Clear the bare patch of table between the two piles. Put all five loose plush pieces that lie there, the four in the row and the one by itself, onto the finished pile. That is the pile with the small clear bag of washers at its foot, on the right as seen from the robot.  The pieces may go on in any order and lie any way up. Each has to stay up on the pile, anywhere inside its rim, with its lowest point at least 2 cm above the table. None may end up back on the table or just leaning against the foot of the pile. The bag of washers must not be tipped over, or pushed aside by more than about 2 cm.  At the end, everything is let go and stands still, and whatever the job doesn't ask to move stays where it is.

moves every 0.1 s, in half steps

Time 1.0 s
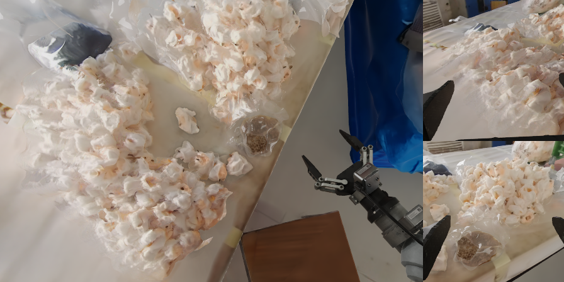C578 R559702297445526580583501556101e675715195 L449706214482527595598500518101e508715069

R483514493491494492470
R465530485482488481470
R456526486481486479477e504448599
R454526485479486478493e524400628
R462528488482486475500
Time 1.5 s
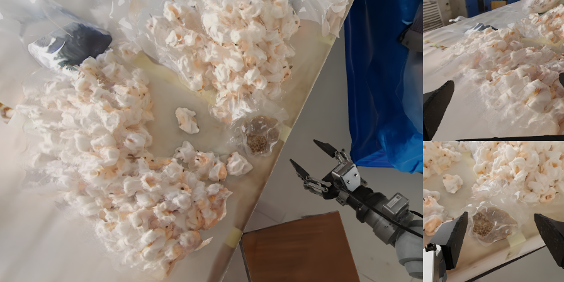C578 R550710293444548567576499565071e675704213 L449706214482527595598500518101e508715069

R456530486482486475500
R457532488480486476500e484386610
R458530491480486476500e475380605
R463528495482486475500
R462528493482486475500
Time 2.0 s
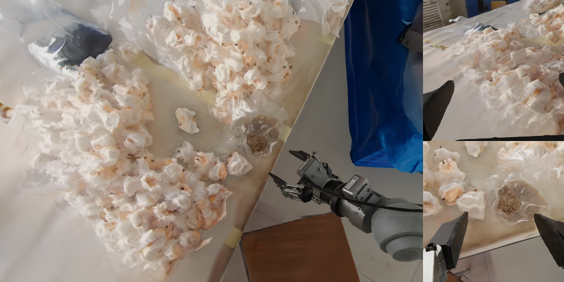C578 R539720287448571547566499575071e668678238 L449706214482527595598500518101e508715069

R463530495482486475500
R466530499482486475500e436364569
R472532504480488474500
R476530510482488475500
R479534515491494485500
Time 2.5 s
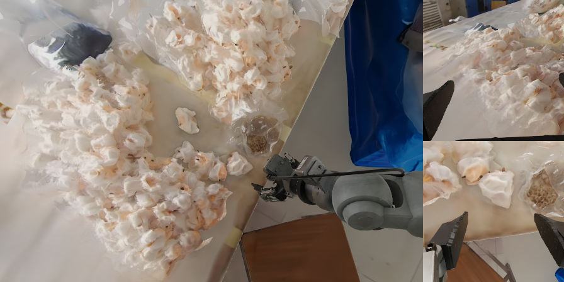C578 R529729284459587526556501583071e652649252 L449706214482527595598500518101e508715069

R483534519499500493500e453448515
R485538505e463466510
R492518503
R497516507
R493516506e479474504
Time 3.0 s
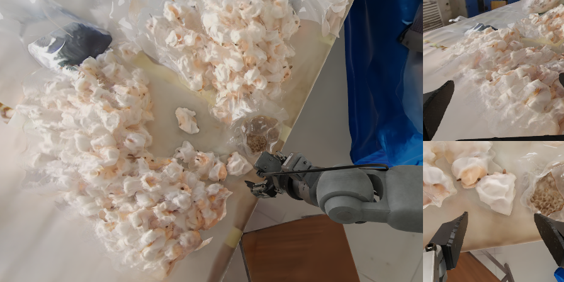C578 R526735285460588526556501583071e645643255 L449706214482527595598500518101e508715069

R492520503e474466504
R498514506
R499514508
R496514505
R495516502e475474502
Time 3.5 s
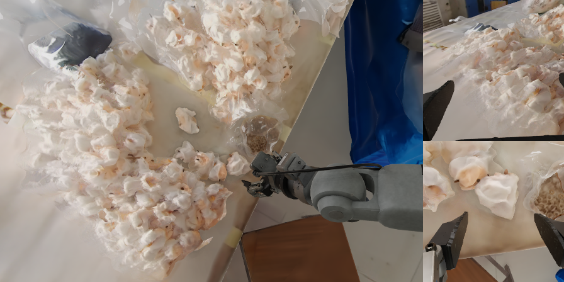C578 R525739286460588526556501583071e641639255 L449706214482527595598500518101e508715069

R495514502e474464500
R501504507
R504500506
hold
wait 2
R489516506
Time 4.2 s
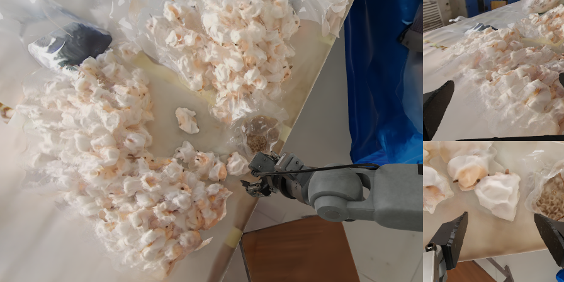C578 R524740286460588526556501583071e638635255 L449706214482527595598500518101e508715069

R480534511
R480546511
R486540512e462502508
R489532511e465494505
R496518509
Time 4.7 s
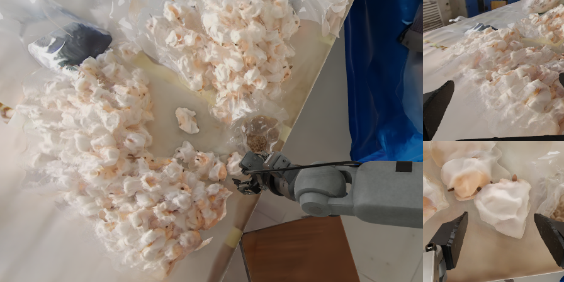C578 R520748288460588526556501583071e629637257 L449706214482527595598500518101e508715069

R497514507
R494516504
R495520502
R496518505e478494501
R496516505e478492501
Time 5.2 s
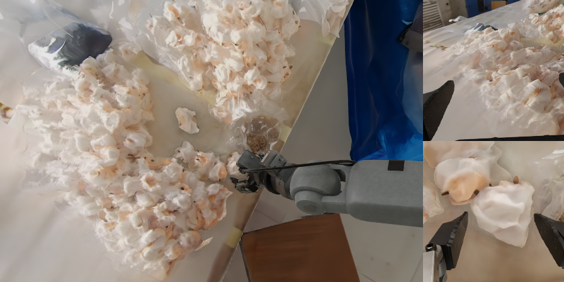C578 R518752289460588526556501583071e626638258 L449706214482527595598500518101e508715069

R497512507
R498508506501500498460
R497508501500500500460
R498506499500500500460
R500506500500500500460
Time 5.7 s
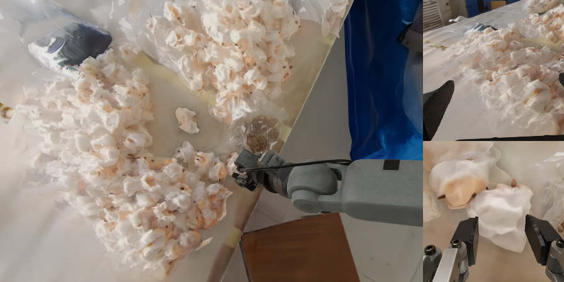C578 R517753290460588526556501583046e624637258 L449706214482527595598500518101e508715069

R502504501500500500460
R500504500500500500460
R500502500e494494500
R506464500
R513424501502504501490
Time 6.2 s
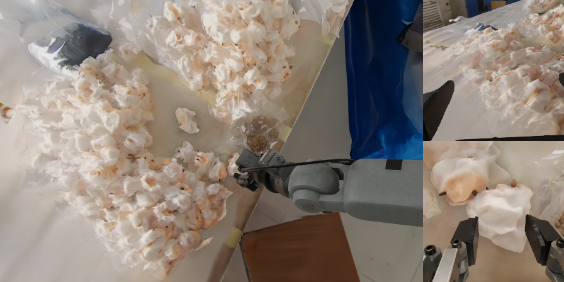C578 R519750290461588526557501582046e626635257 L449706214482527595598500518101e508715069

R512394514503508503490
R511388515503506503490
R515392541505510504490
R516400559506516507490
R521416578506518507490
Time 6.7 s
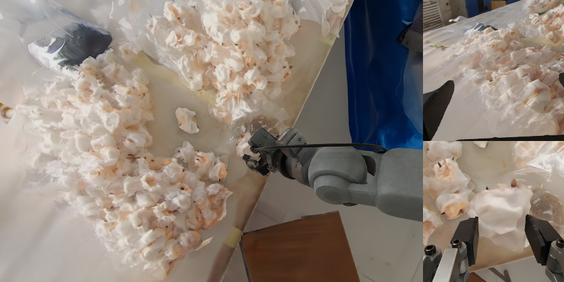C578 R524725299461586532565500576045e634624253 L449706214482527595598500518101e508715069

R521424589506518507490
R520438587506518507490
R517446577506516507490
R519460569504514506490
R517466568504512506490e493482495
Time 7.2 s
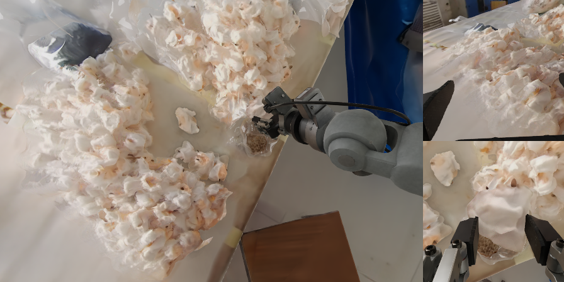C578 R529713318462583540574501567045e637622251 L449706214482527595598500518101e508715069

R517476568502512505490e486482496
R519484573505514504490
R521494574505514504490
R519502569503512503490
R521506569503512503490
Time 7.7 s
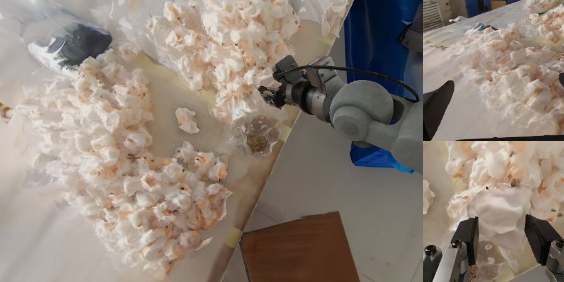C578 R532710333463581546580502560045e635621252 L449706214482527595598500518101e508715069

R520504571503514503490
R521506569503514503490e477508508
R519506569503512503490
R522506570503512503490
R522506572505514504490
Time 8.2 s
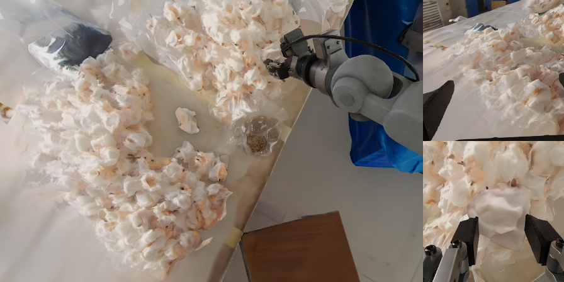C578 R537711350466579552586504551045e630624254 L449706214482527595598500518101e508715069

R520504571505514504490
R519506569503512503490
R521504569503512503490
R520502571502512505490
R516506570504514506490
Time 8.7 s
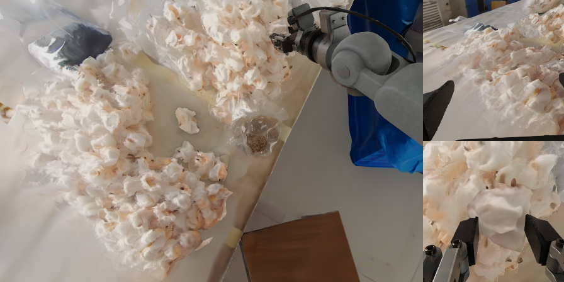C578 R542713369470576558591506541045e623631256 L449706214482527595598500518101e508715069

R518510571505514504490
R509510541503508503490
R506516531
R503524529501504503490
R506530531
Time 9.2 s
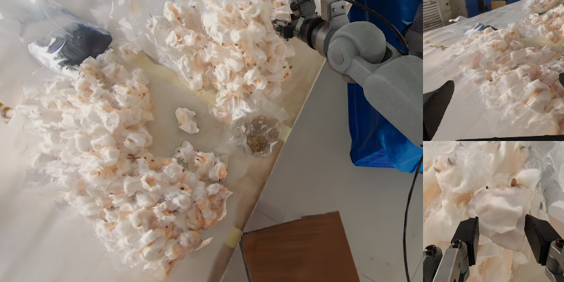C578 R545718378471574561593507535045e616638258 L449706214482527595598500518101e508715069

R503518519
R503514514
R500516511e478508500
R499522508e477508499
R502516510
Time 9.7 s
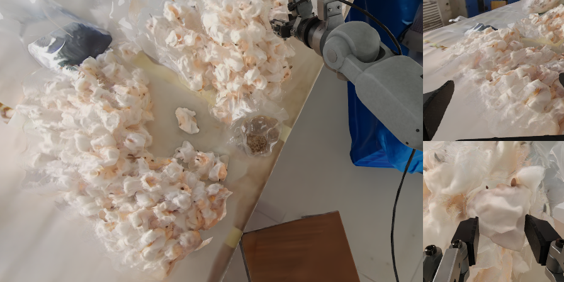C578 R545722381471574561593507535045e612641259 L449706214482527595598500518101e508715069

R502514510
R500514506
R500514506
R500510504
R502512501501500498524
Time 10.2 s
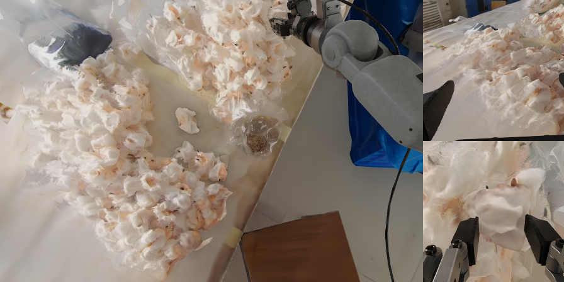C578 R544723383471573561593508535046e610644259 L449706214482527595598500518101e508715069

R504516502501500498524
R504516500499500497522
R500504500500500500507
hold
hold
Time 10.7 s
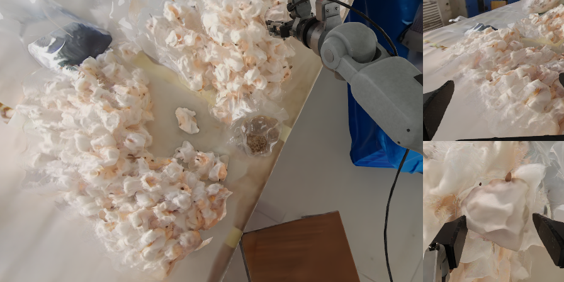C578 R545725383472574561593507535068e610644259 L449706214482527595598500518101e508715069

hold
hold
R504466484
R511430470
R495418456500496500500
R471434444498492499500
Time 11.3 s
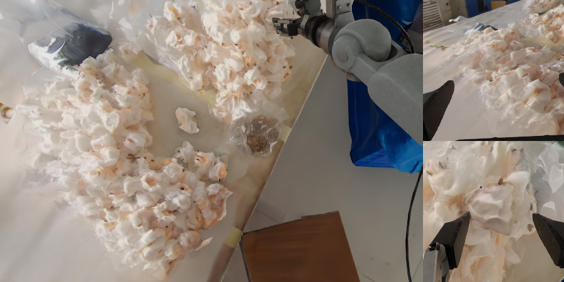C578 R546714377472574561593506535068e617634257 L449706214482527595598500518101e508715069

R452470434494490498500
R450484440494490498500
R451494442497490497500
R448496443497490497500
R446494443494488498500
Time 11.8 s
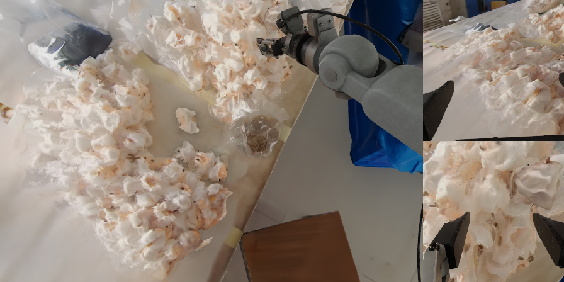C578 R535712363470578556590504543068e618627256 L449706214482527595598500518101e508715069

R448492443494488498500
R451492447497490497500
R448494443497490497500
R447498441497490497500
R450500444497490497500
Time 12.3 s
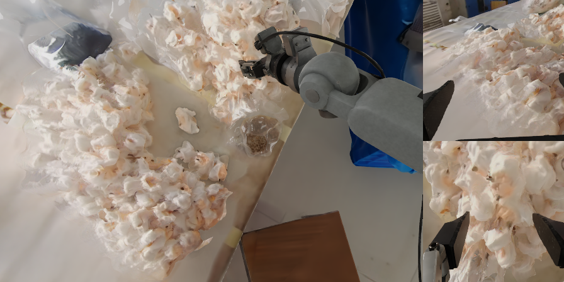C578 R524712349469580550587502550068e615624254 L449706214482527595598500518101e508715069

R450504444496490498505
R452506445496490498505
R452510445497490497500
R452512445497490497500
R451518447495490496500
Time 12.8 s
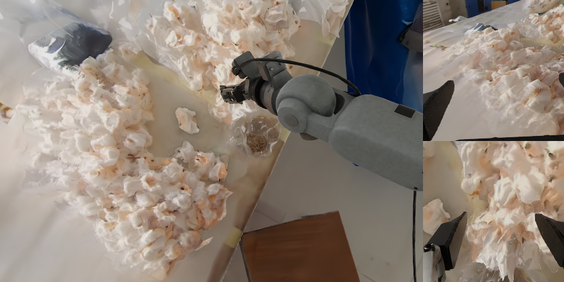C578 R514715337467583546583502556072e611622254 L449706214482527595598500518101e508715069

R455520448495490496500
R455524448496490498500
R456528449496492498500
R456530449495492496500
R453530447495490496500e476524505
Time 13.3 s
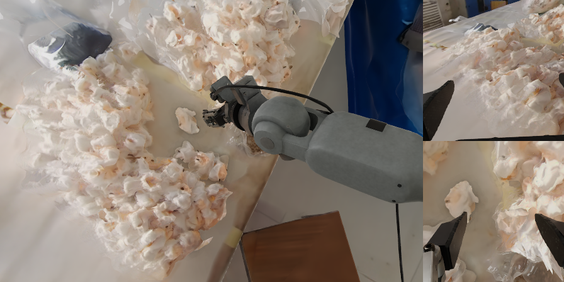C578 R502722323467586540577501563072e604624253 L449706214482527595598500518101e508715069

R455532453497490497500e478530506
R457538458496490498500
R472522475496494498500
R479524489
R476526494500498500500
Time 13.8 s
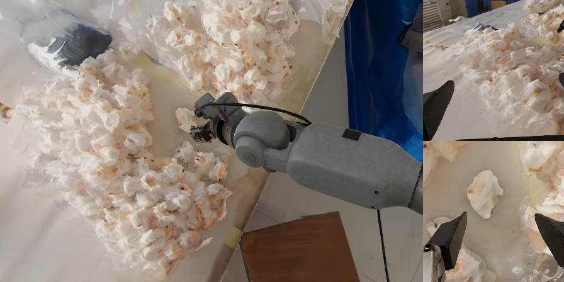C578 R495730316467587536574501567072e599629254 L449706214482527595598500518101e508715069

R474536485
R485520494
R491516505
R492516509
R491520505e494524504
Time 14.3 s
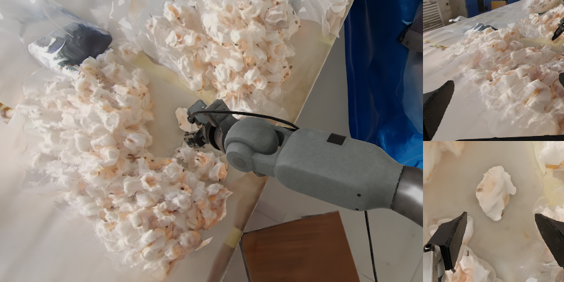C578 R491736315467587535573500568072e595633254 L449706214482527595598500518101e508715069

R494516504e496522505
R492512503
R493510506
R492510503
R492510503
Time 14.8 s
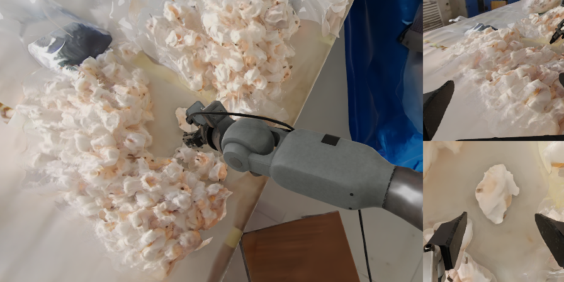C578 R490739316467587535573500568072e593637255 L449706214482527595598500518101e508715069

R495506502
R497502503
hold
hold
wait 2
R492518508
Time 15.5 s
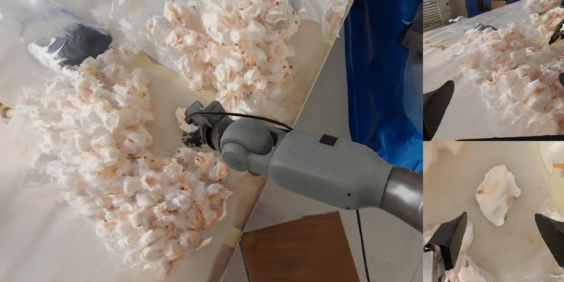C578 R489740316466587535573501568072e592638254 L449706214482527595598500518101e508715069

R485536515
R484546517
R488538519
R490528518
R495516511
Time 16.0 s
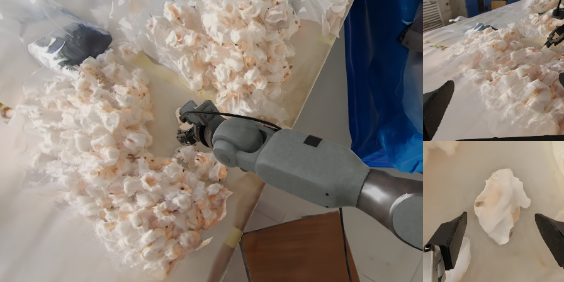C578 R486749320466587535573501568072e586646254 L449706214482527595598500518101e508715069

R496514509e496522500
R496512509e496524500
R493514506
R492512503
R491512505
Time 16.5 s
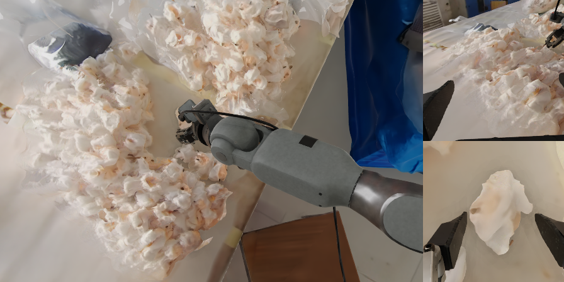C578 R485752321466587535573500568072e585650253 L449706214482527595598500518101e508715069

R493512506
R498508506
R500504504500500500460
R499502502500500500460
R499502502500500500460
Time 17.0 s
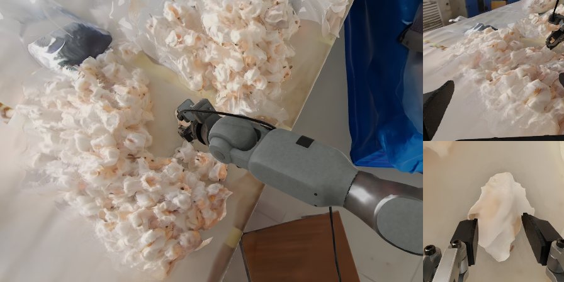C578 R484754322466587535573501568046e583651253 L449706214482527595598500518101e508715069

R500502500500500500460
R500502500500500500460
R502502501500500500460
R506464500
R510426498502502501490
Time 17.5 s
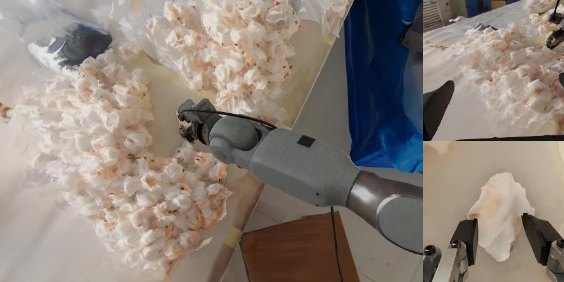C578 R485753322467588535573500568046e584651253 L449706214482527595598500518101e508715069

R511390509
R510382513503502503490
R519390536508506508490e546456509
R523400553511508509490e548468509
R530418567511510511490
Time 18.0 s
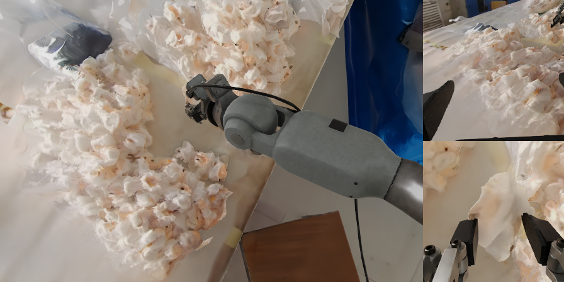C578 R490728329466584541576499565046e594638255 L449706214482527595598500518101e508715069

R528424577512510512490
R535430586513510510490
R538430590513510510490
R533438581511510509490
R531448572510510507490
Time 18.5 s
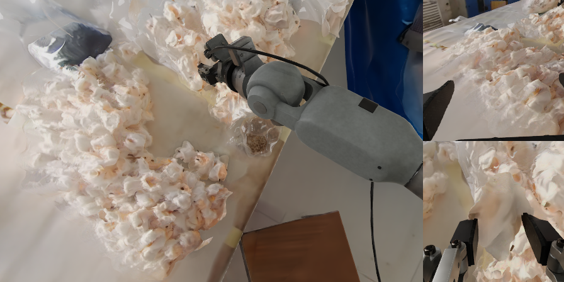C578 R499711350463576553582500558046e600635256 L449706214482527595598500518101e508715069

R526460563508508506490
R527466564508508506490
R528476566508508506490
R531486565508508506490
R529498564508506506490
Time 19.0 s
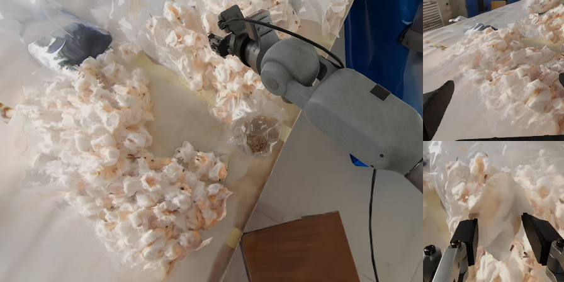C578 R505705364463571560585500553046e599636256 L449706214482527595598500518101e508715069

R528506566508506506490
R520508541503506503490
R513518531
R505520530501502503490
R512528533
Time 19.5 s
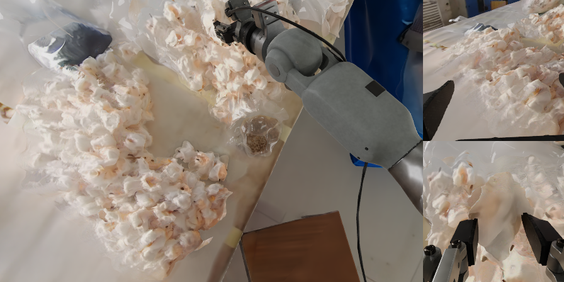C578 R508709375462568563586501551046e594644256 L449706214482527595598500518101e508715069

R512516523
R505512515
R500514511
R501520509
R505516509
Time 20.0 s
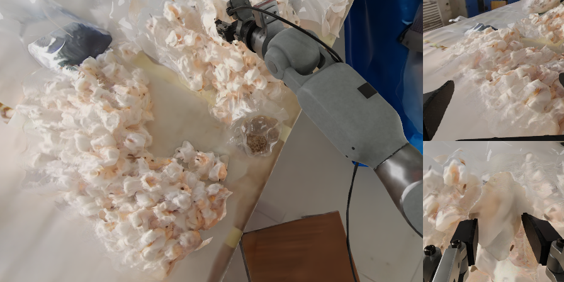C578 R509713378462567564586501550046e590649255 L449706214482527595598500518101e508715069

R503512508
R501514507
R501516507
R503512503
R504510502500500500524
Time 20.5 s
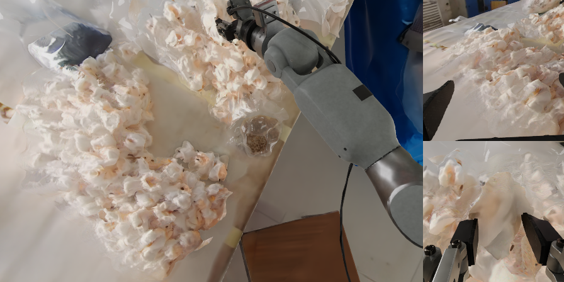C578 R509715380462567564587501550046e587652254 L449706214482527595598500518101e508715069

R501512498501500498524
R501510498501500498521
R500502500500500500507
hold
hold
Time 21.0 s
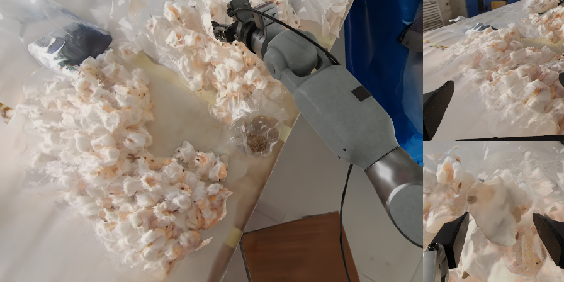C578 R509716380463567564587500550068e588652254 L449706214482527595598500518101e508715069

hold
hold
R508464482
R517428464
R506422444497492501500
R488448425492486499500
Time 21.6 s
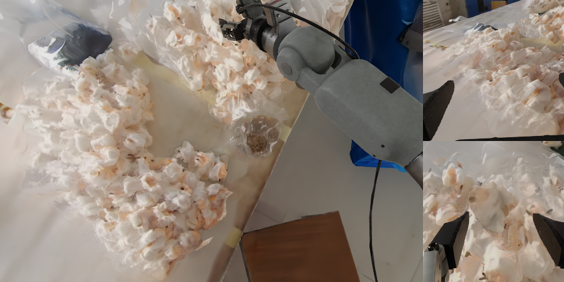C578 R513706373463568563586500551068e601640257 L449706214482527595598500518101e508715069

R485484444493490497500
R487492449494490498500
R490502437491486496500
R490504426489484495500
R485502427492482494500
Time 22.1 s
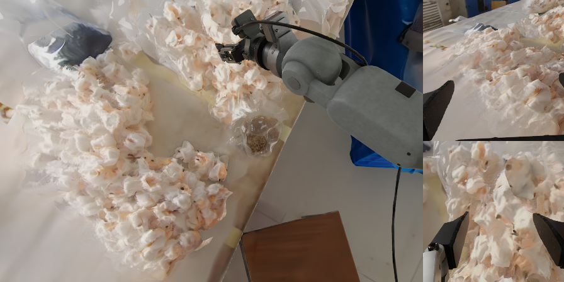C578 R510706358459574553580501560068e609632257 L449706214482527595598500518101e508715069

R486508425490482493500
R490508426490484493500
R492510427489484495500
R490512426489484495500e508466491
R491516429492484494500e500464489
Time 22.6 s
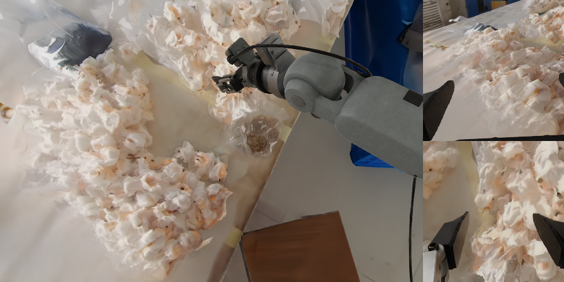C578 R508709339456580540570503571068e613627255 L449706214482527595598500518101e508715069

R492516431492484492500
R493522430490484493500
R491522429490484493500
R492524431492486494500e489472489
R492524431492486494500e484468487
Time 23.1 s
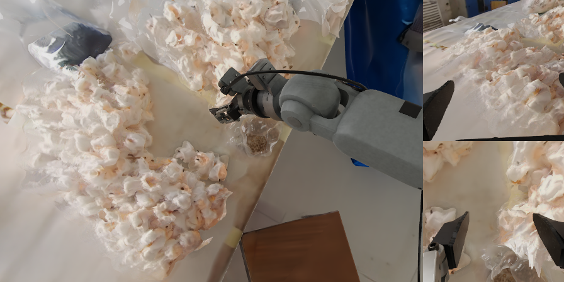C578 R505715322456586527560506580068e612622254 L449706214482527595598500518101e508715069

R496526433492484492500
R494526432490484493500
R492526431490486493500
R490526431492486494500e477476488
R489530433490484493500e467476486
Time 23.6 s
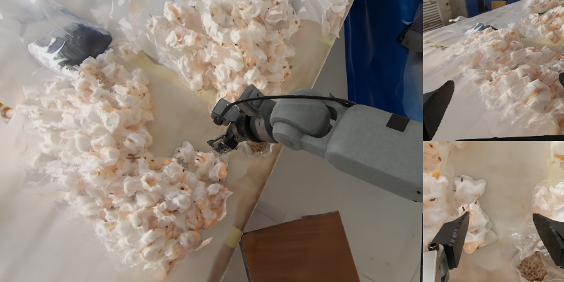C578 R503722304458590513549511586068e609618252 L449706214482527595598500518101e508715069

R493534439491482492500
R498522469495490496500
R494526478496496498500
R490532476496496498500e470498494
R488538471494494498500e462498493
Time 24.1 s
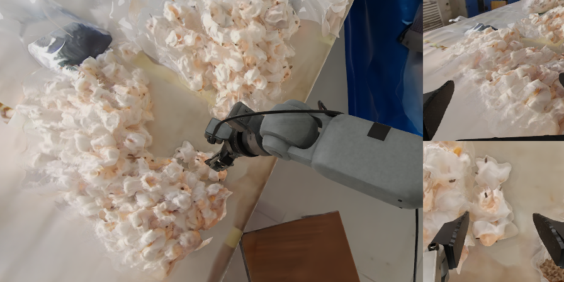C578 R501729296459591506543514589068e603618251 L449706214482527595598500518101e508715069

R497520488
R497514503
R493518501
R493524497
R494518498
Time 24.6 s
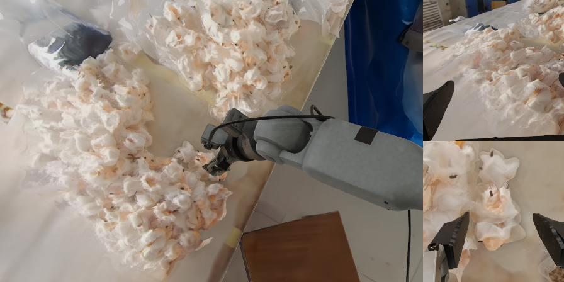C578 R499734294460592504542514590068e599619251 L449706214482527595598500518101e508715069

R496514500e484500496
R494514500e484498496
R496514500
R495512502
R497508501
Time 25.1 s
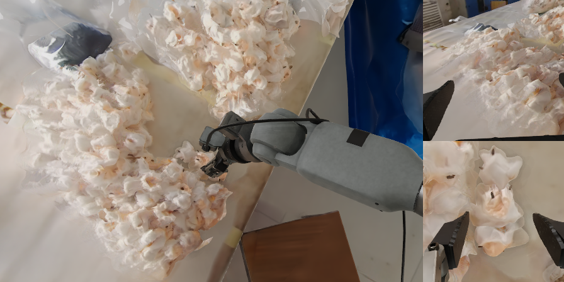C578 R498738293460592504542514590068e596621250 L449706214482527595598500518101e508715069

hold
hold
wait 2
R495518502502496501500
R488538503502492501500
R487548501
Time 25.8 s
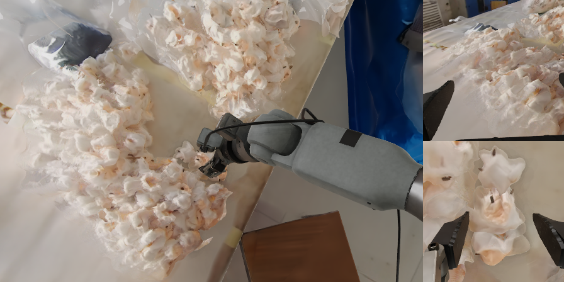C578 R496742294460591504539514591068e594623251 L449706214482527595598500518101e508715069

R488540503
R490528504
R495518502
R496514500
R494514500
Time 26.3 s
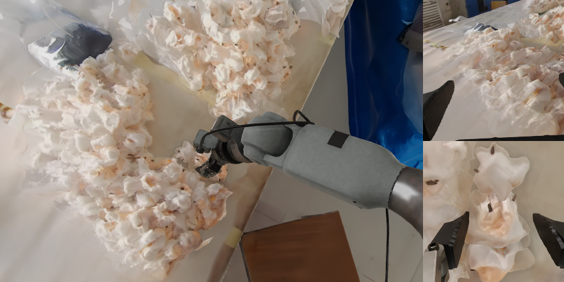C578 R494747294460591504539514591068e591628252 L449706214482527595598500518101e508715069

R494516500
R496516500e500522506
R495516502e501522507
R494514500
R498510499498500499460
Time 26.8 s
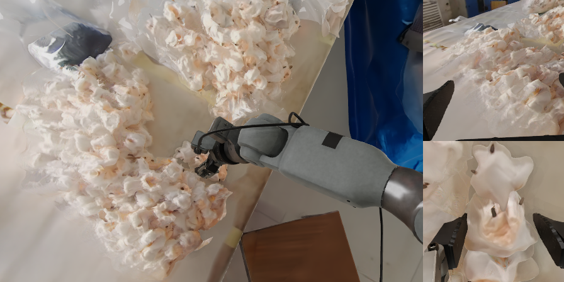C578 R493751295460592503539514591064e590632253 L449706214482527595598500518101e508715069

R496506498500500500460
R497502501500500500460
R499502497500500500460
R500502496500500500460
R500502496500500500460
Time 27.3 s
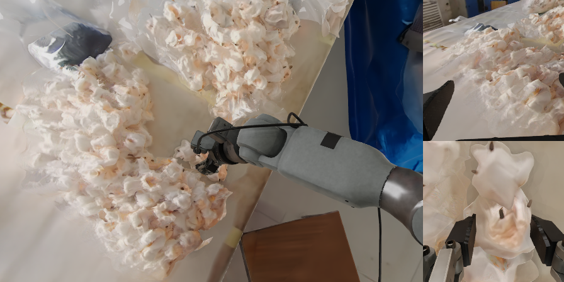C578 R493752295460592504539513591052e590632253 L449706214482527595598500518101e508715069

R498500495
hold
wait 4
R505460504500502500490
R510422507500506500490
R515390521503508503490
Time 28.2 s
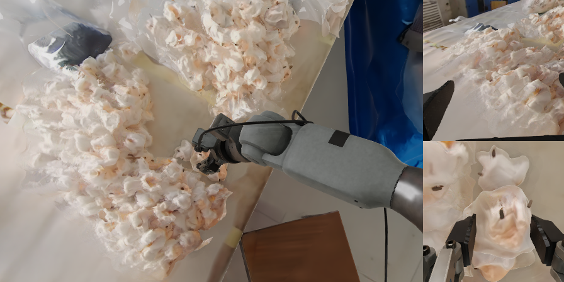C578 R494746295461592504541514590051e592628252 L449706214482527595598500518101e508715069

R520386526503508503490
R531396544503514503490
R534402558504520506490e551456491
R545418573504524506490
R547428579504526506490
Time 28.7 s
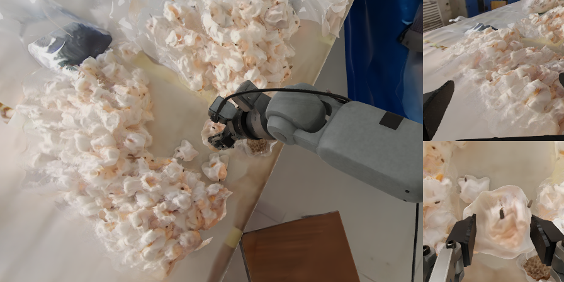C578 R503720308458590513555514582051e604615250 L449706214482527595598500518101e508715069

R542442574504522506490
R539452566505518504490
R522476540504510502490e500480489
R522480540504510502490e496482490
R531480550504514502490
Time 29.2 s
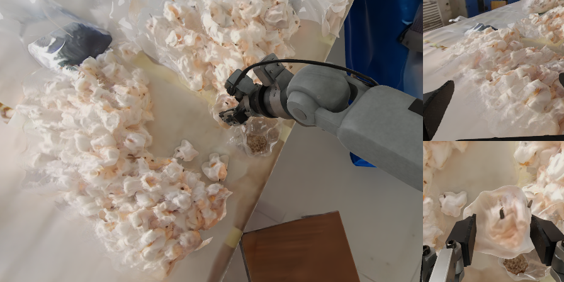C578 R509712318457589519563515576051e608612248 L449706214482527595598500518101e508715069

R542478570503518503490
R542484570503518503490
R541494567503518503490
R542500565503518503490
R543500568503518503490
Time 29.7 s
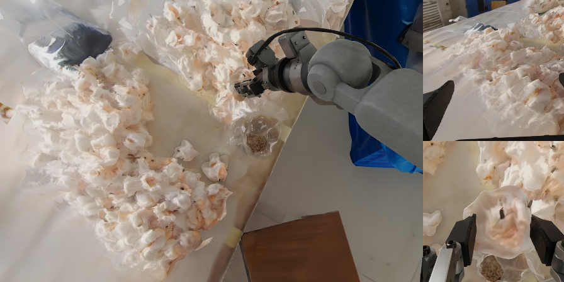C578 R520709335458587528575515565051e611614250 L449706214482527595598500518101e508715069

R541500567503518503490
R541500567503518503490
R543500568503518503490
R543500568503518503490
R543500568503518503490
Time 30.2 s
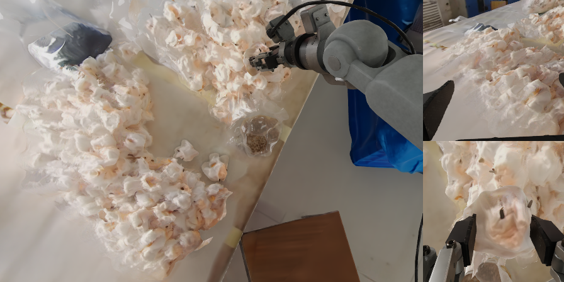C578 R529709350460585535583517553051e612619252 L449706214482527595598500518101e508715069

R542504565503518503490
R543508568505518504490
R528506542504512502490e512530512
R521518533502508501490e505536513
R506522531
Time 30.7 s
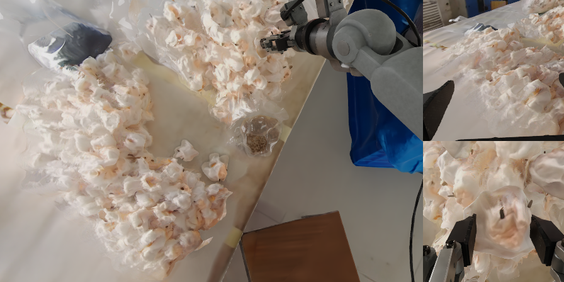C578 R535711361462583541587518545051e613625255 L449706214482527595598500518101e508715069

R512530533500504500490
R510516522
R505514515
R503516514
R503522512
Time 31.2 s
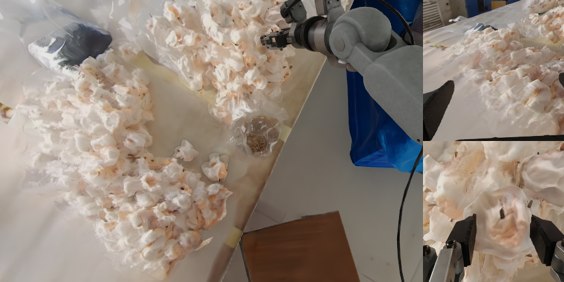C578 R536716365462583541588519544051e610631256 L449706214482527595598500518101e508715069

R504518510e502520505
R504514510e502518505
R501514509
R502514510
R500508504
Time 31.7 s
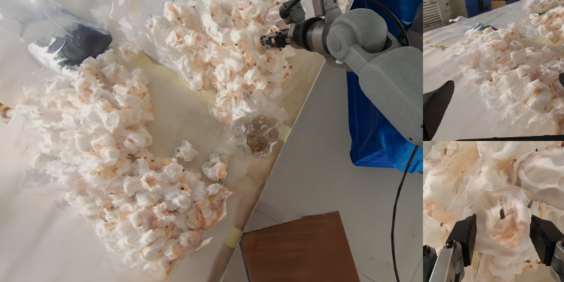C578 R537720367462583541588518543051e609635257 L449706214482527595598500518101e508715069

R503506503502500501524
R503506503502500501524
R504506502500500500521
R501502503500500500507
hold
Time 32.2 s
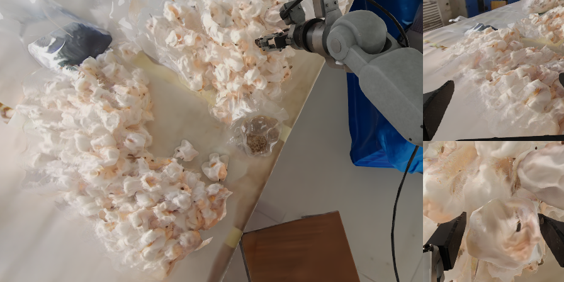C578 R537721367462583542588519543074e610635257 L449706214482527595598500518101e508715069

hold
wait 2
R508462491
R516426478
R502416464500494500500
R481438447499488497500
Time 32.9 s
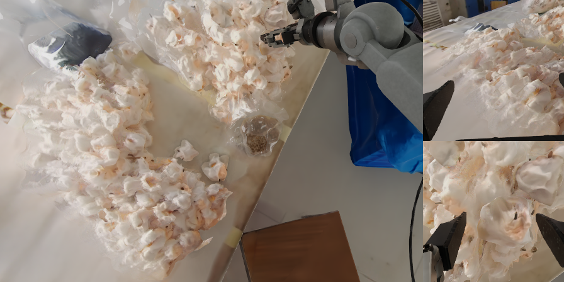C578 R539710364462582542588518544074e614627256 L449706214482527595598500518101e508715069

R467482434498484495500
R462500436499482497500e513474490
R462512436497482497500e509484495
R461512438497482497500
R458508439499482497488
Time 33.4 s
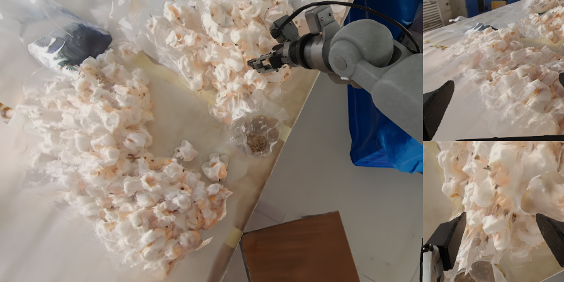C578 R529710348459585534580516558072e616620253 L449706214482527595598500518101e508715069

R457512438499484497488
R458514439499482497491
R458516439499480497500
R460518440499482497500e472478488
R460518440499482497500e466476488
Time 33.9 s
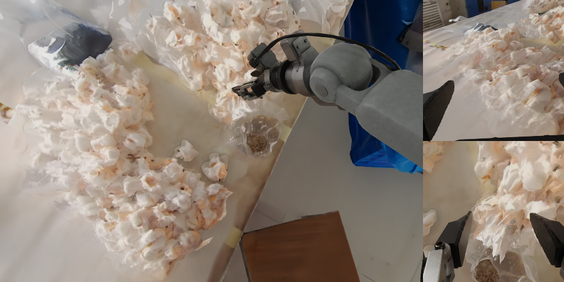C578 R518714332455586526570515570062e613617251 L449706214482527595598500518101e508715069

R466522442498482495500
R470524448498484495500
R465524444500484496500
R462524441499484497500
R461524438497482497500
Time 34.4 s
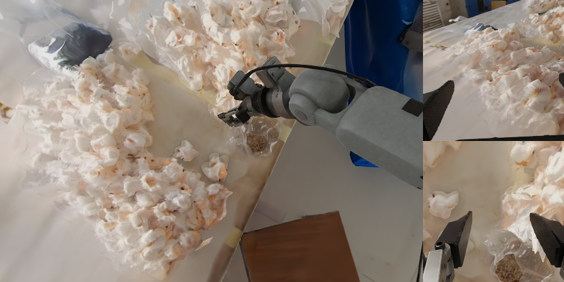C578 R509719319455587519560514579062e607615250 L449706214482527595598500518101e508715069

R462524441497482497500
R462526441497484497500
R461526442499484497500e468500493
R461528444499480497500
R465534448498480495500
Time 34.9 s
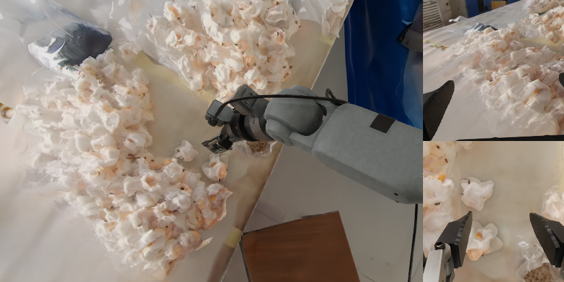C578 R499725304455589510546514588062e599616249 L449706214482527595598500518101e508715069

R480524474499490497500
R481526483501496498500
R480528485501496498500
R477534477
R487518490
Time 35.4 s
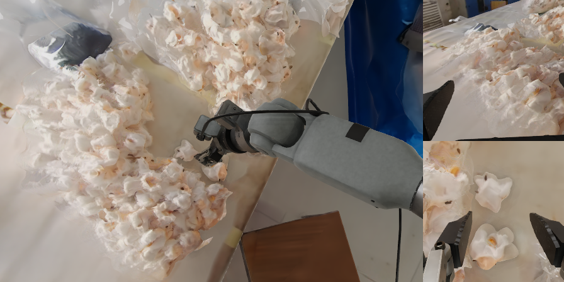C578 R494732299457590507542513590062e594619249 L449706214482527595598500518101e508715069

R492516499
R490516502
R490520498e499524508
R490516498e501522509
R492514499
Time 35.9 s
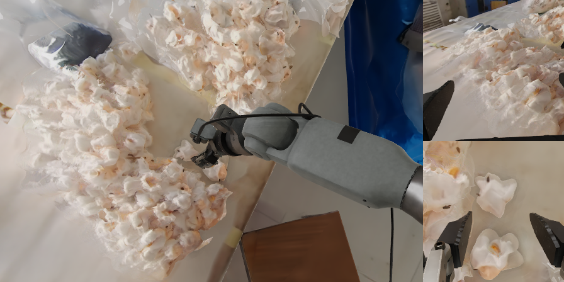C578 R492736299457590507542513590062e593623251 L449706214482527595598500518101e508715069

R495512502
R495512502
R493512501
R496508500
hold
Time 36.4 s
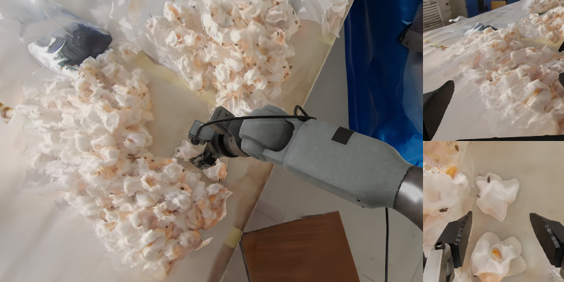C578 R491739298457590507542513590062e592625251 L449706214482527595598500518101e508715069

hold
hold
R488516508
R477532512
R475544507
R482538506
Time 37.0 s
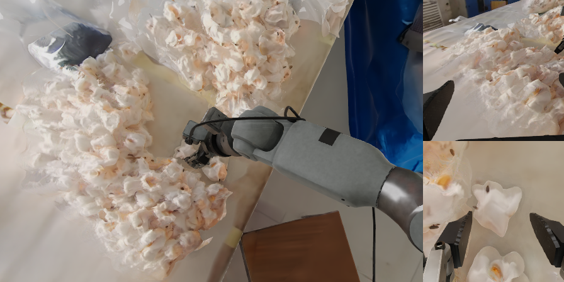C578 R487744300456590507542513590062e588630251 L449706214482527595598500518101e508715069

R487530505e494538508
R493518506e503528508
R493514501
R494512504
R495516502
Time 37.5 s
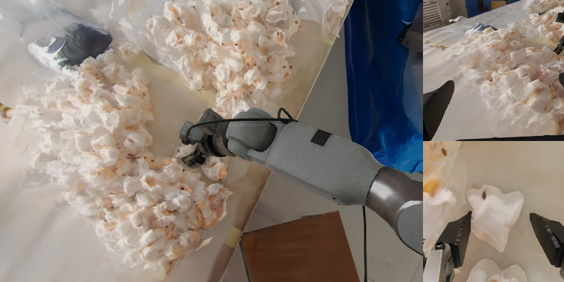C578 R485749301456590508542513590062e586637252 L449706214482527595598500518101e508715069

R493514501
R493514501
R495514502
R497512501500498500460
R499508502500498500460e505514504
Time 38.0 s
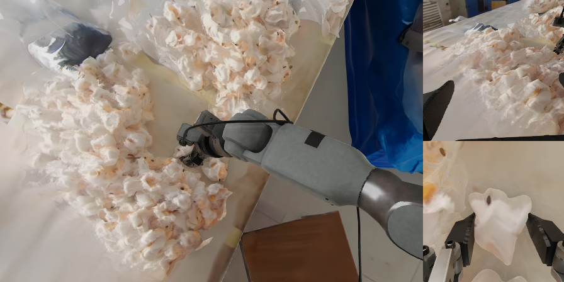C578 R483752301456590507541513590046e584640252 L449706214482527595598500518101e508715069

R501504503500500500460e507510505
R500502500500502500460
R502500501500500500460
R501502498498500499460
hold
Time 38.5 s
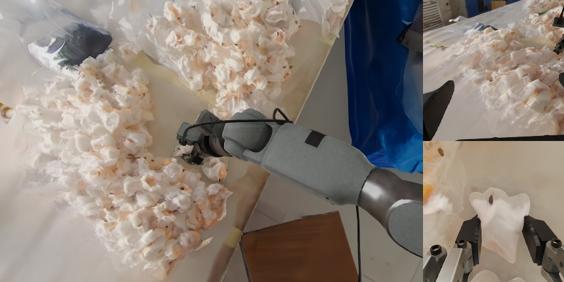C578 R483752301456590507542513590040e585640252 L449706214482527595598500518101e508715069

hold
hold
R506462500502502501490
R514424504502504501490
R515390515503506503490
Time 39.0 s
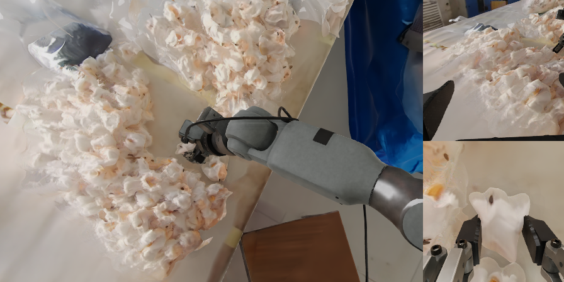C578 R485744302457590509544513589040e589635252 L449706214482527595598500518101e508715069

R517384522505508504490
R528394538507512503490
R532402553509518504490e548454499
R538416568509522504490e546468500
R538426575508522506490
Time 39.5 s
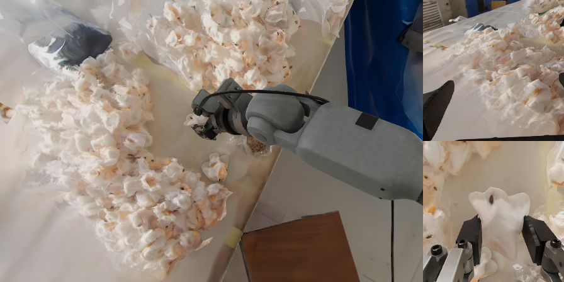C578 R493721315456587522557508582039e599622252 L449706214482527595598500518100e508715069

R542432581510522507490
R544430586511522505490
R539440577509520504490
R533448566509518504490
R533462562507516503490
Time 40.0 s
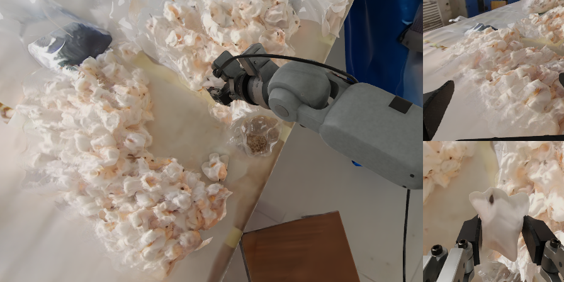C578 R503707333459584536570504572039e605619252 L449706214482527595598500518100e508715069

R531468561507514503490
R534478564507514503490
R537484566507516503490e498500499
R537492566506516502490e495504502
R537496566506514502490
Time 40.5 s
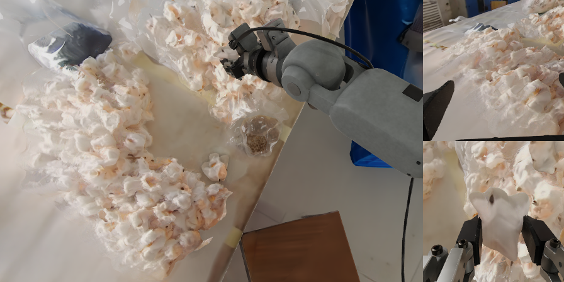C578 R511703348462580546578502562039e605620252 L449706214482527595598500518100e508715069

R535496567507514503490
R537500566507516503490
R537500566506516502490
R537498566506516502490
R536502565507516503490
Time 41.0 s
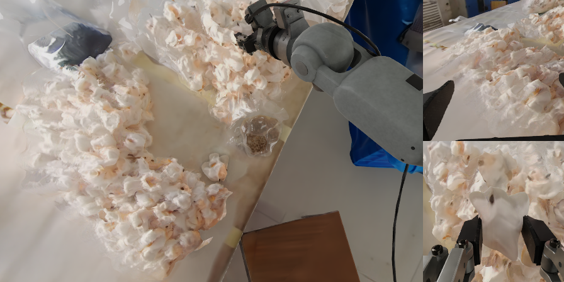C578 R520703364466577555586501552038e604625254 L449706214482527595598500518100e508715069

R532506563507516503490
R520506539504510502490
R513516531
R508522532502504501490
R515530532
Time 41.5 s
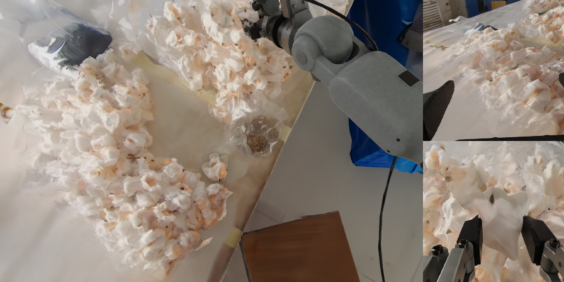C578 R524707373469575559589501546038e600632255 L449706214482527595598500518100e508715069

R507516518
R505512515
R502516512
R501522509
R501516507
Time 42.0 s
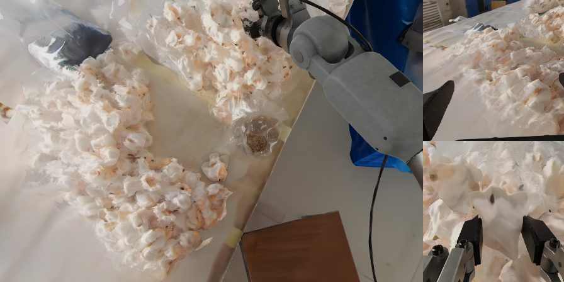C578 R524712376469575559589500545038e598637256 L449706214482527595598500518100e508715069

R501512507
R501514507
R501516507
R501512503
R502510501500500500526
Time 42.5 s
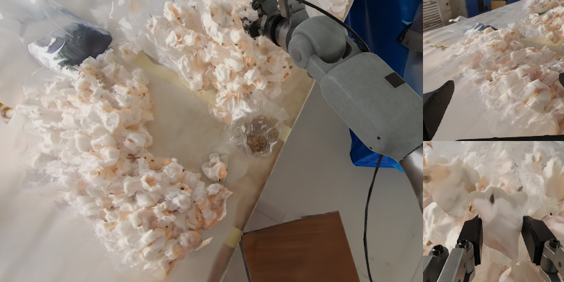C578 R524713378469574560589501545039e596640256 L449706214482527595598500518100e508715069

R503510499500500500526
R501510498500500500523
R502504501500500500508
hold
hold
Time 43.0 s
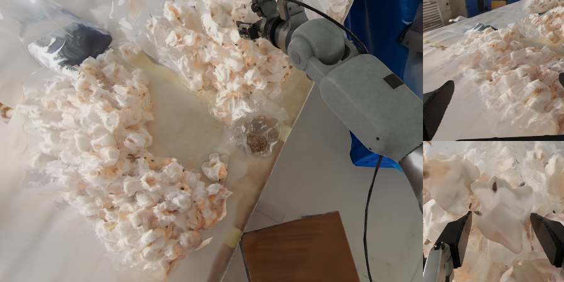C578 R524715378469574560589501545063e597639256 L449706214482527595598500518100e508715069

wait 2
R508462486
R515428469
R505418452500494500500
R493444434496486498500
R489480448494488498500
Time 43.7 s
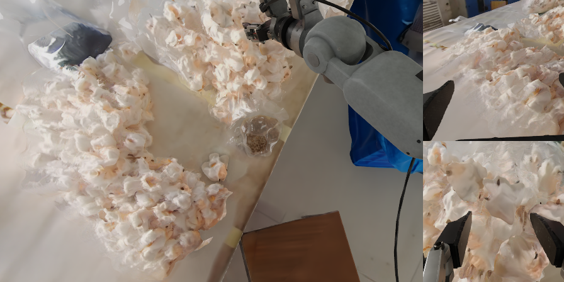C578 R527703370468575558588500548063e606626255 L449706214482527595598500518100e508715069

R491496450494486498500
R492506438495482496500
R492508427493480495500
R486506425493478495500
R486510425493478495500
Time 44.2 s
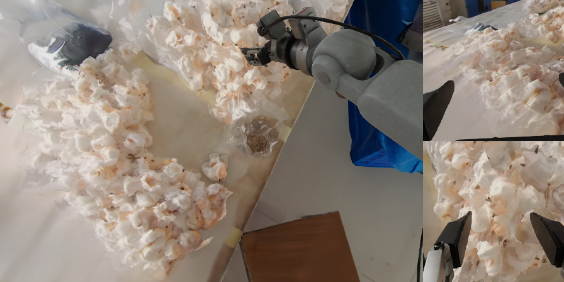C578 R525704355463579549579500561063e613619252 L449706214482527595598500518100e508715069

R490512426493480495500
R490516426493480495517
R489518428493480495517
R491520429494480493513e502470486
R491522429496480494500e496468483
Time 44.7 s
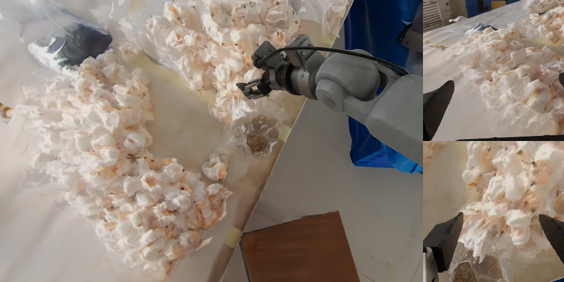C578 R522708336458583537566500575080e617613250 L449706214482527595598500518100e508715069

R490522431496480494500
R493528430493480495500
R492528431493480495500
R492526431493480495500e491482490
R489526433495480496500e486478487
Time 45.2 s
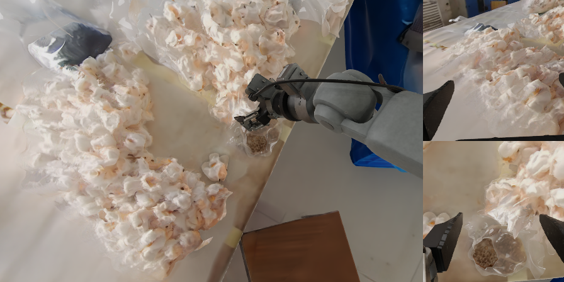C578 R519715319456586525552502585080e617609248 L449706214482527595598500518100e508715069

R493526434496482494500
R494530432494482493500
R490528431493480495500
R490528431495480496500
R491528433495480496500e483490493
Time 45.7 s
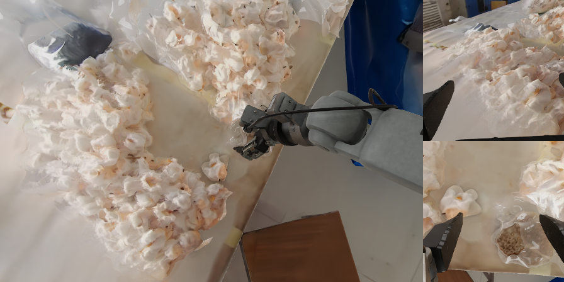C578 R518721305457589515539503592080e615608247 L449706214482527595598500518100e508715069

R487532434493478495500e474494495
R489536439494478493500
R493524465495488496500
R492530473496494498500
R490534478498494499500
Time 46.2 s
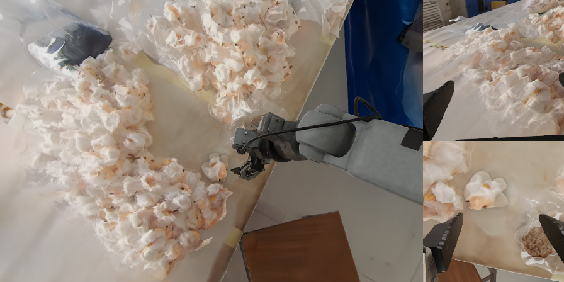C578 R515729293458591505526506596080e610608247 L449706214482527595598500518100e508715069

R488538471499494497500
R491522479
R490516487
R489518495
R490522493
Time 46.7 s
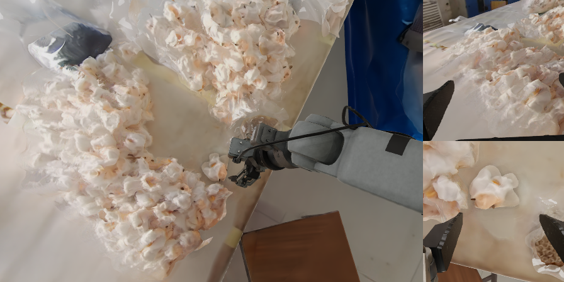C578 R513735289459591504524506597080e607611248 L449706214482527595598500518100e508715069

R489516495
R491514496
R491512496
R491512496
R490512498
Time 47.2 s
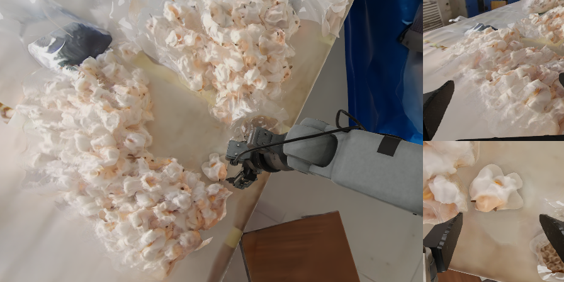C578 R512739289459591504524506597080e606613249 L449706214482527595598500518100e508715069

R492506499e503512508
R494502498e507508505
R496498498
hold
hold
R488516497
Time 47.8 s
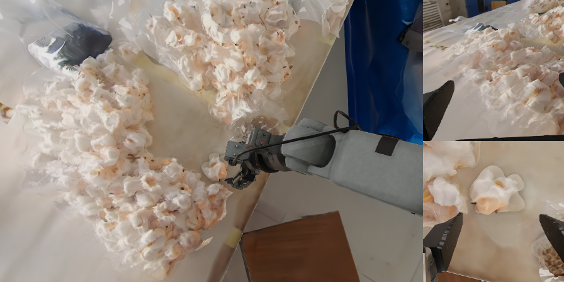C578 R511740289459591504524506597080e606615250 L449706214482527595598500518100e508715069

R481536499
R479544498
R481538499
R484528502e496534514
R489516500e506526511
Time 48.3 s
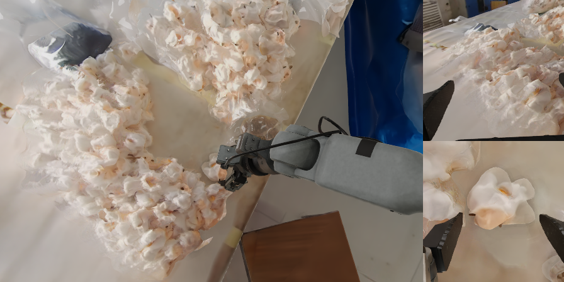C578 R508749288459591504524506597080e602622252 L449706214482527595598500518100e508715069

R491512501
R490512502
R492516503
R491514501
R491512501
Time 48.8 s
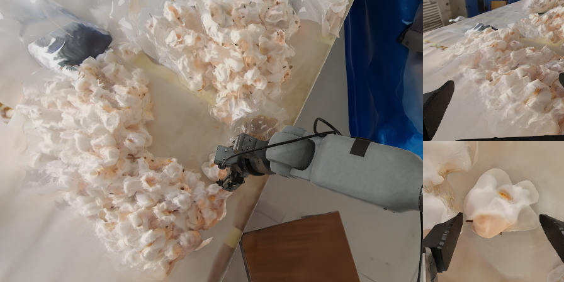C578 R506752289459591504524507597080e601625253 L449706214482527595598500518100e508715069

R491512501
R493508501500500500460e506518507
R496504500500500500460e508516506
R496500500499500502460
R497500501499500502460
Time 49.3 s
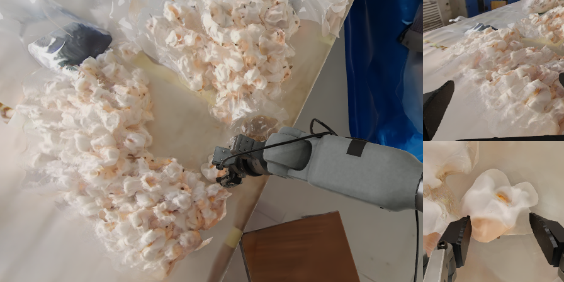C578 R505754289459591504524507597060e602628254 L449706214482527595598500518100e508715069

R499500502500500500460
R500500500500500500460
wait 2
R506460502500502500490
R510422507500504500490
R510388522503506503490
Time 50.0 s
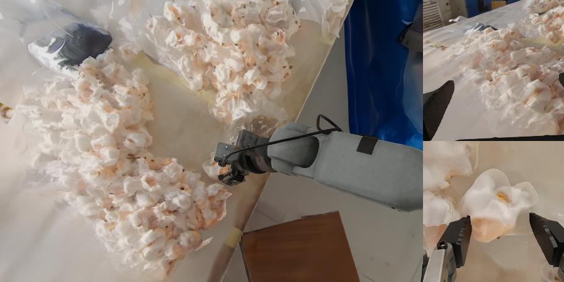C578 R507744290459591504526507596060e605623253 L449706214482527595598500518100e508715069

R513384525503508503490
R520394545503518503490
R520404565503526503490
R524420582505530504490
R521424594507532505490
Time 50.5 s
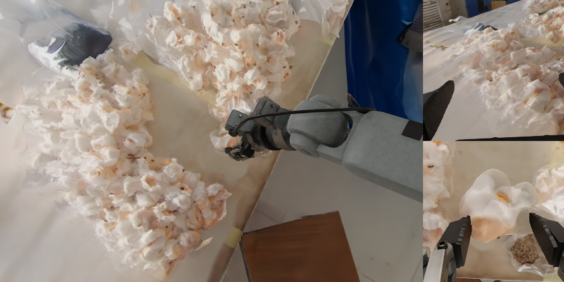C578 R512721304459590515544505590060e612612249 L449706214482527595598500518100e508715069

R522438587505528504490e494474484
R517446579503524503490e485474485
R520460576504522500490
R521468574506522500490
R520478571504522502490
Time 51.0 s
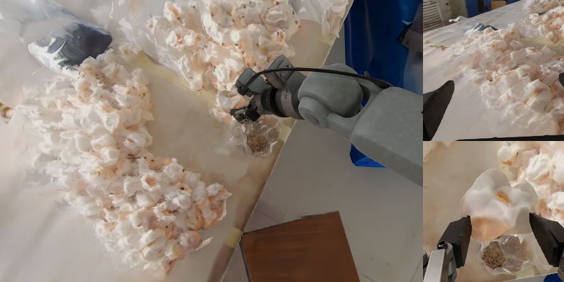C578 R516710323461588526562504579060e611609247 L449706214482527595598500518100e508715069

R520488571503520503490
R521496574504520502490
R523500573502520501490e474516506
R519504573502522501490e473520508
R522506577504522502490
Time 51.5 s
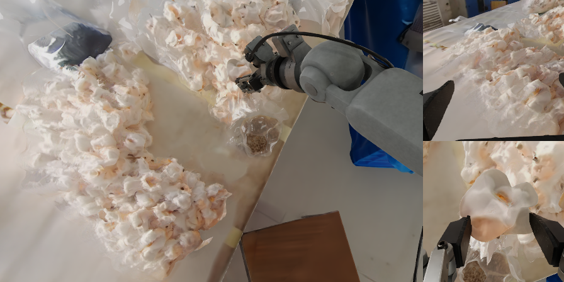C578 R521709340465587535575504566060e606613249 L449706214482527595598500518100e508715069

R514508545502512501490
R508518532502506501490
R504526532502506501490
R508532534500506500490
R505518519
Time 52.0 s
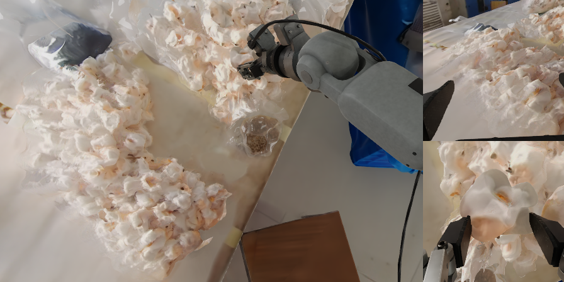C578 R523714348467586538579504562060e603620252 L449706214482527595598500518100e508715069

R503516514
R502520512
R502524510
R503520508
R501516507
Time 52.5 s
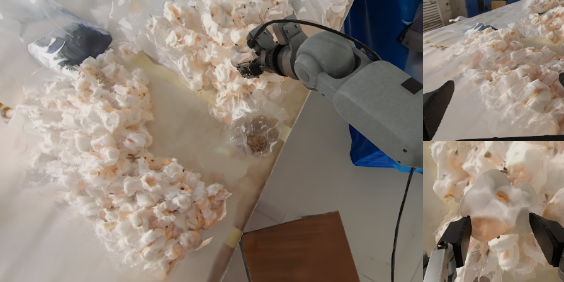C578 R523718351467586538579504561060e602623253 L449706214482527595598500518100e508715069

R501516507
R501516507
R501510507
R502508505500500500524
R503506503500500500524
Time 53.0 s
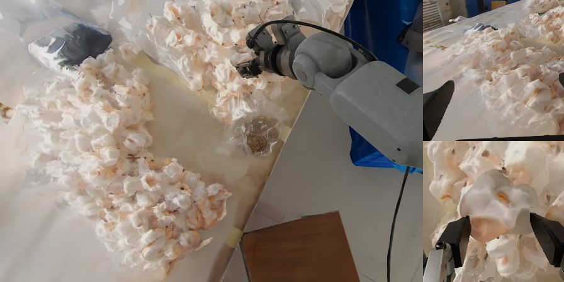C578 R522721352466586538579504561069e601625253 L449706214482527595598500518100e508715069

R504506502500500500521
R504502502501500498507
hold
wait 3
R506470492
R513438486
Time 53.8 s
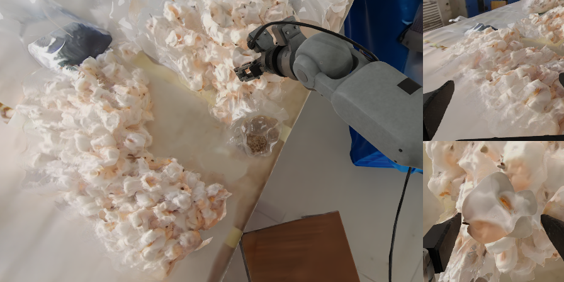C578 R524718351468587537579503562083e603623253 L449706214482527595598500518100e508715069

R516412478503504503507
R516408472507506505507
R512422455514510508505
R513430449519514510500e586440471
R515442435519516510500e590456473
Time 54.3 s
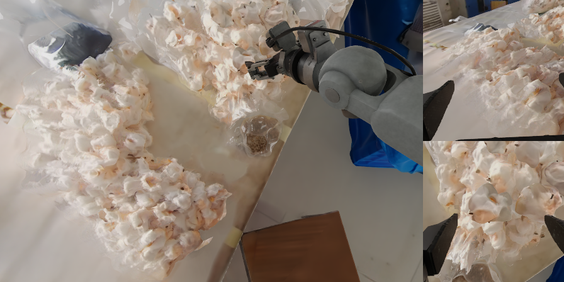C578 R529699346468580550584500554089e616608247 L449706214482527595598500518100e508715069

R508442434519516512500
R504444434519514512500
R510446441519514510500e563490483
R506472461508506506500e545506497
R490494476
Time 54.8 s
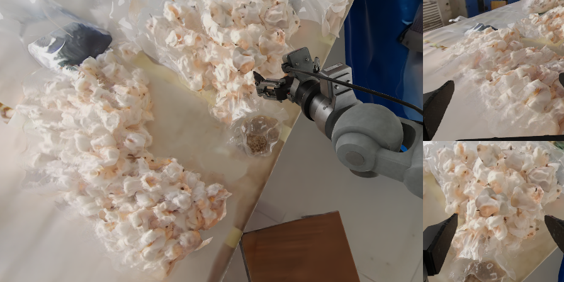C578 R533686334469568566591500542089e631602242 L449706214482527595598500518100e508715069

R494498493
R497498497
hold
hold
hold
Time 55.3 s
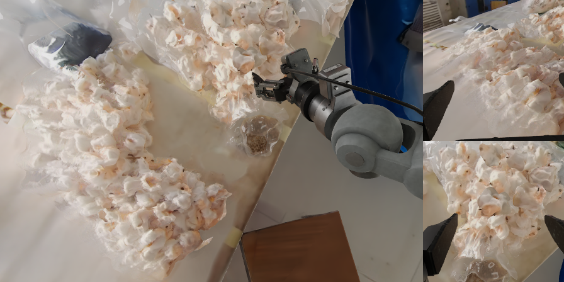C578 R532686334469568566590500543089e631602242 L449706214482527595598500518100e508715069

hold
hold
hold
hold
hold
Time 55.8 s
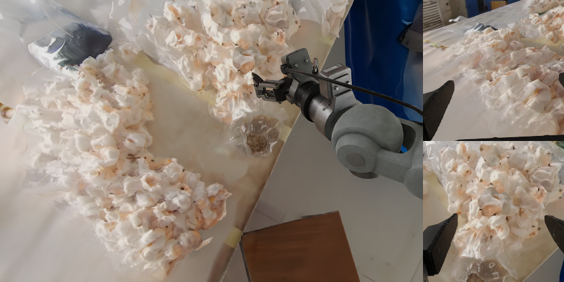C578 R532686334469568566590501543089e631602242 L449706214482527595598500518100e508715069

hold
hold
hold
hold
hold
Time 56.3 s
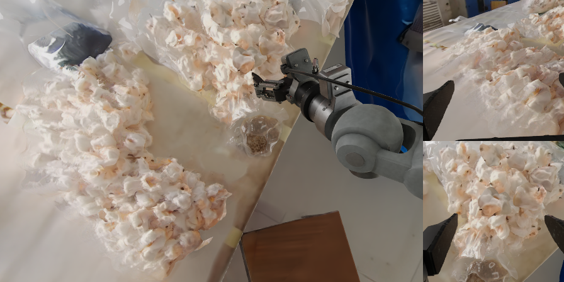C578 R532686334469568566590501543089e631602242 L449706214482527595598500518100e508715069

done
